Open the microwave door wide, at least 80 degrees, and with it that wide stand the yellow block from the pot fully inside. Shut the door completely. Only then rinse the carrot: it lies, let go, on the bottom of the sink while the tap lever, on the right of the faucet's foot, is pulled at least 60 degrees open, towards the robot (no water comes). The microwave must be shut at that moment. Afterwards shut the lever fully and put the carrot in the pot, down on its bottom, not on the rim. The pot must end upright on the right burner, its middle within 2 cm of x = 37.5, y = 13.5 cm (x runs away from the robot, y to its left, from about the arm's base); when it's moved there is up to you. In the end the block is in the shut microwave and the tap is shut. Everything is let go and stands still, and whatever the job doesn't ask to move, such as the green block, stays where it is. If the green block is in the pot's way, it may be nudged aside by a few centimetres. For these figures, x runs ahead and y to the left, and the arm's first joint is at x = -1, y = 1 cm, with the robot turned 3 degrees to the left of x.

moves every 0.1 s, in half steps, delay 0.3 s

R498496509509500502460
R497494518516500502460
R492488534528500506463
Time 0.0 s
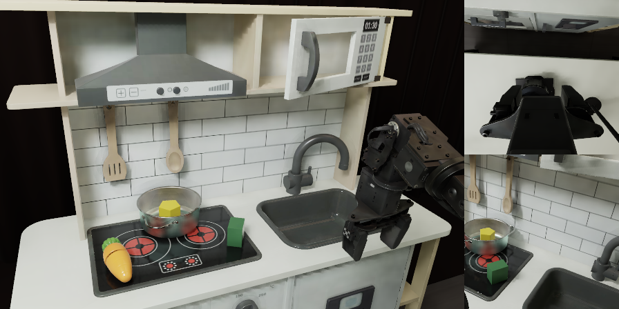C523 R546576356497599510409502458052

R489484542538500509482
R489482544541502508500
R490478543541502508500
R489480542541500508500
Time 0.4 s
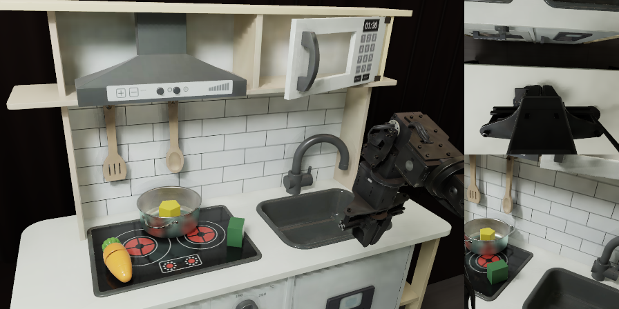C523 R544575362493596526409504460000

R489480542541500508500
R490482540540498510500
R490484540539498512500
R492484541539500512500
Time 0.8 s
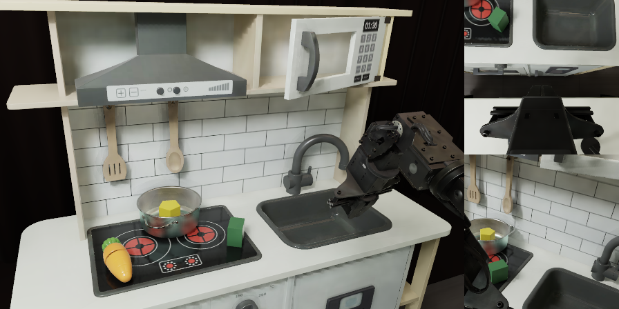C523 R542569372488584553407509464000

R490484540539500512500
R491484538538500513500
R491482538538500513500
R494484541538502513500
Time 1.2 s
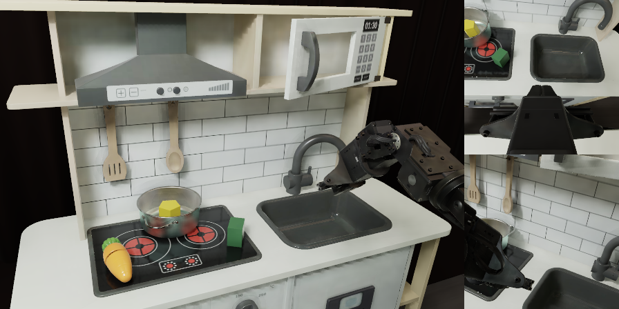C523 R539565381481564574407511466000

R493486540538502513500
R492488541535502514500
R490488543533502512500
R490492543533502512500
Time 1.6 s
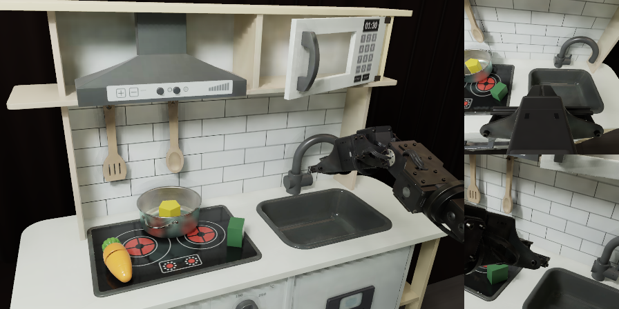C523 R537560389475538589405510469000

R492492544533502512500
R492494544533502512500
R491496546532502514500
R491498546532502514500
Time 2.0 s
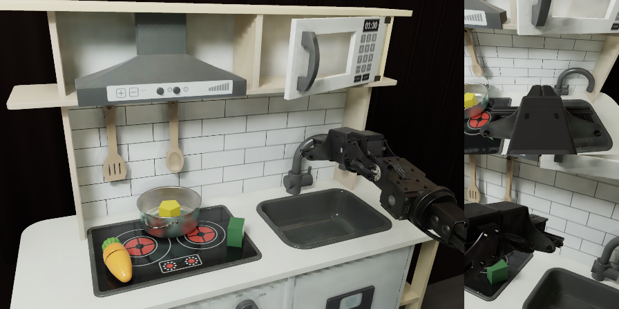C523 R534554398473509596404508473000

R489496544530500513500
R489498544530500513500
R491498546532500511500
R490498547532498511500
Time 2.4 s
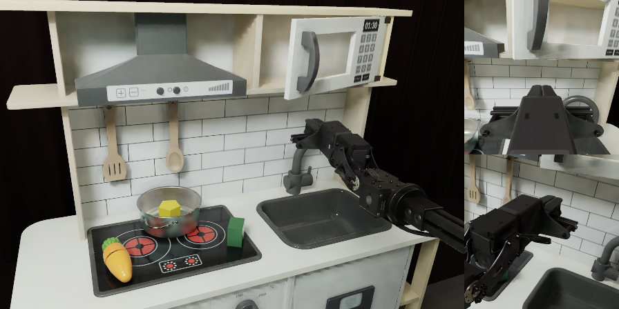C523 R532550407475481595403503475000

R488492546534498511500
R488484543533500510500
R488478539533498510500
R503468512536500509500
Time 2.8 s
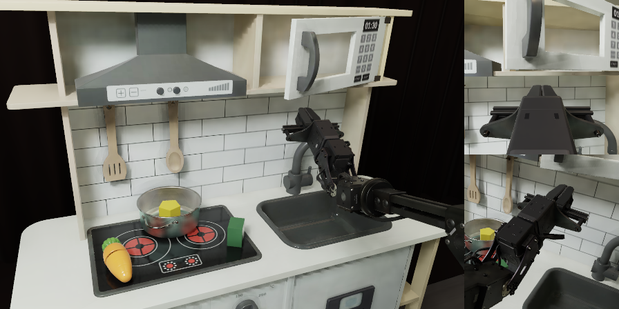C523 R530547415478454586403499475000

R517466488534504508500
R538478466526510505500
R553488452520516503500
R565492444518518503500
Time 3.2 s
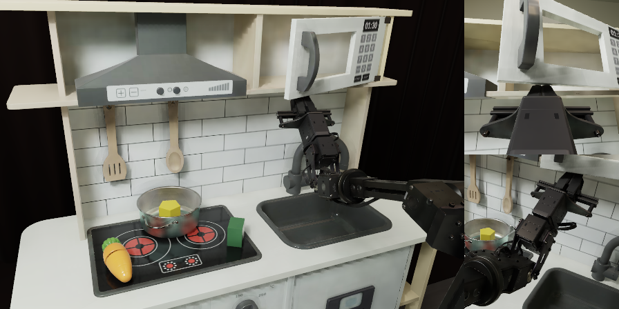C523 R530541419482435574403498474000

R543490460512512501500
R548490463506516499500
R561494458504522498500
R575496454504526498500
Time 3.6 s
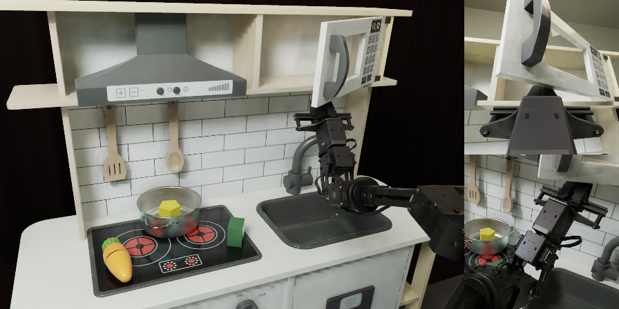C523 R539540412489427568402498482000

R551494468503518500500
R553494472503520500500
R565498474503526500500
R576500472503530500500
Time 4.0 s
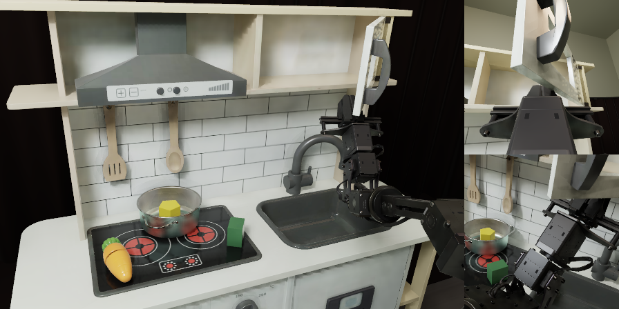C523 R550539406498426568400498495000

R580500477501532498500
R582500484501534498500
R579498484501532498500
R569502494500526500500
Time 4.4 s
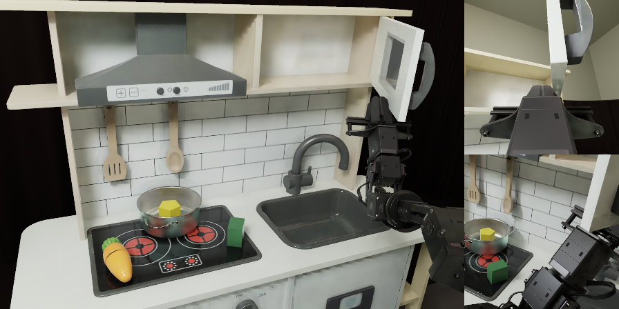C523 R562539403509426567401498511000

R560500500500522500500
R549504504500518500500
R540504503500516500500
R533502502498512499500
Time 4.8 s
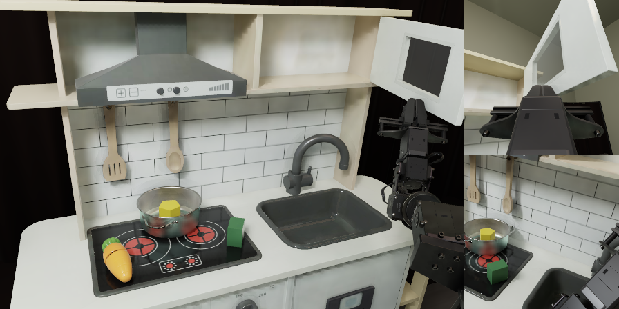C523 R575539402520426565404498527000

R526502502500510497500
R521502498501508498500
R517500500501506498500
R513500502
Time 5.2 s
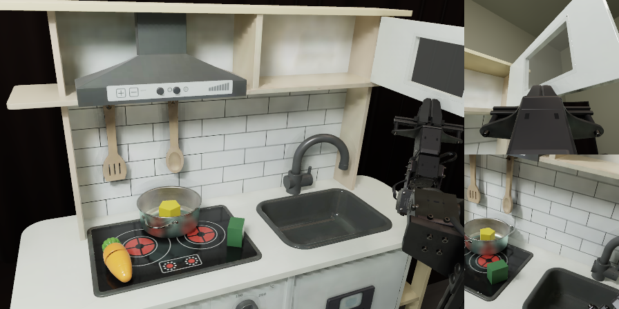C523 R581539403524427564406498534000

R503500500
R491500498501498498500
R490500497
R494498495
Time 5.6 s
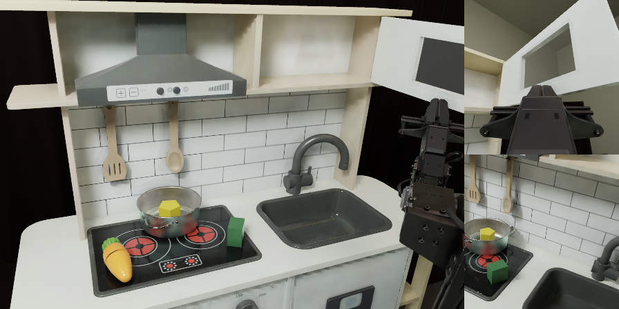C523 R584539404526427563407498536000

R496500495
R496500495
R496500495
R496498495
R496498495
R496500495
R496500495
R496500495
R498498493
R498500496
R496500495
R496500495
R496498495
R496500495
R496500495
R496500495
R496500495
R496500495
R496500495
R498500496
R498498496
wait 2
R490504500497498500526
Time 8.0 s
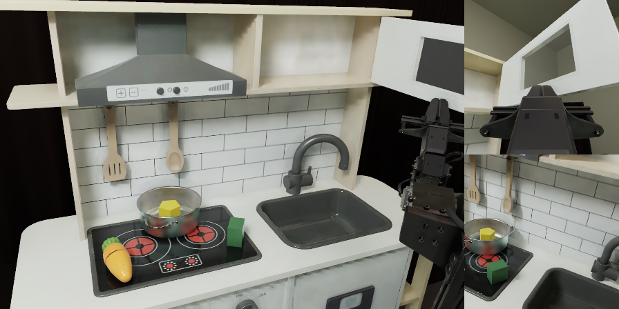C523 R584539404526427563407498536000

R482508501493494502526
R473514502486490505518
R462516504484488505500
R449518504480482507500
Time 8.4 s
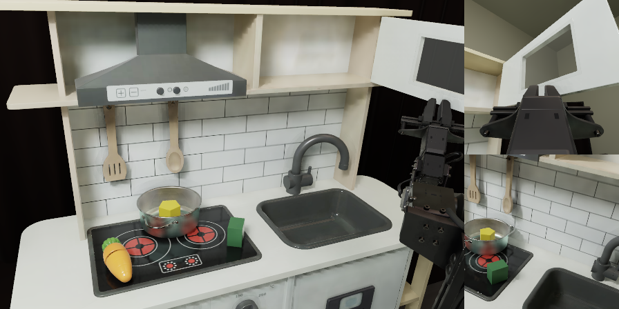C523 R583540404526428564406498535023

R442524507475478506500
R436524505474478505500
R436524505474478505500
R434524505474476505500
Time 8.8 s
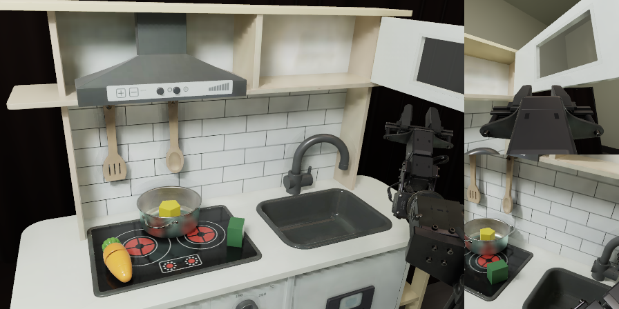C523 R575544406522440577403498526025

R435526506472476504500
R436516505473478502500
R436508505474478501500
R436506505476476499500
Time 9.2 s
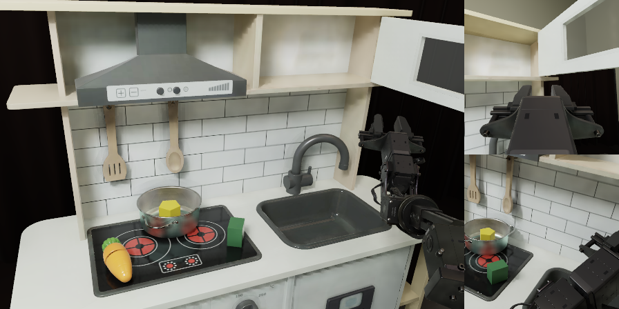C523 R563550408511458590401498512025

R436510505477476500500
R436522509474478498500
R434532515470478497500
R432534514470478497500
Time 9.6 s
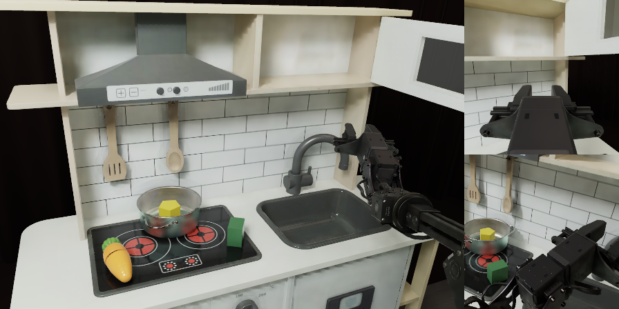C523 R552554410498477597400499498025

R433534512468478496500
R433534512468478493500
R433530510470478493500
R431532508469480492500
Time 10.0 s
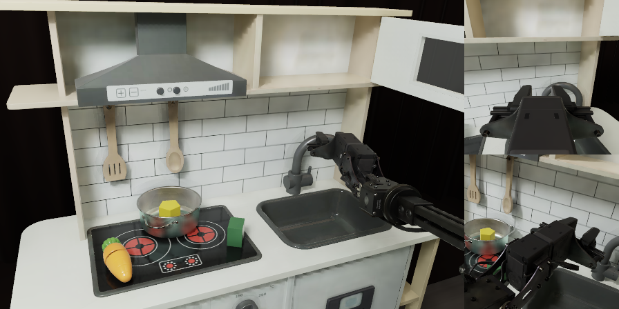C523 R540560412484498599401499484025

R433532510469480492500
R431532508470480490500
R431534508468480489500
R430536507470482487500
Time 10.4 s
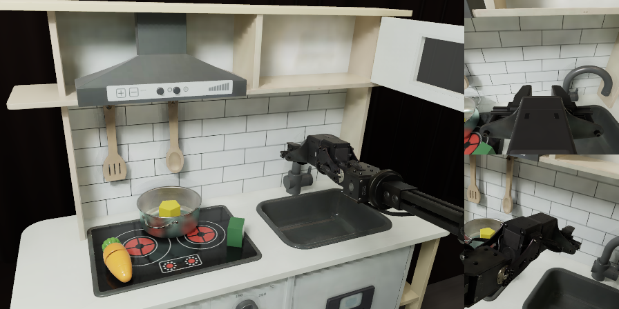C523 R528566414472520594404499471025

R431536508470482487500
R427538508468484486500
R428538509466486485500
R425540506468488483500
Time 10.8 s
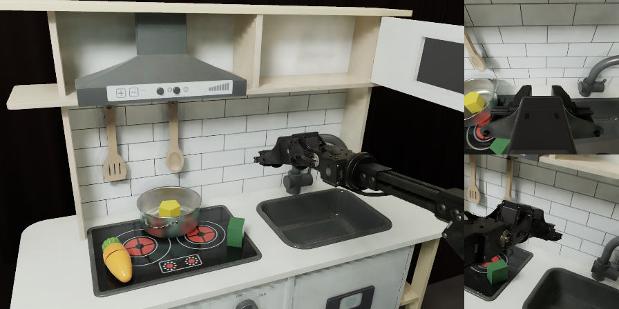C523 R516572415464541584408499461025

R424542508468492483500
R430540507470494483500
R439538504474496485500
R450532503477498488500
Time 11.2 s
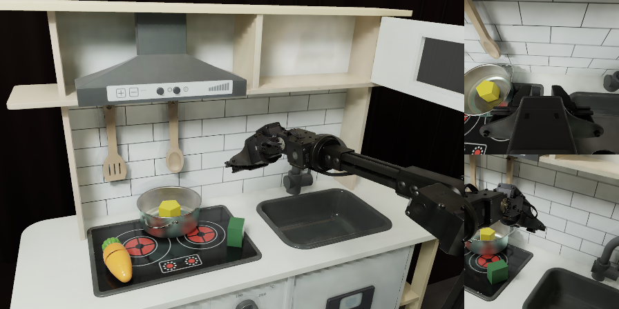C523 R503577417464562570410498456025

R460526503483498490500
R468522503487498490500
R473518502489500492500
R477514500491500496500
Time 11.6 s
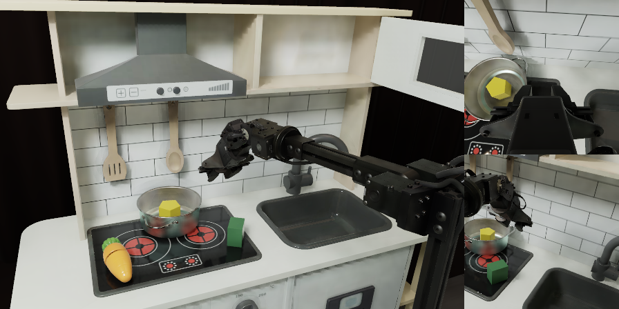C523 R493582418468574559411498455025

R486512499494498495500
R487512500494500495500
R484512501492500497500
R486512499494500495500
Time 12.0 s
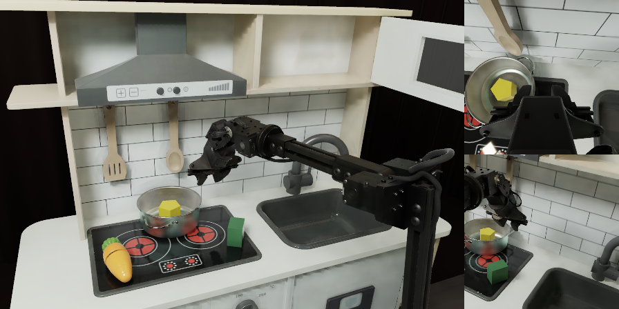C523 R490584418471579555411499455025

R496506499
R503502500500502500500
R504500501
hold
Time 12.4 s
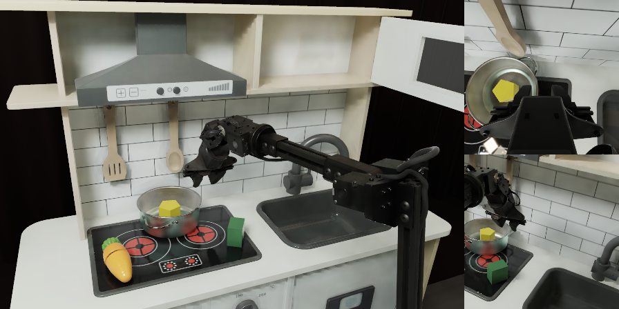C523 R488585418473581552411499455025

hold
hold
R494516498498498499500
R488528499
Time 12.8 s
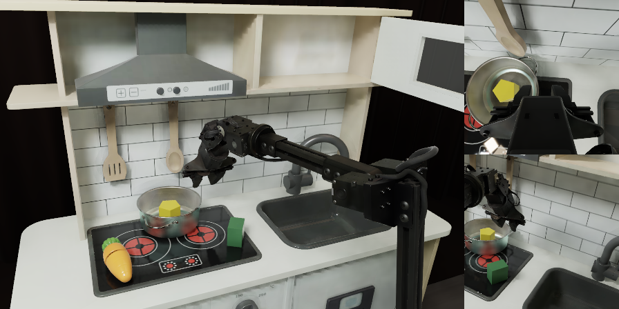C523 R488585419473581552410499456025

R484536501498496499500
R482544501
R486534499
R490530497
R491526498
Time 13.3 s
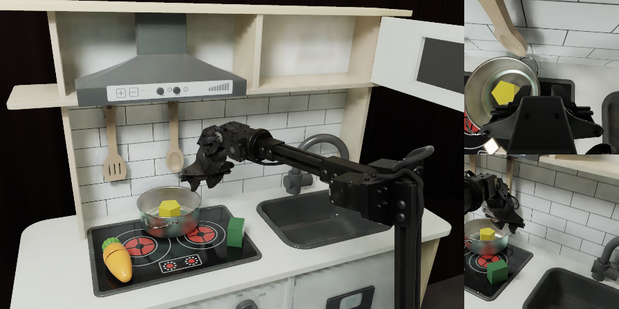C523 R486590419472580552411498455025

R493526500
R494522498
R495520496
R497518498
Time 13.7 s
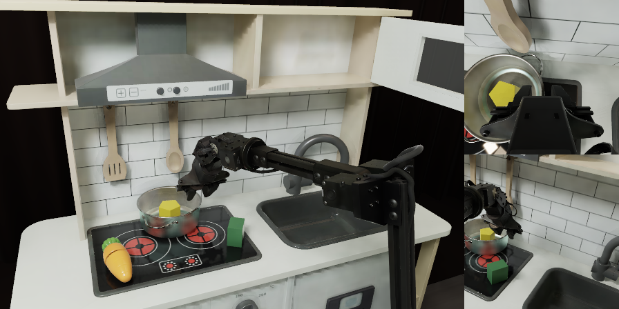C523 R485594420472581552411498454025

R500506500
R504496501500500500500
R503498500
hold
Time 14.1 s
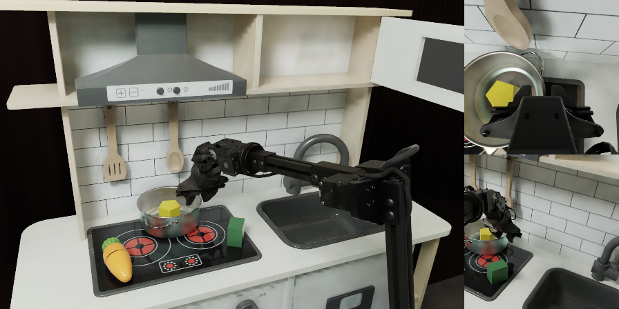C523 R485596420472581552411499454025

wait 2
R500502500500498500475
R500502500500498500475
R500502500500500500488
R498500499500500500493
R501500498500500500493
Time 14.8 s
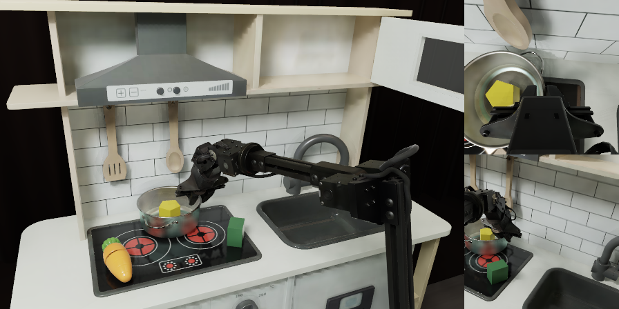C523 R485596420472581552411499454008

R501500498500500500493
R512496501
R525492504502504501493
R534494495
R538492489
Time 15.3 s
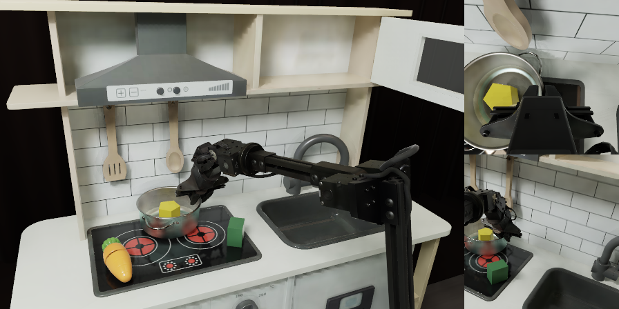C523 R485596420472581552411499454008

R546492485
R545492484
R537492488
R527492490
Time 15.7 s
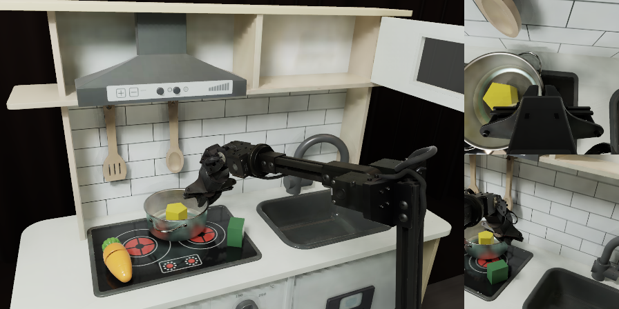C523 R491596417472581552411499455008

R526494492
R523494492
R519492494
R516494495
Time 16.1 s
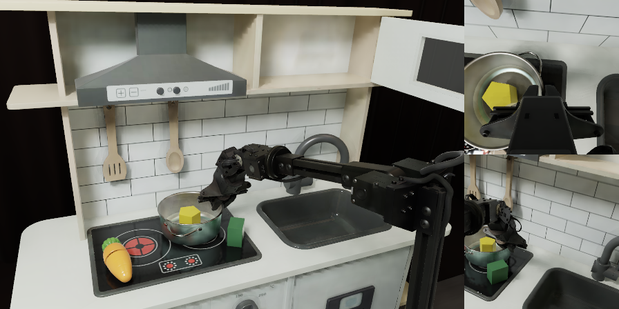C523 R496596414473581552411499455008

R515494496
R505496496500500500493
R498498496500498500493
R495498496
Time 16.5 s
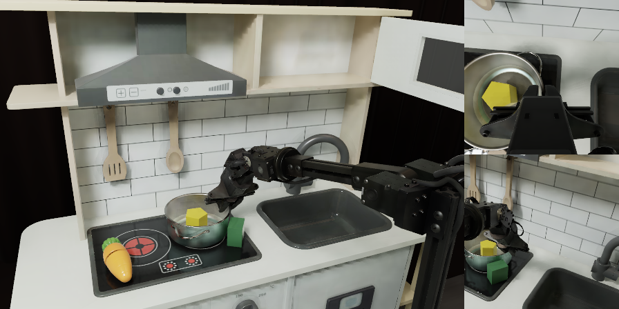C523 R499596413473581552411499455008

R497498498
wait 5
R500498500500500500540
R498498499500500500540
R500482500500500500534
R502468501502500501514
R489460494503496502500
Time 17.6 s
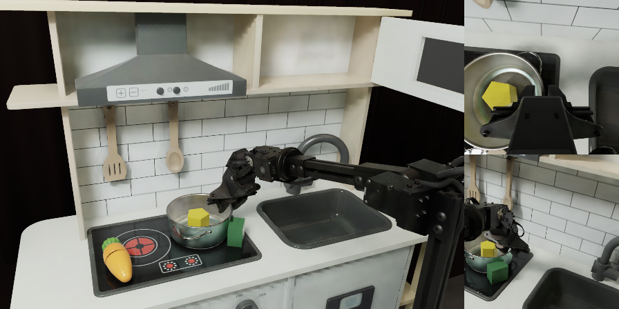C523 R499596413473581552411499454037

R475458486505492504500
R461474476508488506500
R450486467511486508500
R444500465512484507500
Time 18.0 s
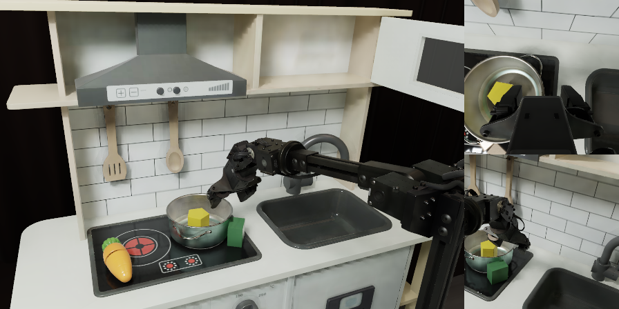C523 R499590413472580553411499454050

R445514464509484504500
R467512478506490502500
R478522489503494500500
R484532498
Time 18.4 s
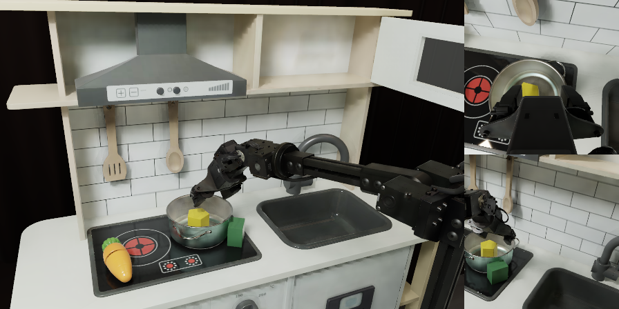C523 R489589407462574555417499445050

R486536499
R490530497
R494526501
R496524505
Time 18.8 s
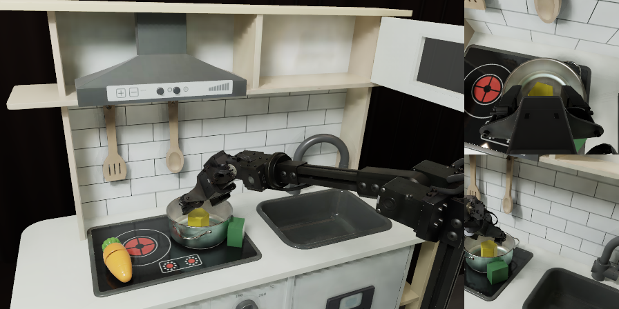C523 R486592405460572556418499443050

R499526504
R499520504
R501518506
R501516506
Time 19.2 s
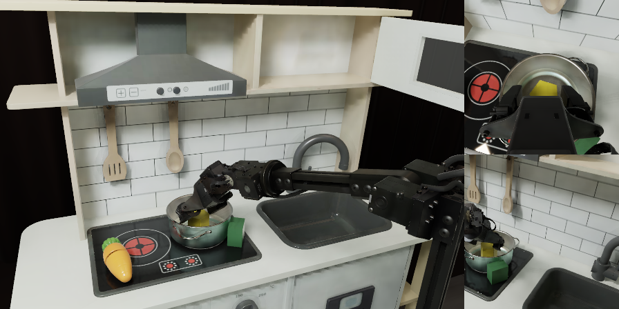C523 R485596405460573556418499442050

R501510506
R502498507500502500500
R502498504
hold
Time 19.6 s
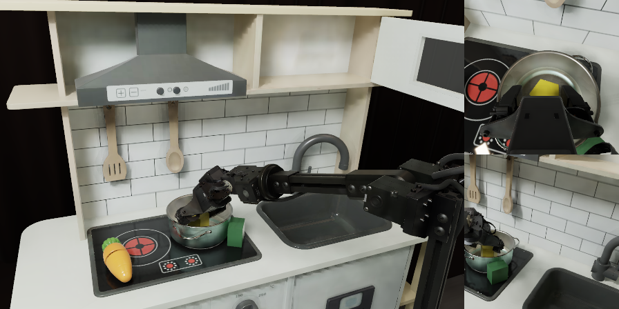C523 R485598406460573555418499442050

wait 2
R499502502500500500460
R500500503500500500460
R502502501501500498463
R499500502500500500463
R499502502500500500463
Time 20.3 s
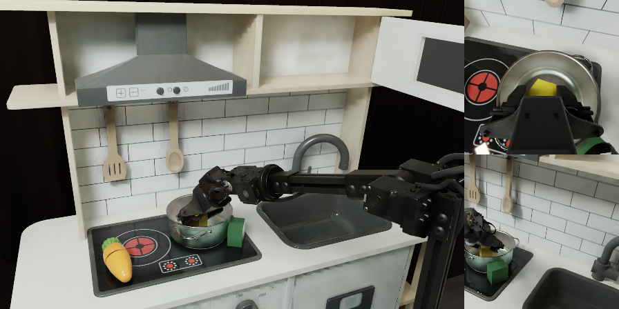C523 R485598406460573556418499442038

R500482503
R500460503
R512436507503504502490
R524420511506506505490
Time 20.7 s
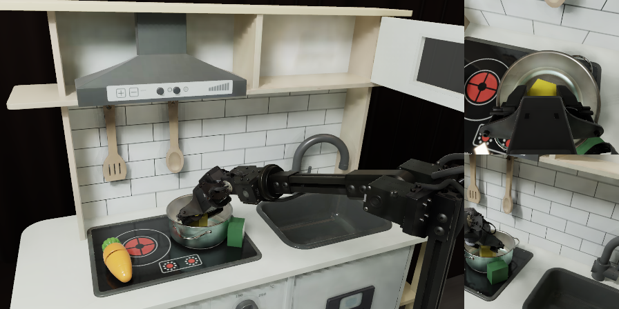C523 R485598406460573555418499442038

R544402511510510507490
R560390513513512510490
R569384514516514512490
R576384515516516512490
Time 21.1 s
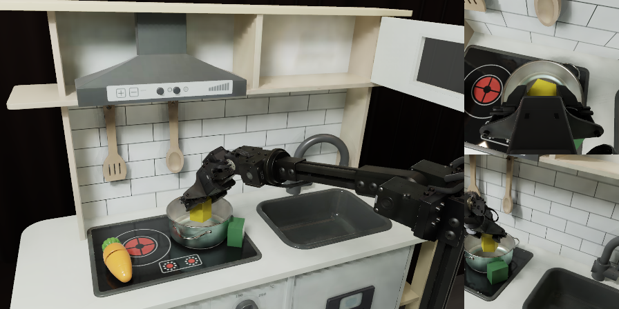C523 R489585407462572557417500444038

R578386513516516512490
R580384513517518510490
R580388513516518509490
R579388512517518510490
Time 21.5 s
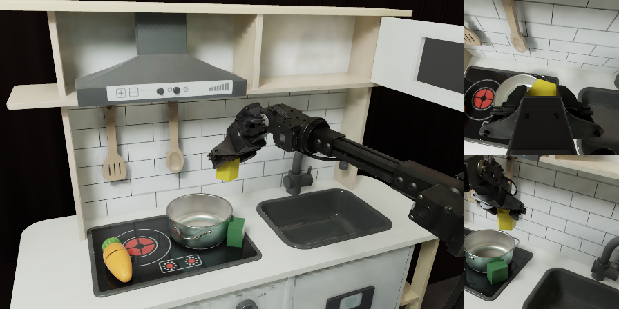C523 R502564409463564567412499452038

R576402522514520508490
R572414534511520506490
R564424551510520503490
R557436568508520503490
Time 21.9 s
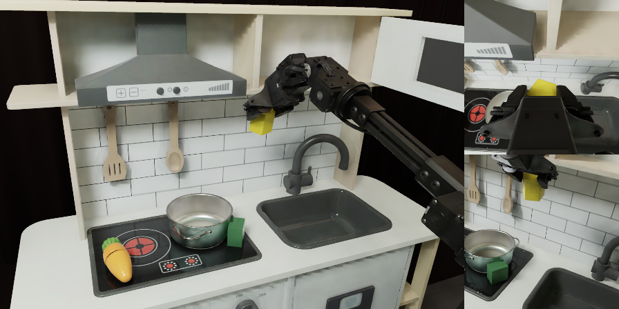C523 R516543412468555577408499462038

R537464578503516502490
R520488583502512501490
R508504573498506499490
R500516567
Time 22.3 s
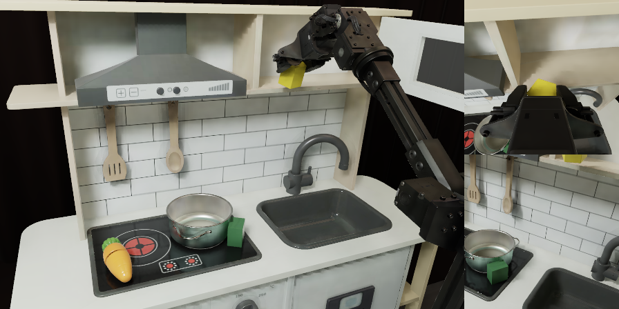C523 R527527422476547585404498474038

R497520558
R494520551
R498516533
R497516528500502500490
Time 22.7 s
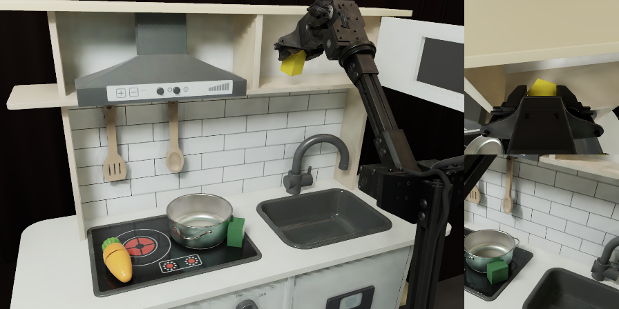C523 R527527434478547586403499476038

R496514525
R498508523
R497506520502500501490
R498512516
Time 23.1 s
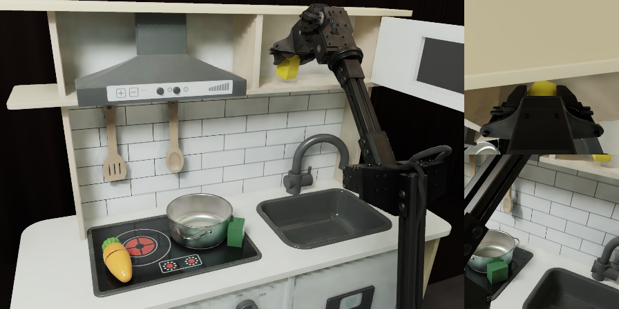C523 R526530439479547585403499476038

R500514513
R501508508
R497504500
R496498495500498500490
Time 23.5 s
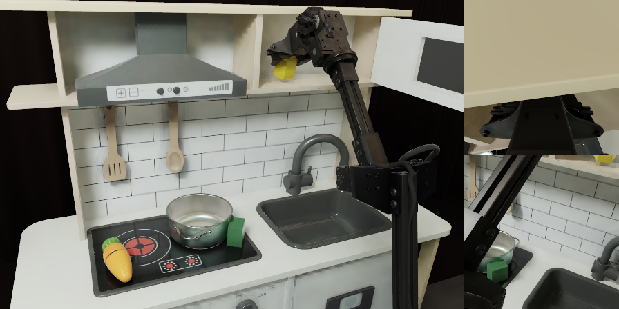C523 R525531442478546586403499476038

R495500496
R498500499
hold
hold
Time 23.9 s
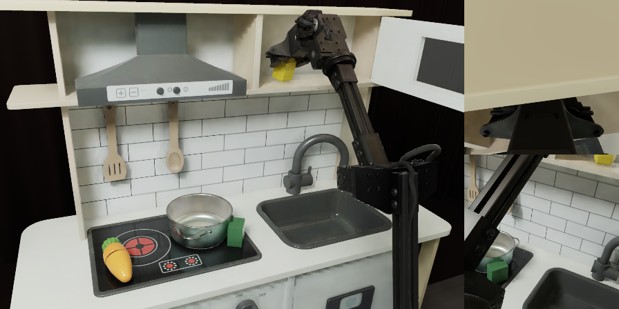C523 R525532442478546586403499476038

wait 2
R500502500497500500515
R498502499500500500515
R499500502502500501513
hold
R500496500
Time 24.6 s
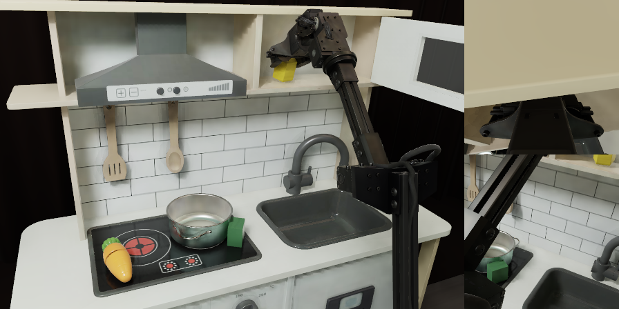C523 R525532442479547586403499476050

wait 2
R502496484
R505494466
R515488444
R521480426507500500500
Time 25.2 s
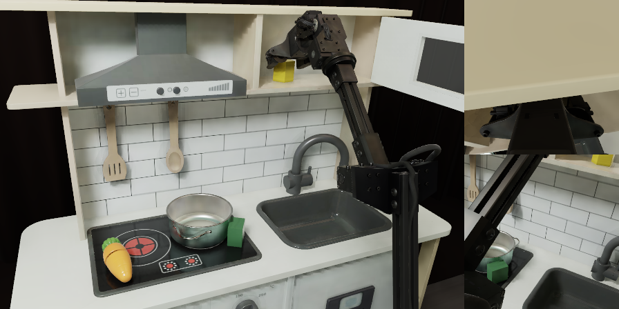C523 R525533442479548585403499476051

R520480427509500502500
R528488433516504505500
R537500438525506506500
R548512449532510507500
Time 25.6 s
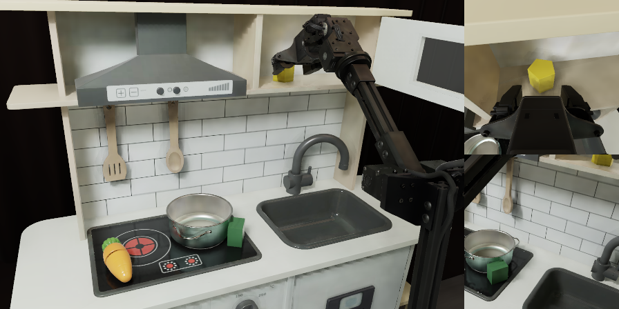C523 R528533431479548585403499476051

R554512461540514507500
R554518468541516506500
R553524470538516506500
R553524470538516503500
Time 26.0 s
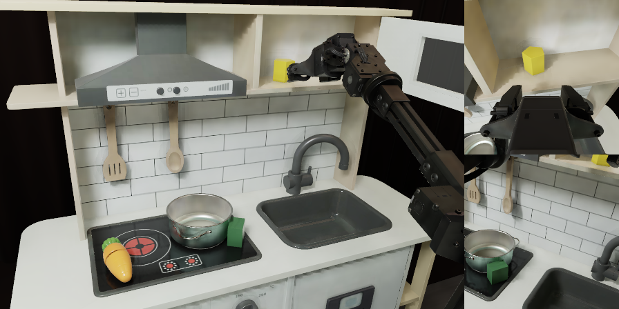C523 R535536423481527594402498481051

R554526471538516503500
R553526472539516502500
R555528474537518500500
R556526475536520502500
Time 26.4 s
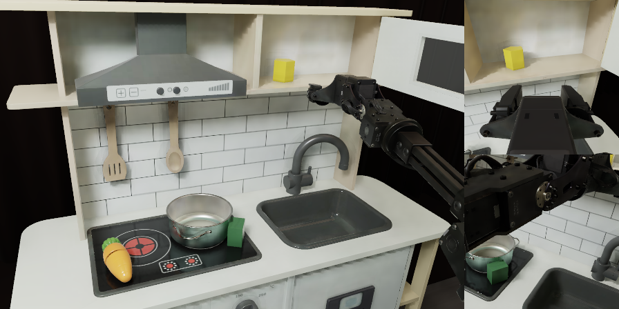C523 R545541418490500600401498490051

R560524477534520501500
R567516478532524497500
R573512480531526496500
R576510482530526497500
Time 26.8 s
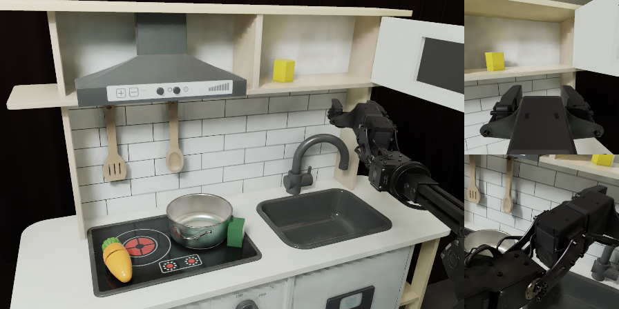C523 R555545414502472596400498501051

R576514485526528495500
R576516485526528492500
R576516485526528492500
R579516494522526494500
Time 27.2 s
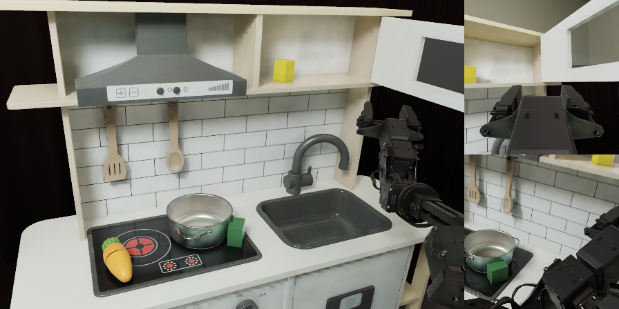C523 R568544409517449584402498518051

R582516504518526493500
R563516510509520494500
R560504517508516496500
R565496524509514494500
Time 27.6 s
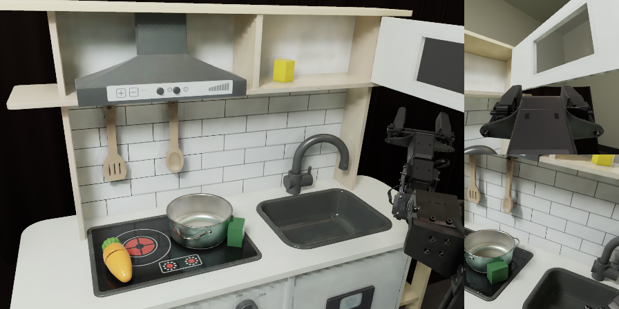C523 R583545407528434570406498535051

R566498525509516494500
R538486513505508496500
R509470504504502498500
R470468487504492498500
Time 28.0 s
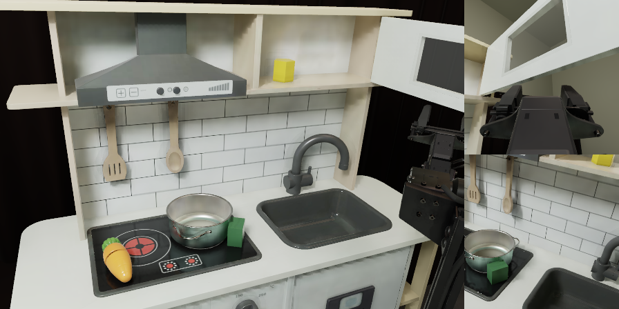C523 R594544410532428561411498545051

R441478476501486498500
R428480469504482498500
R416480475505476496500
R412484484505474496500
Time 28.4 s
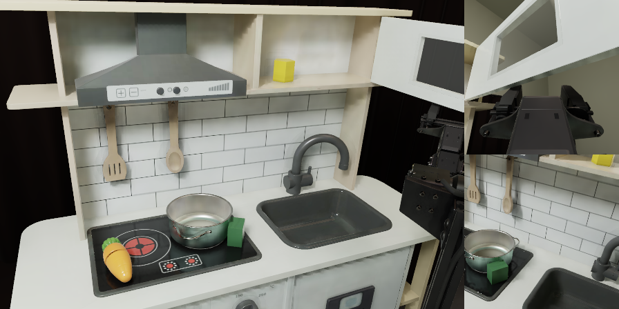C523 R594541409533429562411498545051

R411488486504472498500
R436492489503480500500
R435492496504478498500
R426494505501474498500
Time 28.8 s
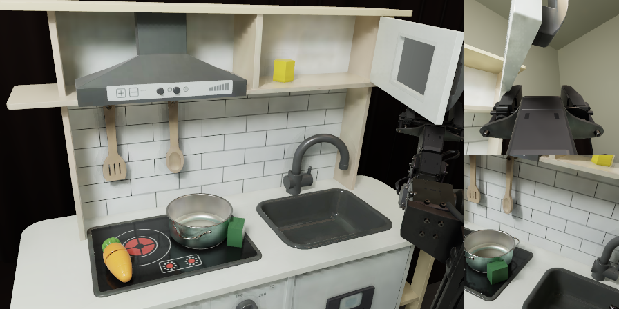C523 R580539406523427565405498532051

R416496509501468498500
R442496504501478498500
R443496512500480500500
R432494524500476500500
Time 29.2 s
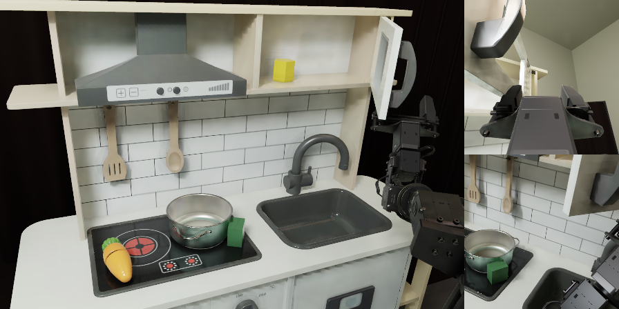C523 R567538407513426566402498517051

R420492530500470500500
R442498524498478499500
R448502533498482499500
R442498544498482499500
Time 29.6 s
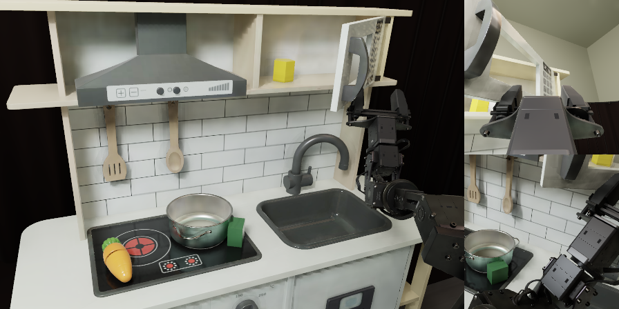C523 R556536410504425566400498503051

R432502554498478499500
R449506534498484499500
R459510534497488498500
R462502537498490499500
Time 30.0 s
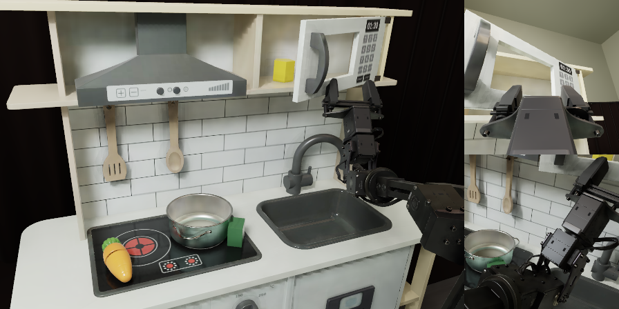C523 R547534417497425566400498493051

R463504540498490499500
R470508530498492499500
R478508526497494498500
R479508524497494498500
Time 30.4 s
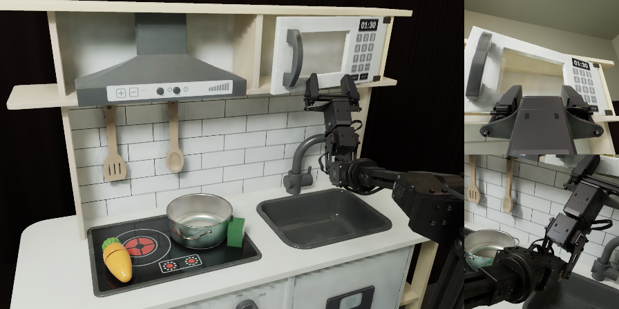C523 R541534423493425565401498487051

R479506522
R481508518
R482508517
R488506513
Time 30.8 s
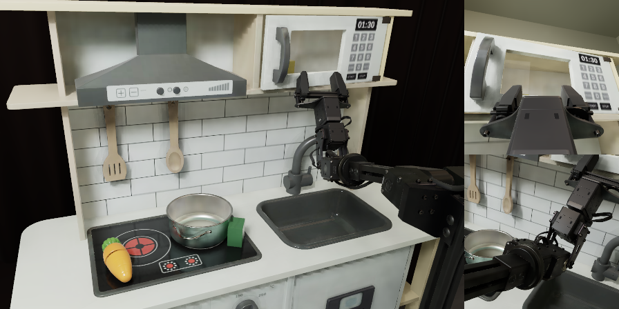C523 R538534427491425565401498485051

R488506513
R486504515498496499500
R485506514
R486508512
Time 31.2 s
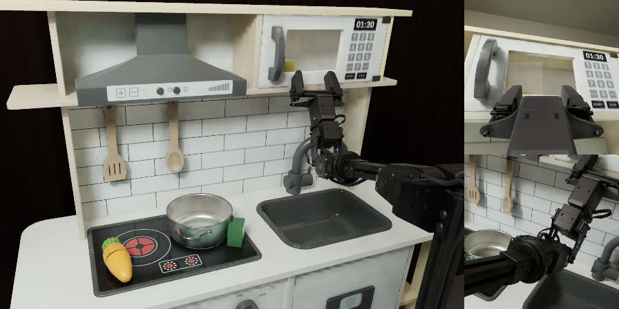C523 R537534429491425565401498484051

R489510512
R487510510
R487510510
R487510510
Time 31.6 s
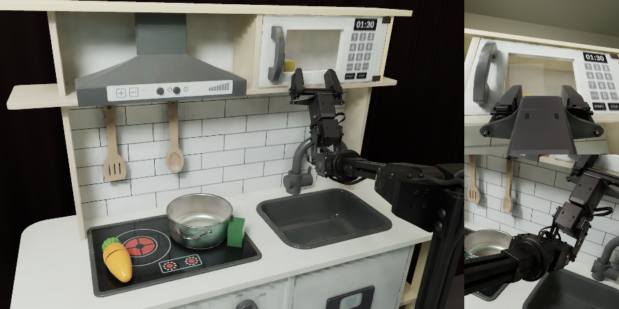C523 R537533429491424564401497483051

R489512512
R487512510
R486512512
R489510512
R483512500494494498500
R477516488491492498500
R473522470486490495500
R469524452484488495500
R469518442482488494500
R468514439478486493500
R465514446476486492500
R465514456476486492500
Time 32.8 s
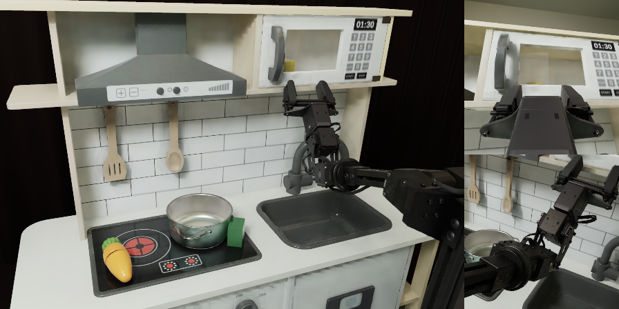C523 R532539423484434574403498477051

R465514466474486491500
R464516471473486490500
R463516472473486490500
R462518474472486487500
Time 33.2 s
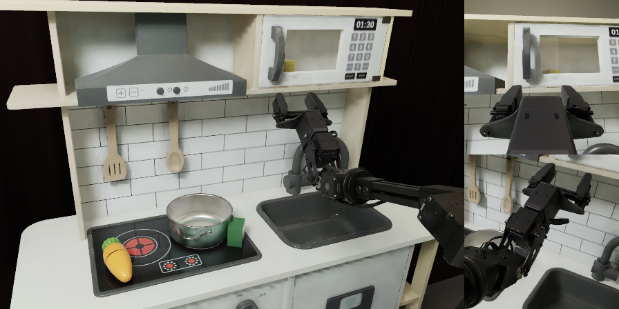C523 R525544416474452584405497469051

R464508475474486488500
R464498475477486488500
R464500475477486488500
R463504472477486488500
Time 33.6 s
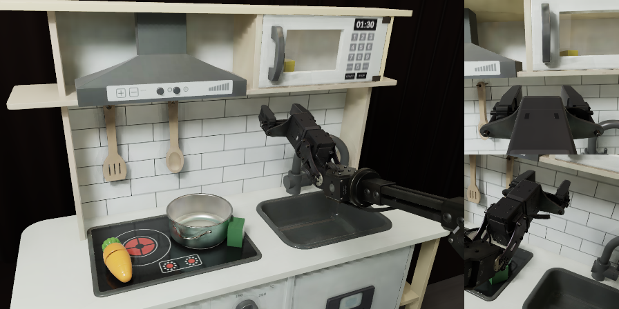C523 R519549412463475590408497461051

R465512474475486486500
R464512475475486486500
R462520481475486484500
R459528484472486484500
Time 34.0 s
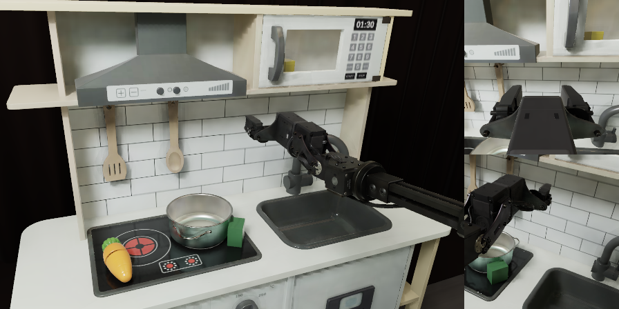C523 R512552408454497589411499454051

R460530483473486482500
R460526483473486482500
R462524481473486482500
R462524481474486481500
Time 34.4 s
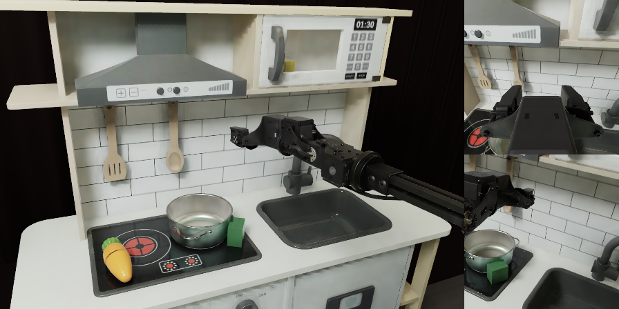C523 R506556404447519583415499447051

R456528479474490478500
R451532478474492478500
R442540474476492479500
R438546473476496479500
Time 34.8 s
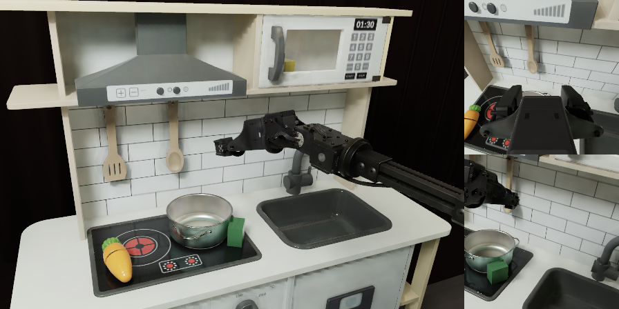C523 R499560400446542573419498441051

R453534480484496485500
R450534477487498488500
R447540478484504485500
R442542474482500484500
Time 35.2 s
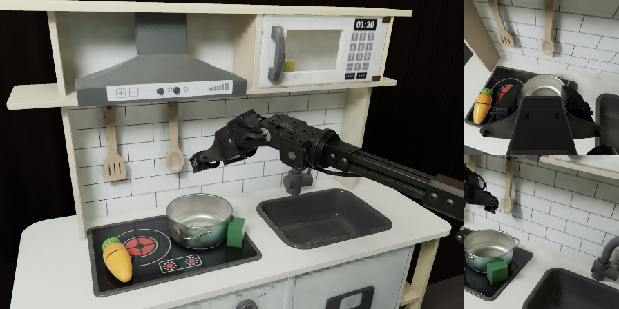C523 R489567396450559563421499439051

R440546473482500484500
R439546472482504484500
R442546474482502484500
R442548474482502484500
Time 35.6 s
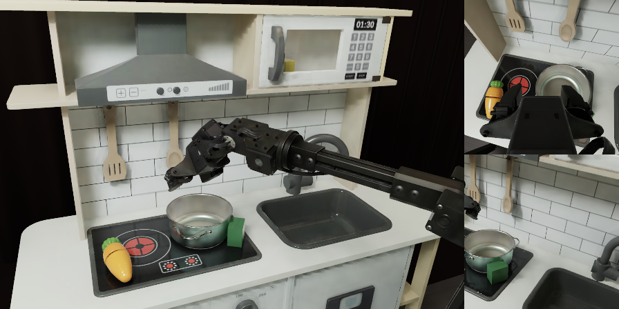C523 R481574392458570557418498443051

R444546475482504484500
R448542476485504486500
R468530483490502493500
R475526486490502493500
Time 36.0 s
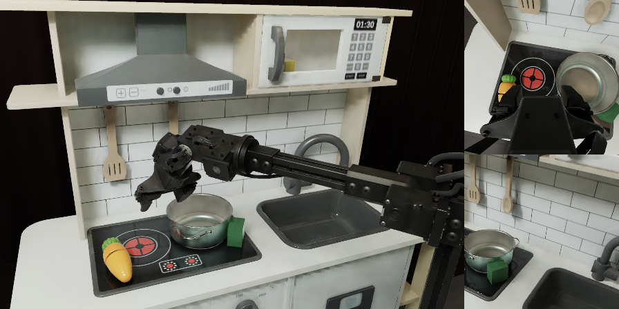C523 R471581387468581549416499446051

R474520488492502494500
R472522487491502496500
R477522488491502496500
R482516491494502495500
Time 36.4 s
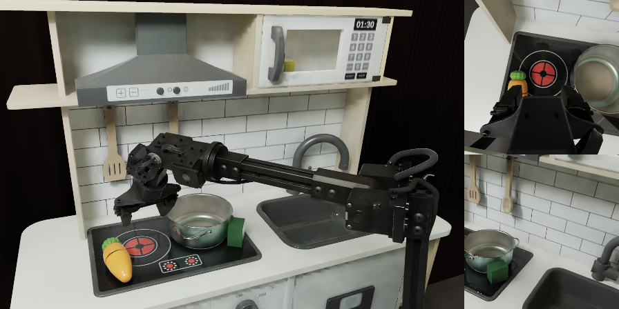C523 R465585385473585545415500448051

R484516491495502496500
R484516491495502496500
R484514491495502496500
R492510497
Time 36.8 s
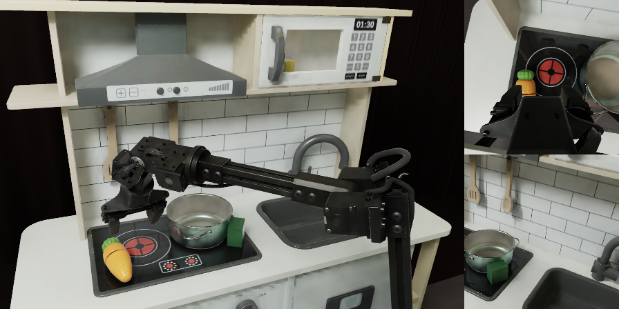C523 R462588383476587542414501449051

R499506502499502502500
hold
hold
hold
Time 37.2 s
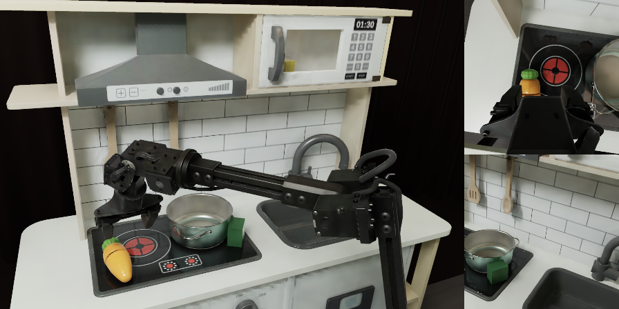C523 R461589382477588541413501450051

hold
R490516493498498499500
R484528485498494499500
R480544483498492499500
R478550479498492496500
R485536484498494496500
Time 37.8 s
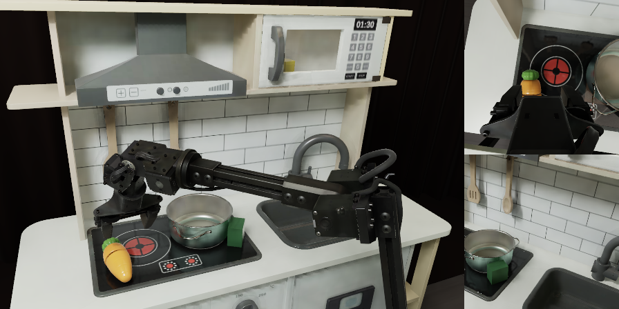C523 R459590382476588541413500450051

R492534491
R496532495
R498532496
R498526496
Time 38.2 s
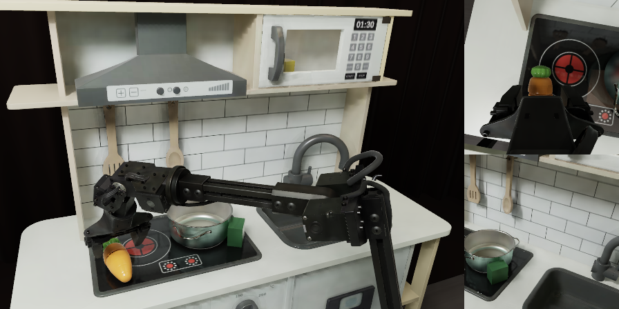C523 R456596380475588539415499447051

R498522496
R501520498
R501518498
R503506502
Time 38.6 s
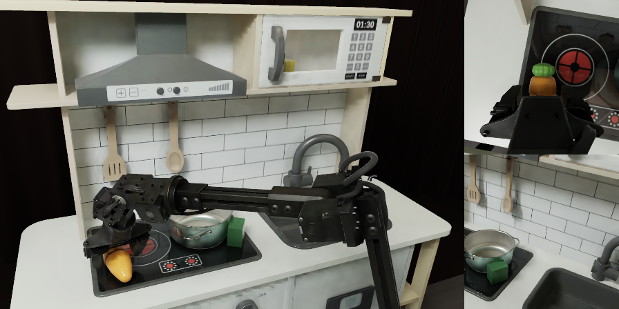C523 R456601379475589538415499447051

R502494507503500500500
R504496505
R502500504
hold
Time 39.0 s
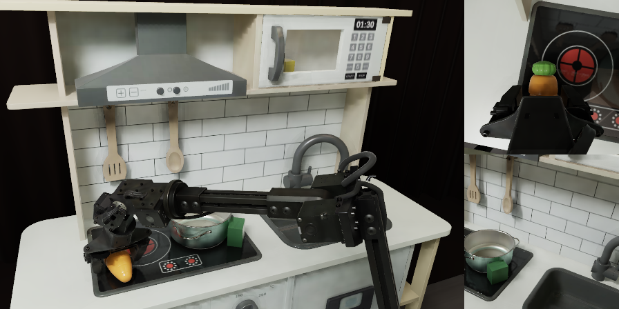C523 R456602379475589538415499447051

hold
R503498502
hold
R500500503503500500460
R500500503503500500460
R502502501501500498463
R502500501501500498464
R502500501501500498464
R502500501501500498464
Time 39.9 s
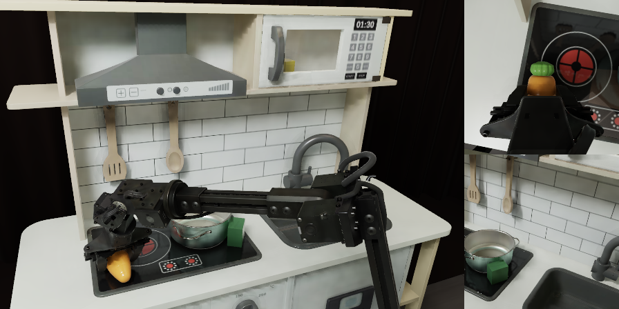C523 R456602379475589539415499447037

R502480501
R505458504504500501490
R520446513503502502490
R535434524503504502490
R556432532502504501490
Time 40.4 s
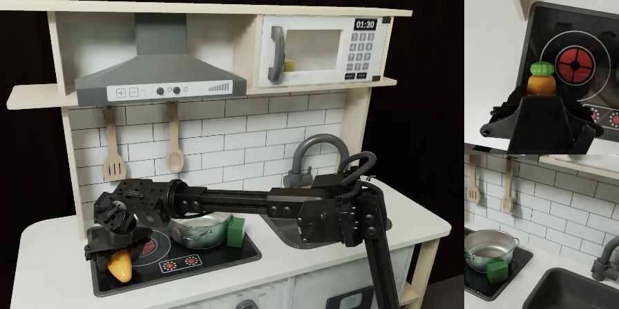C523 R457601379477589539415500448037

R572436537497502500490
R578450543499504502490
R574462545502508504490
R569472542500506503490
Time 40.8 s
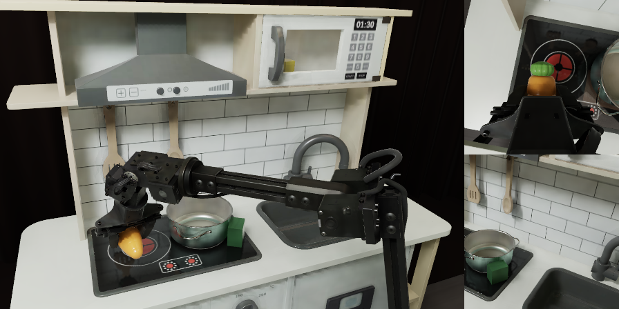C523 R464589383476589539416501446037

R570478540500506503490
R573488540502506501490
R573492540503506502490
R548490529502506504490
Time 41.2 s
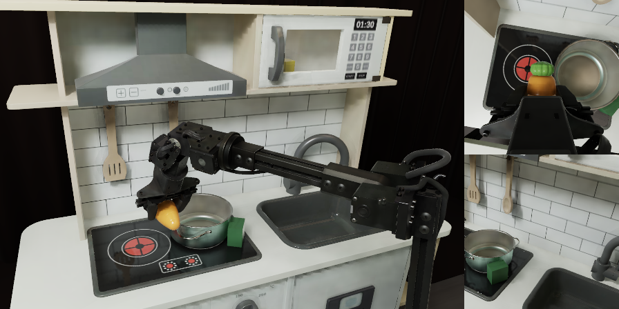C523 R477584391476589540414500449037

R551494528500508503490
R560498533
R571498538502508501490
R556496529502510501490
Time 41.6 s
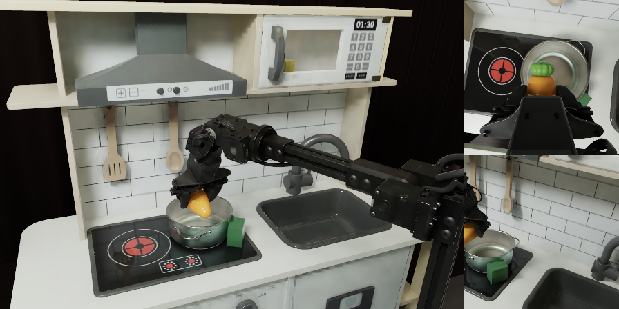C523 R487583397477588541413500451037

R554498525502508501490
R560498530502506501490
R572498537502510501490
R554498528500508503490
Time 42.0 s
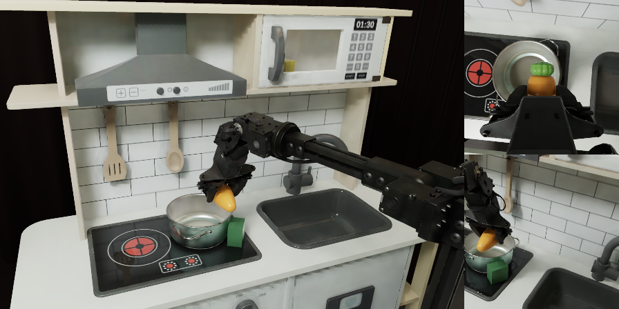C523 R498583402478588542411500454037

R552506527499510502490
R557516530497512500490
R568522539498514499490
R553518530498512499490
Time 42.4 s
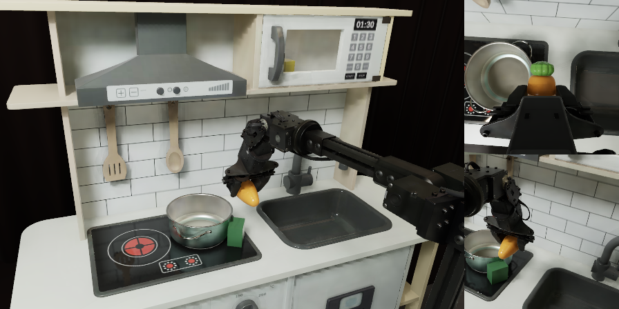C523 R508584408479588542409499458037

R552522527497514500490
R558526529497516500490
R572528534498520499490
R552522524498516499490
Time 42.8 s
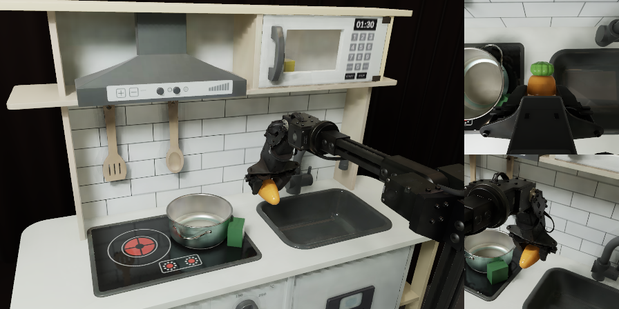C523 R519586414482588544406499465037

R549526524497516500490
R552534527497516500490
R566542529497520500490
R547532518497514500490
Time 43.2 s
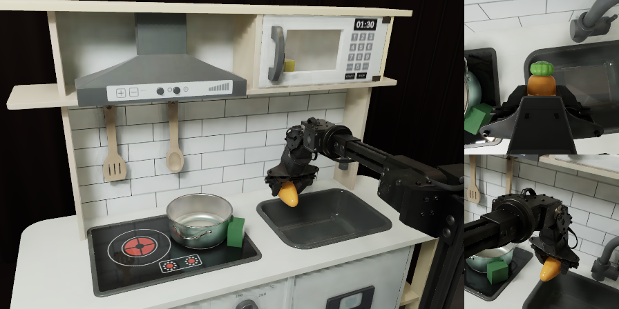C523 R529590420487588546403499475037

R541538516497512500490
R543550520498512499490
R552560521496516499490
R536542512496510499490
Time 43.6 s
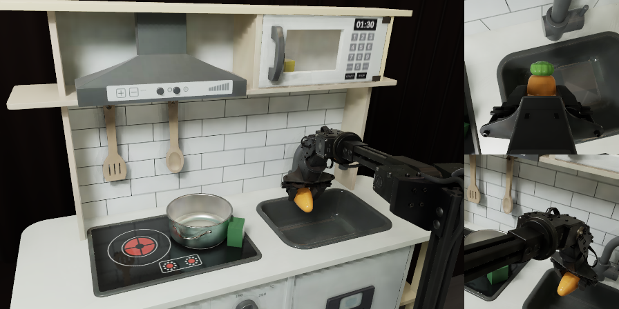C523 R538596424492588547401499485037

R528546509497508500490
R526552509498508499490
R528558506496508499490
R522542504
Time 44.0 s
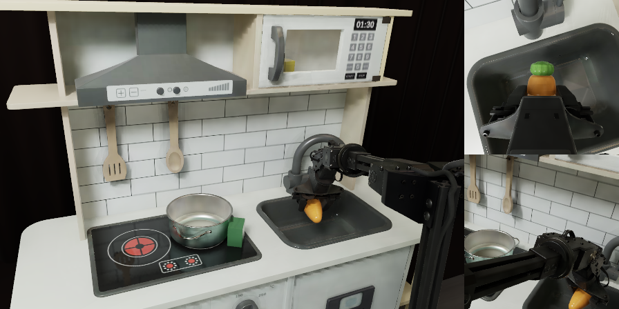C523 R545604428495588548400499493037

R516536502
R513532502
R510532500497502500490
R507526500
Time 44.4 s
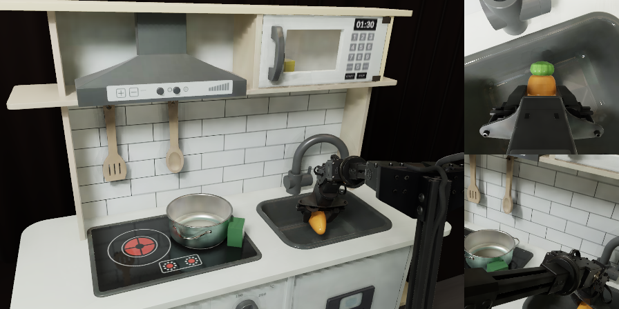C523 R548612430497588548400499496037

R506520499
R504516498
R504518498
R498510499
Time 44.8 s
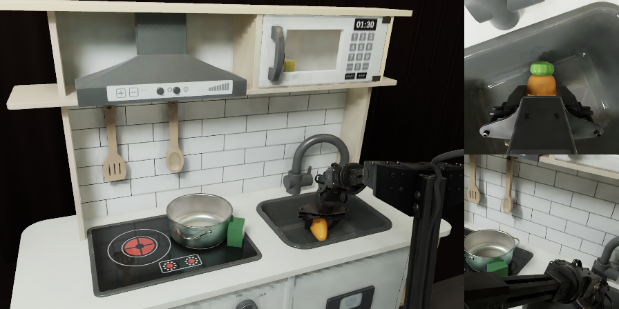C523 R549616430497588547400499497037

R496498499500500500490
R497496500
hold
hold
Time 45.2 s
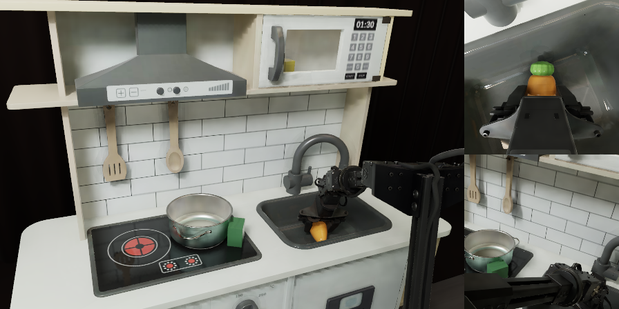C523 R549617430497588547400499497037

hold
R501502498498500499516
R500500500500500500516
R500500500500500500513
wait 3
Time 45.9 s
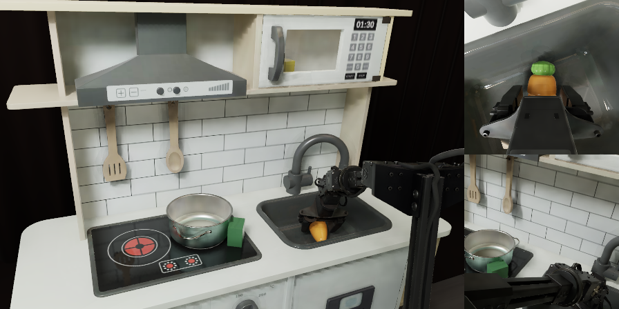C523 R549617430497588547400499497050

hold
R499482502
R499464504503500500500
R504450505506500499500
R505440506509498502500
R506434515517494500500
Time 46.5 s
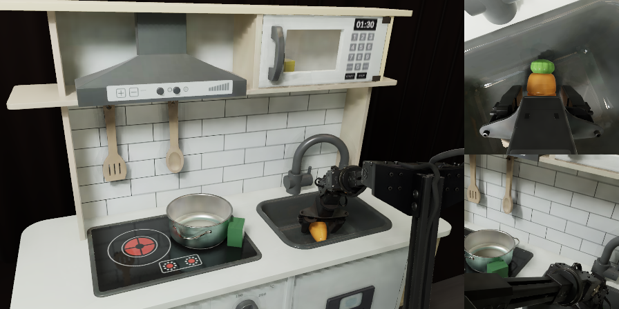C523 R549616430497589546400499497050

R505430524524492501500
R508440526530490503500
R508454526532486504500
R510458527532486504500
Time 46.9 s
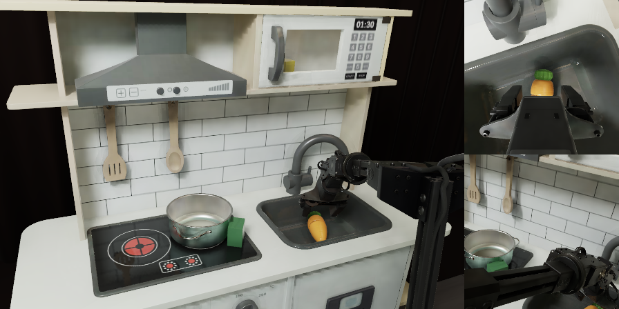C523 R549605432495585553400499493050

R512456531534486505500
R512466531531488506500
R513476530525490506500
R510486523518494506500
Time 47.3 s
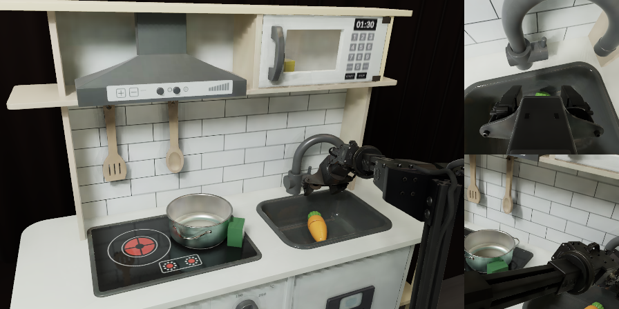C523 R549596438484570570402498479050

R510486520516494505500
R504484518516490505500
R504486515514494505500
R507490510508498503500
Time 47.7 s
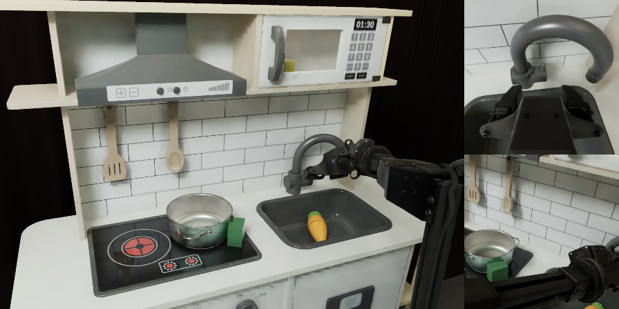C523 R549591443475557578404498471050

R502496504504498501500
R497496500
hold
hold
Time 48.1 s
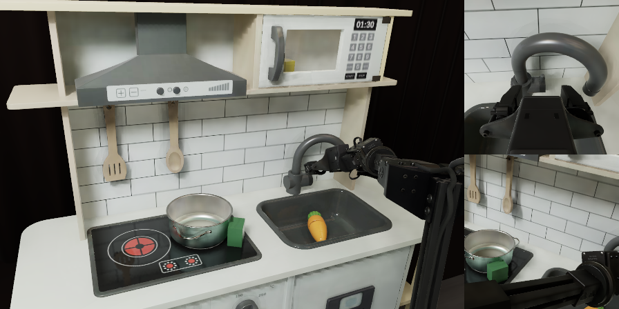C523 R550589445472550582405499468050

hold
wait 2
R500502500500498500467
R500502500500498500467
R490500507502498501480
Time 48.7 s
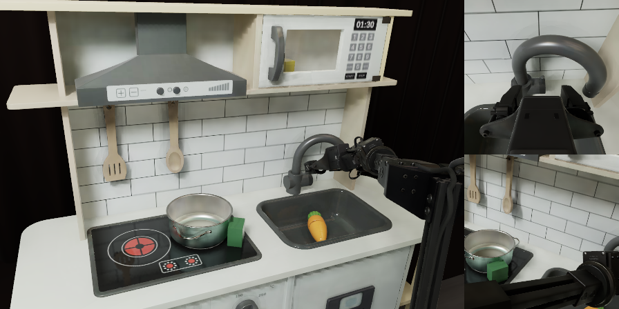C523 R550588445471550582405499468051

R481504516502496501500
R480510527
R483514532
R488514523
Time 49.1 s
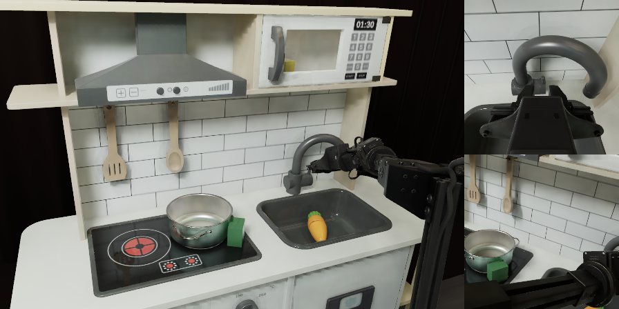C523 R550588446471549582405499467018

R490512520
R490510520
R491508518
R491508516
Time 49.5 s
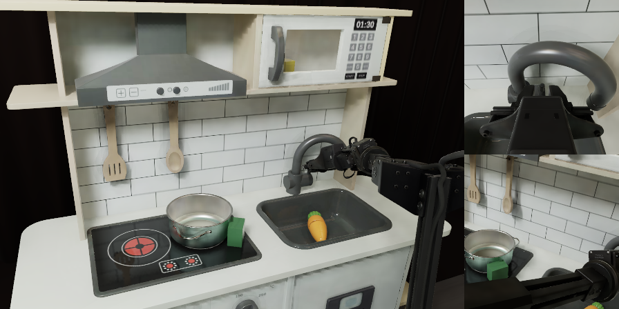C523 R548590450470549582406498467018

R491508516
R492508517
R497506508498502499500
R503502500
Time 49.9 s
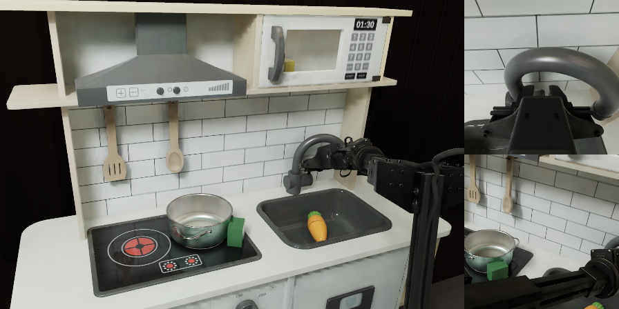C523 R547591453470549582406498467018

hold
hold
hold
hold
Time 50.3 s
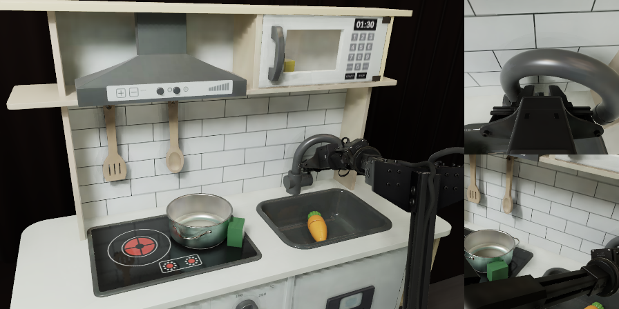C523 R547592454471549582405498468018

R500498500500500500495
R500500500500500500495
R500500500500500500495
R500500500500500500495
R500500500500500500495
R500500500500500500495
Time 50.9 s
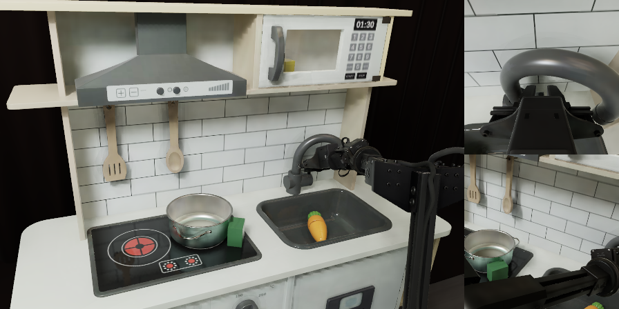C523 R547592454471550582405498468013

R500500500500500500495
R500500500500500500495
R500500500500500500495
R500502500500500500495
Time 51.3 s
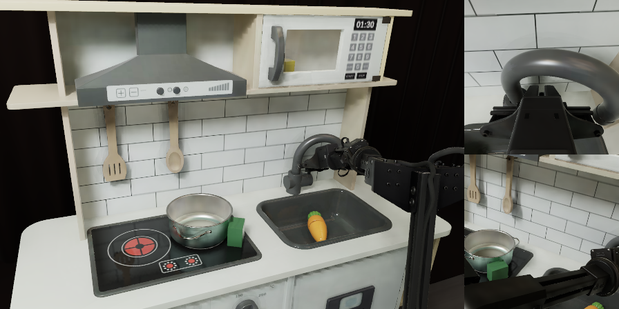C523 R547592454471550582405498468007

R501502496500500500508
R503502492
R508510483
R510516473
R508524469
R509532472
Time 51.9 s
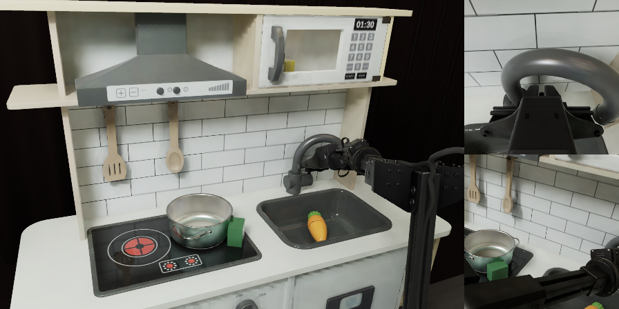C523 R547592454471548583405498468007

R505538476
R504540481
R502536487
R502538487494500501500
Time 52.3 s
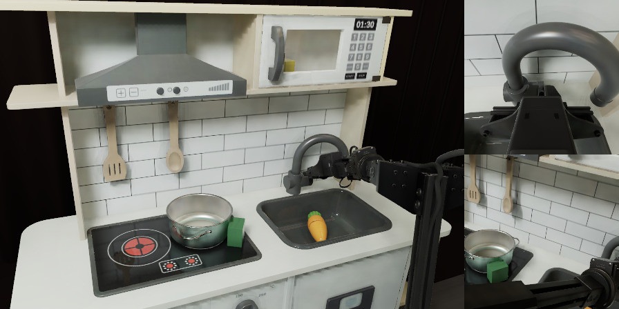C523 R549595450471547584405499468007

R501536488494500501500
R500540487493500500500
R500540487493498500500
R500536490493498500500
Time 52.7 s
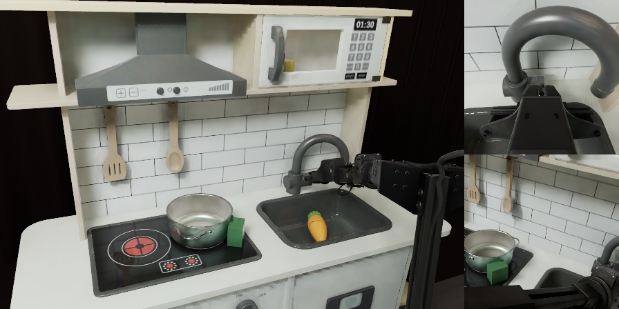C523 R549596449471544585405499468007

R500538490492500501500
R499542492490500500500
R497540490490498500500
R497538490490498500500
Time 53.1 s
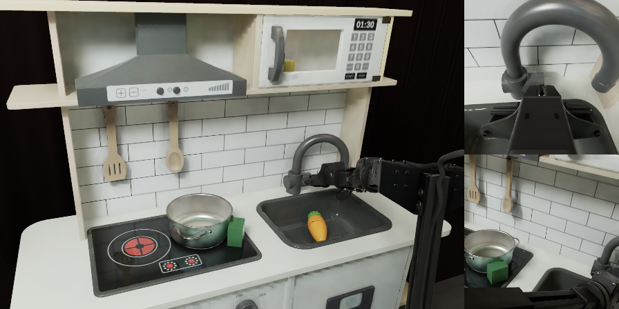C523 R549597448471543585405500468007

R500538490490498500500
R499536492490498500500
R500532493493500500500
R498532493493498500500
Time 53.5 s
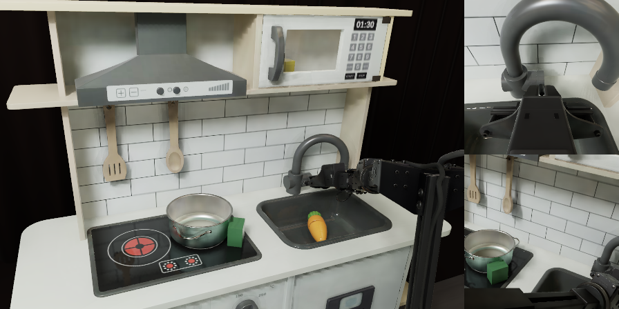C523 R549599448471544585405499468007

R498534493490498500500
R500530493493500500500
R498532493493498500500
R498530493492498501500
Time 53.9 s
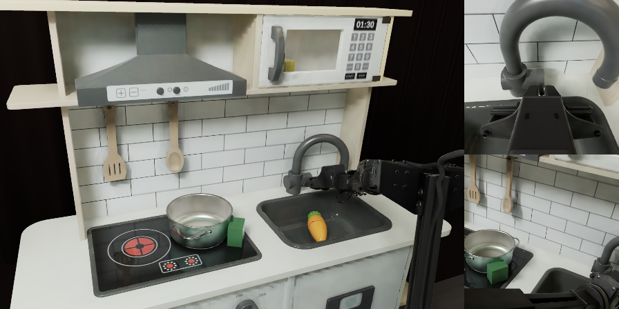C523 R549599448471544585405500468007

R499528494492500501500
R498528493493498500500
R499528494493498500500
R499528494492500501500
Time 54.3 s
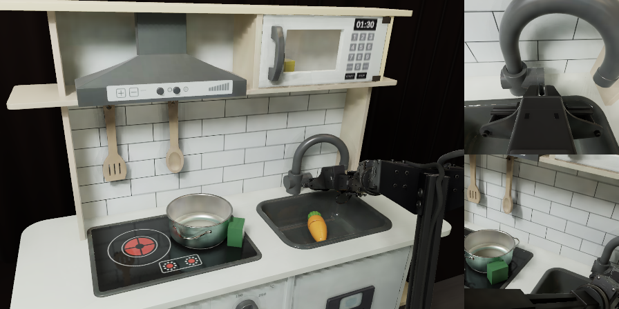C523 R549599448471544585405500468007

R498528493492500501500
R499530494491498498500
R498530493493498500500
R499528494493498500500
R501526496492500501500
R499528494492500501500
R499522494493500500500
R501516496493500500500
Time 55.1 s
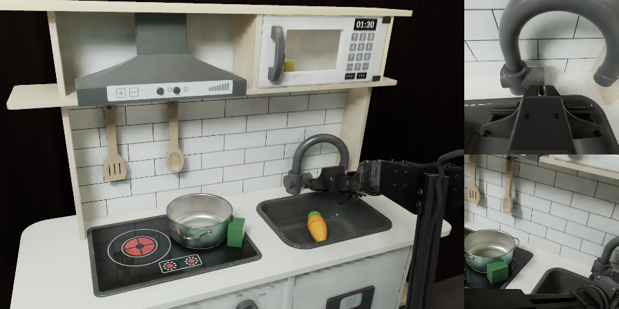C523 R549600448471544585405500468007

R501504496493500500500
R502492497493500500500
R503478500
R502466501
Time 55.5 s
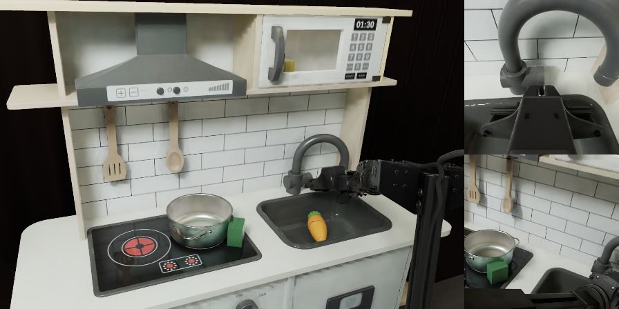C523 R549600447471546584405499468007

R498462506
R496456509
R491454518
R489458524506500502500
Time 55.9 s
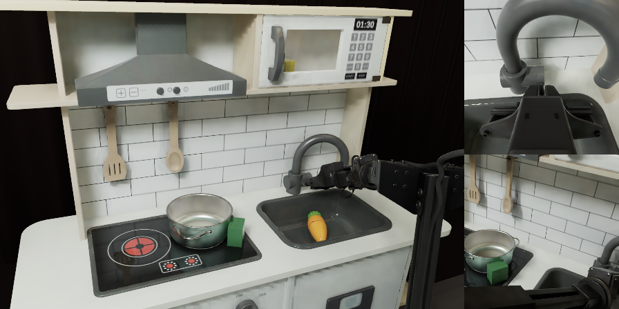C523 R549599447472552581405499468007

R493466522509500502500
R494478521507500500500
R494486521
R494490521
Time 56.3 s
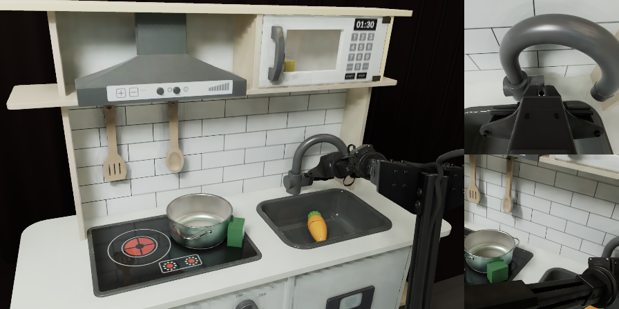C523 R549595450471552580405497468007

R496492519
R498494516
R498496516
R496496515
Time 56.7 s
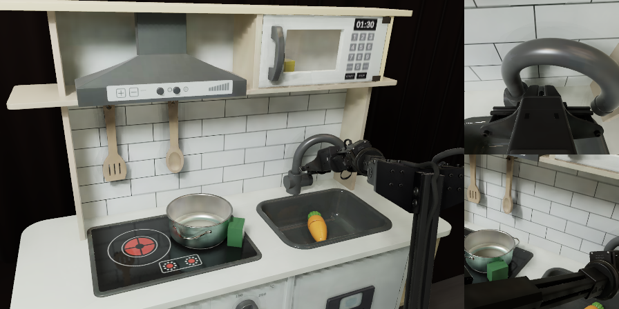C523 R547592453471551581405498468007

R499498512
R500496510
R503496510
R506496509
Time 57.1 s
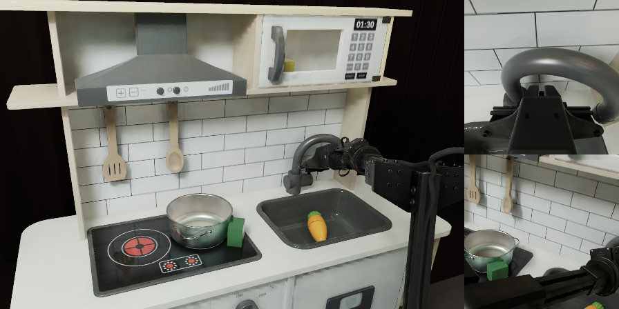C523 R547592454471551581405498467007

R503498510
R501496508
R501498508
R503496510
R503496510502502501514
R503498510502502501511
R502500504500502500506
R502504501
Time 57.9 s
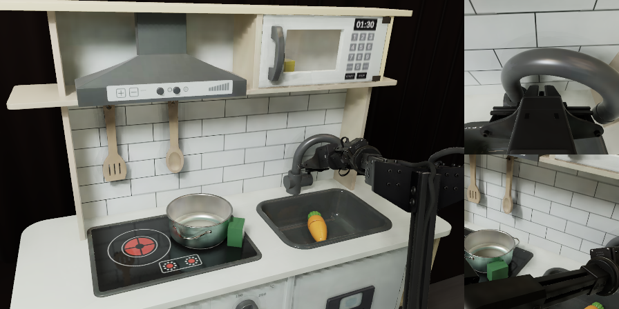C523 R547591455471550582405498468012

hold
hold
R504498491
R508492479498504499500
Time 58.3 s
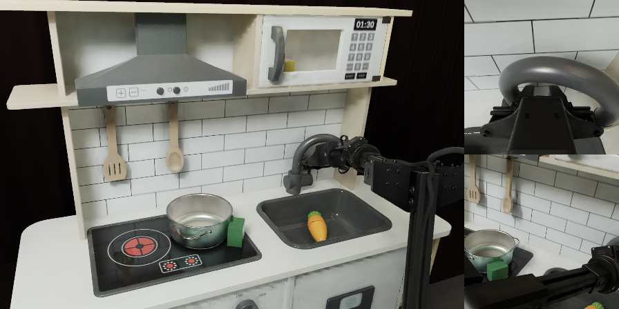C523 R547591455472550582405498468018

R502496464490504497500
R492492451486504495500
R494494445480506493500
R493500442476506492500
R490502453473508492500
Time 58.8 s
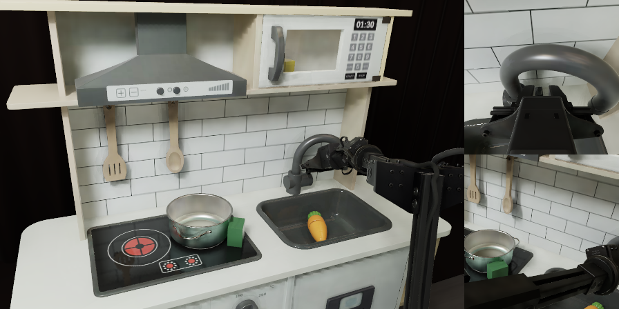C523 R549592450477555580404498473018

R489504462470510493500
R486510465469508492500
R485512466470508493500
R484520471472506494500
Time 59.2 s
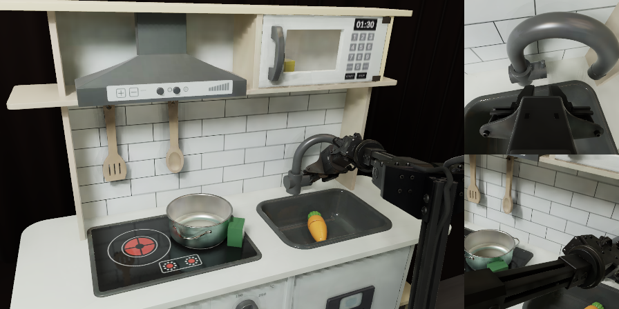C523 R549595440486573567402498482018

R488522476474506495500
R492522481478506496500
R494516488485502496500
R494514488486502499500
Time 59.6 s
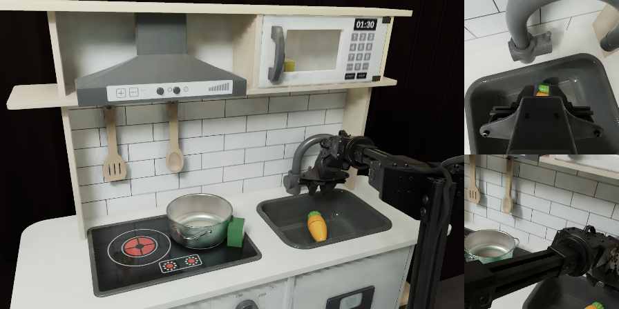C523 R547598434493585552401499488018

R494510485486504499500
R494510485487502498500
R494508491488502499500
R496508492490502500500
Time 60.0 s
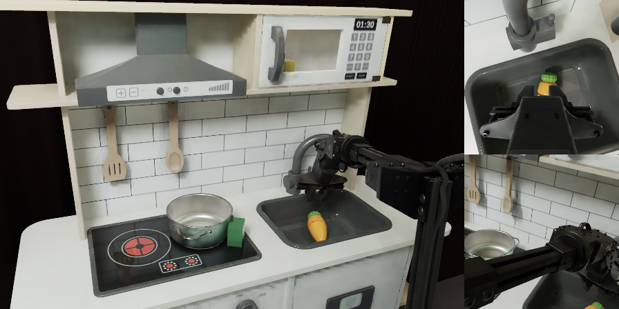C523 R546600431495590543400499491018

R496508492491502498500
R500504493494502498500
R504500495
hold
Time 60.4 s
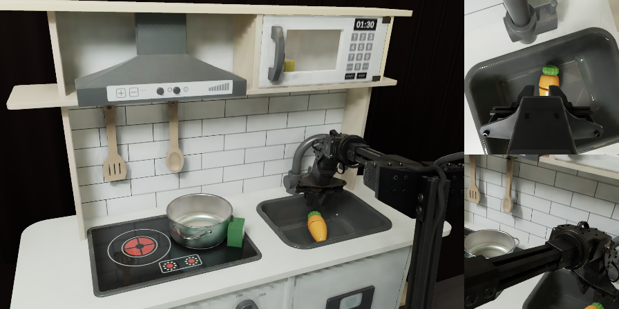C523 R546602429496593538400499493018

hold
hold
hold
hold
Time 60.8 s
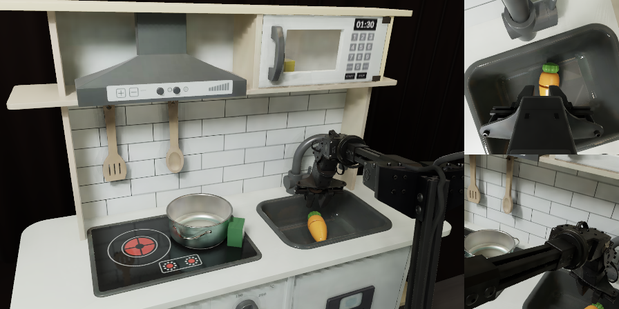C523 R546602429497593537400499493018

hold
R510512503500504500533
R520524503500506500533
R521536506500506500520
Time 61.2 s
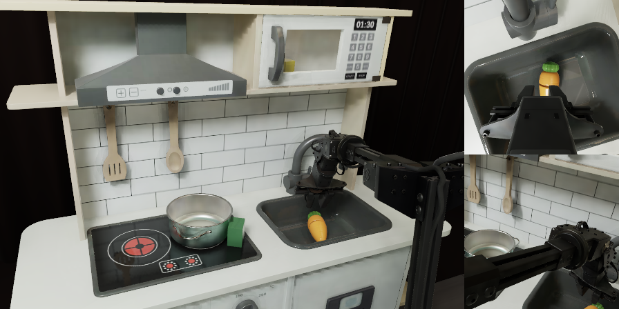C523 R546602428497593536400499493018

R517544508
R518550506497504500500
R515550504497504500500
R510536500
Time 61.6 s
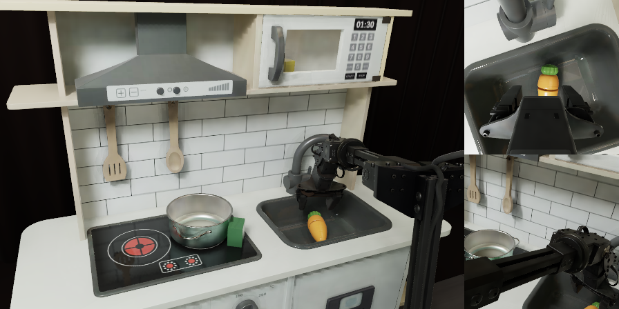C523 R547606430497593538400499494051

R506532499
R506530499
R505532496
R504526498
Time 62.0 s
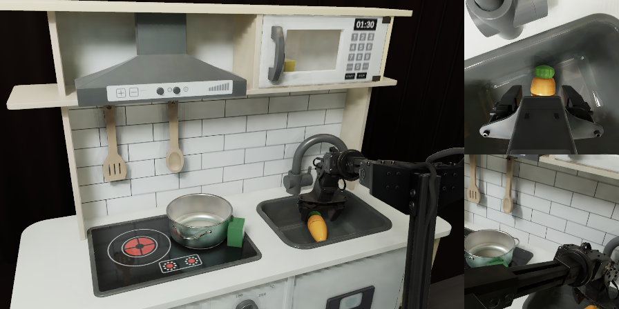C523 R549612431498593538400499496051

R502522497
R502522497
R502518497
R498508499
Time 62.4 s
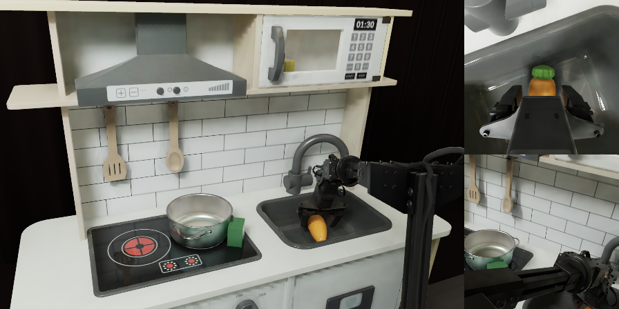C523 R549616431498593537400499496051

R496498499
hold
hold
hold
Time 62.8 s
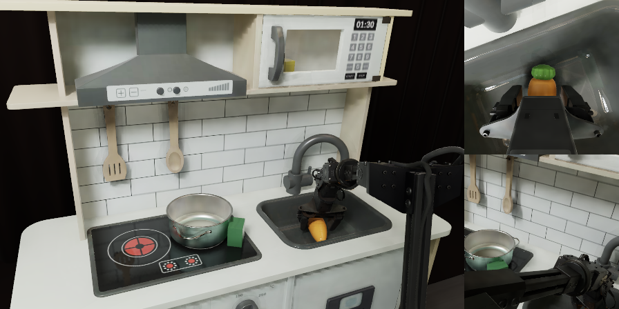C523 R549617431498593537400499496051

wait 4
R500500500500500500460
R500500500500500500460
R500500500500500500463
R500498500502500501464
R500500500500500500464
R495478504503498500490
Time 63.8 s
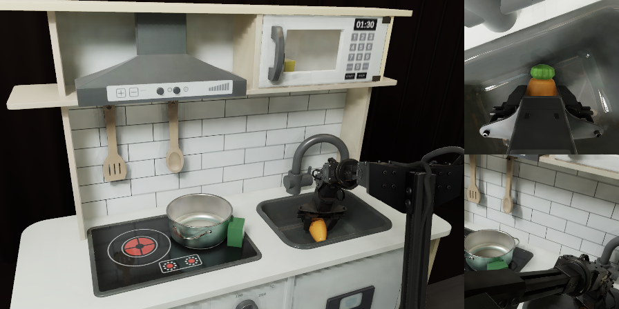C523 R549617431498593537400499496037

R489460504
R478440493503494500490
R467420488506490502490
R450404473506486502490
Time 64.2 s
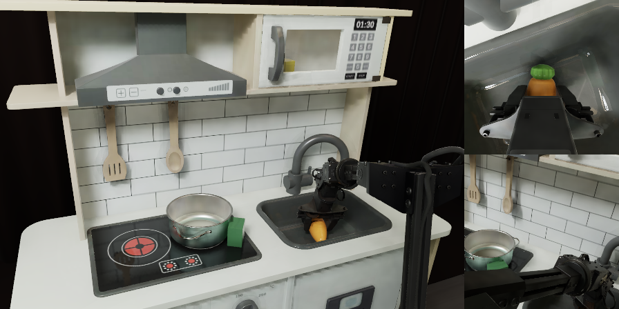C523 R549616430498594534400499496037

R438398463506484502490
R421400458508478503490
R413406460508474503490
R412436471506474502490
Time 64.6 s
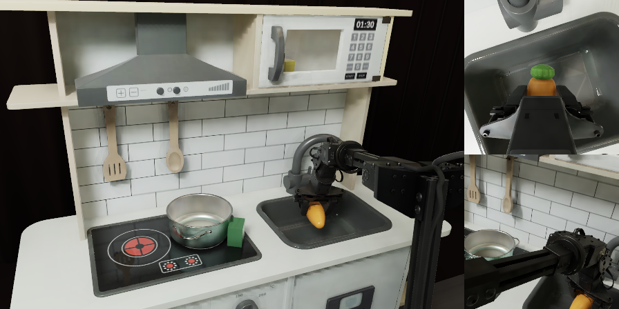C523 R543601425496594534401499489037

R415462484503474502490
R417478488499476502490
R417482490500476500490
R416486492500476500490
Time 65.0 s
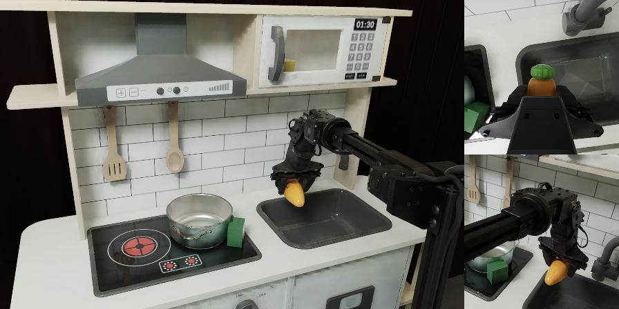C523 R527588419490593535404499473037

R416488492499478502490
R436490495499484502490
R440496487500482500490
R432498481500480500490
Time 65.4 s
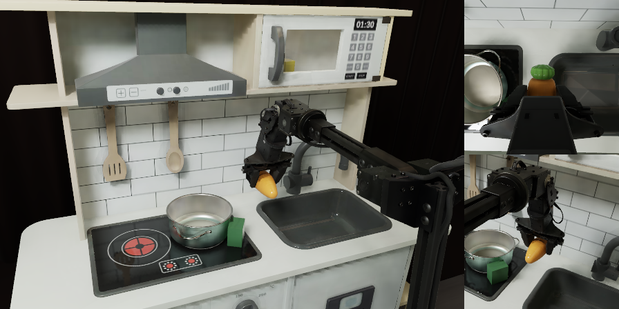C523 R513583418484593534409500459037

R422498477500478503490
R444500481499484502490
R457506480500488500490
R458508479502488501490
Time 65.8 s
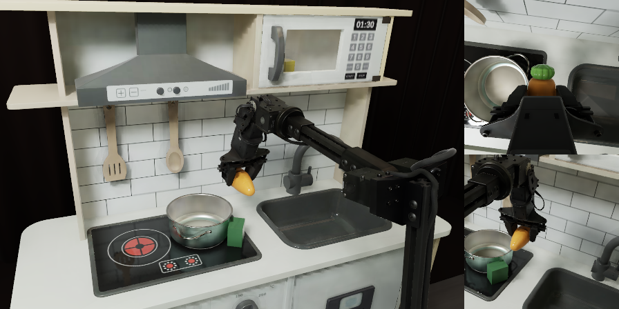C523 R501583415481593532414500449037

R458510479500488503490
R462508481500488503490
R474510485500492500490
R477508488500494500490
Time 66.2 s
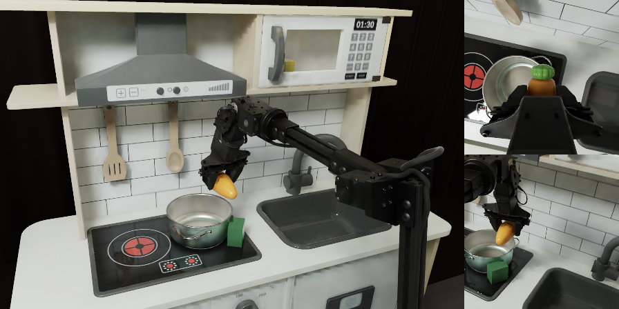C523 R494583411478593531419500442037

R481508488499494502490
R483508490
R484508491500496500490
R491498496
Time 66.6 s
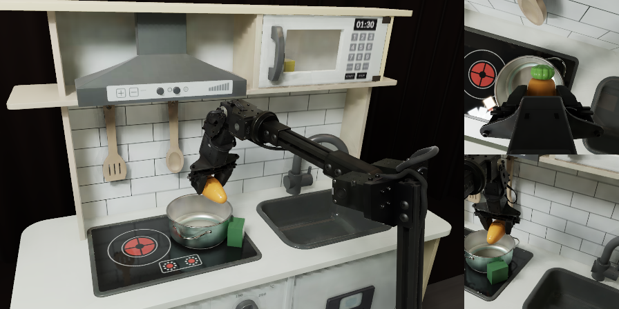C523 R490584409477593529421500439037

R498492499502500504490
R500494500
hold
hold
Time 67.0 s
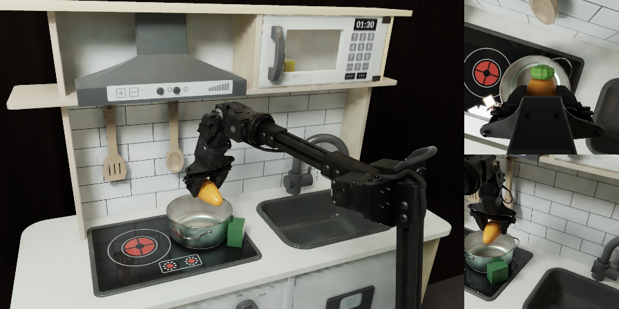C523 R489584408477593529422500437037

hold
R492510497500498500490
R486518495500496500490
R483534492
R483550490498494499490
R488554489
R492550494
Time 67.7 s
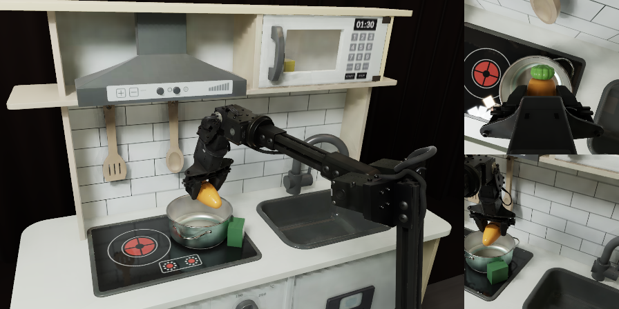C523 R488587408476592530423500436037

R495534496
R497526498
R497526498
R497526498
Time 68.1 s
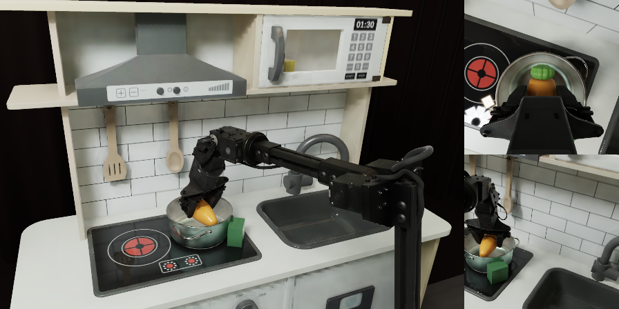C523 R487595407476593528424500435037

R497522498
R498518499
R498520499
R500508500499500502490
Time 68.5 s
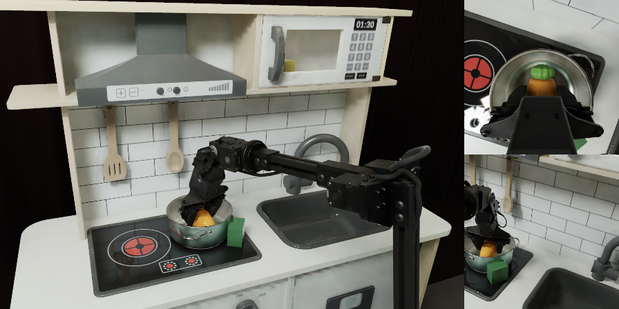C523 R487599407476593528424500435037

R502498501
R500496503
hold
hold
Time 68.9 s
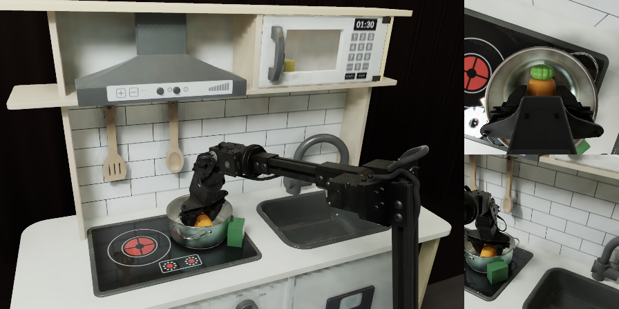C523 R487601407476593529424500435037

hold
hold
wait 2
R500500500502500501516
R500500500500502500516
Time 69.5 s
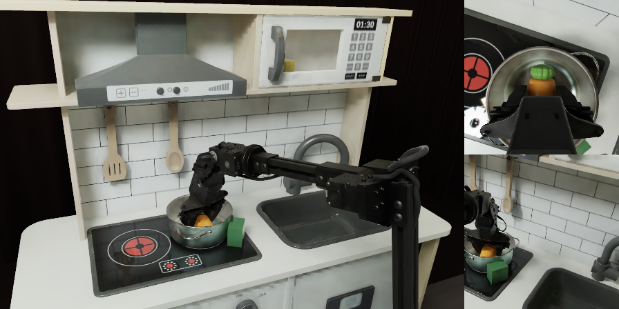C523 R486601406475593528424499435037

R500500500500502500513
hold
hold
hold
hold
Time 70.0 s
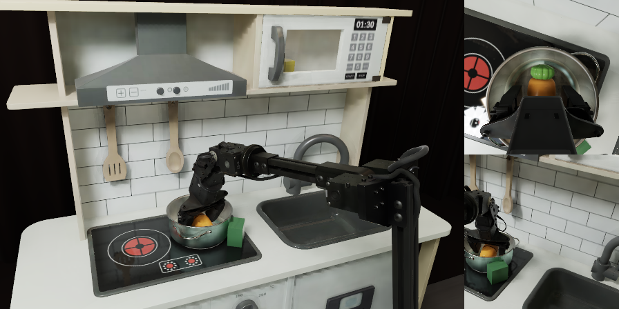C523 R486601406475593528424499435051

R500480500
R500464500502500501500
R508446506503502502500
R516440509503504502500
R525422514505508504500
R532416511505510504500
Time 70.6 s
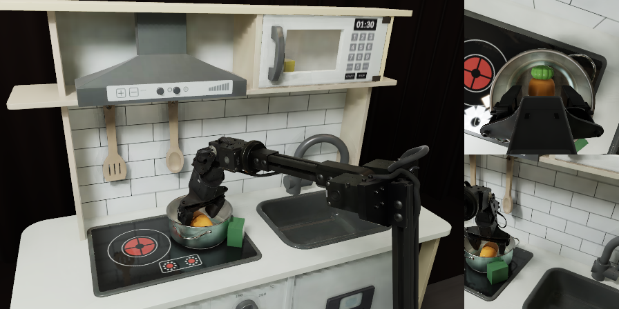C523 R487597406476593527424499435051

R550410517506514505500
R560412520508516506500
R562424521508518506500
R558434519509518504500
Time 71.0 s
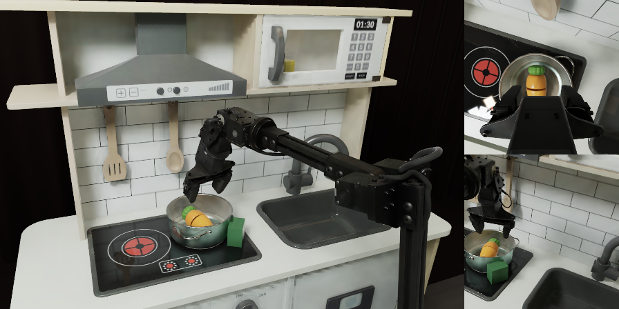C523 R491582408476592530421499439051

R543454512506512502500
R531468508503508502500
R512488504
R502500501
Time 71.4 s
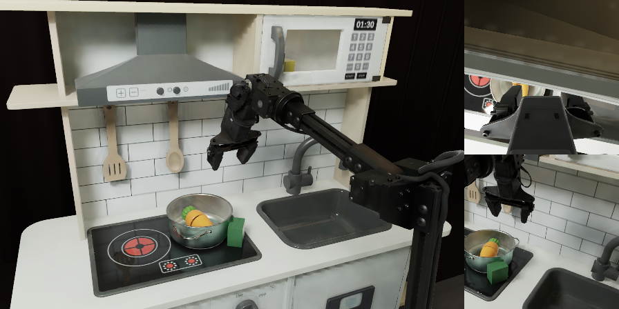C523 R501570411476590536415499447051

R496504499500500500500
hold
hold
hold
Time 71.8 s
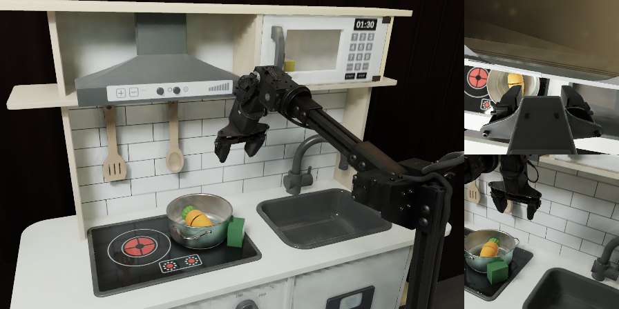C523 R503569412477590537414499448051

hold
hold
hold
hold
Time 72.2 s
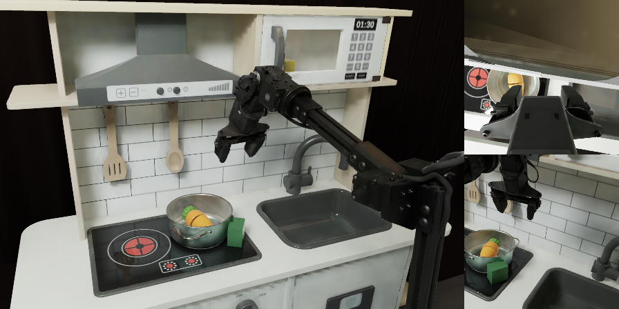C523 R503569412477590537414499448051

hold
hold
hold
hold
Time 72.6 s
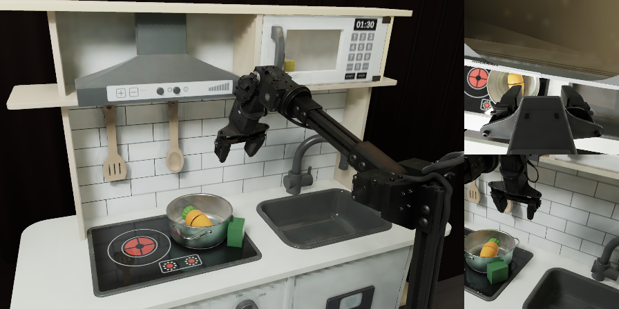C523 R503569412477590537414499448051

hold
hold
hold
hold
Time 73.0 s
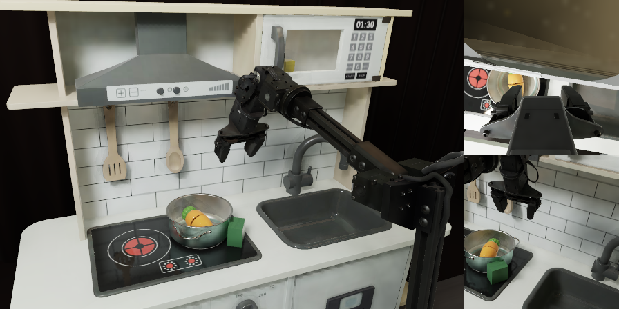C523 R503569412477590537414499448051

done
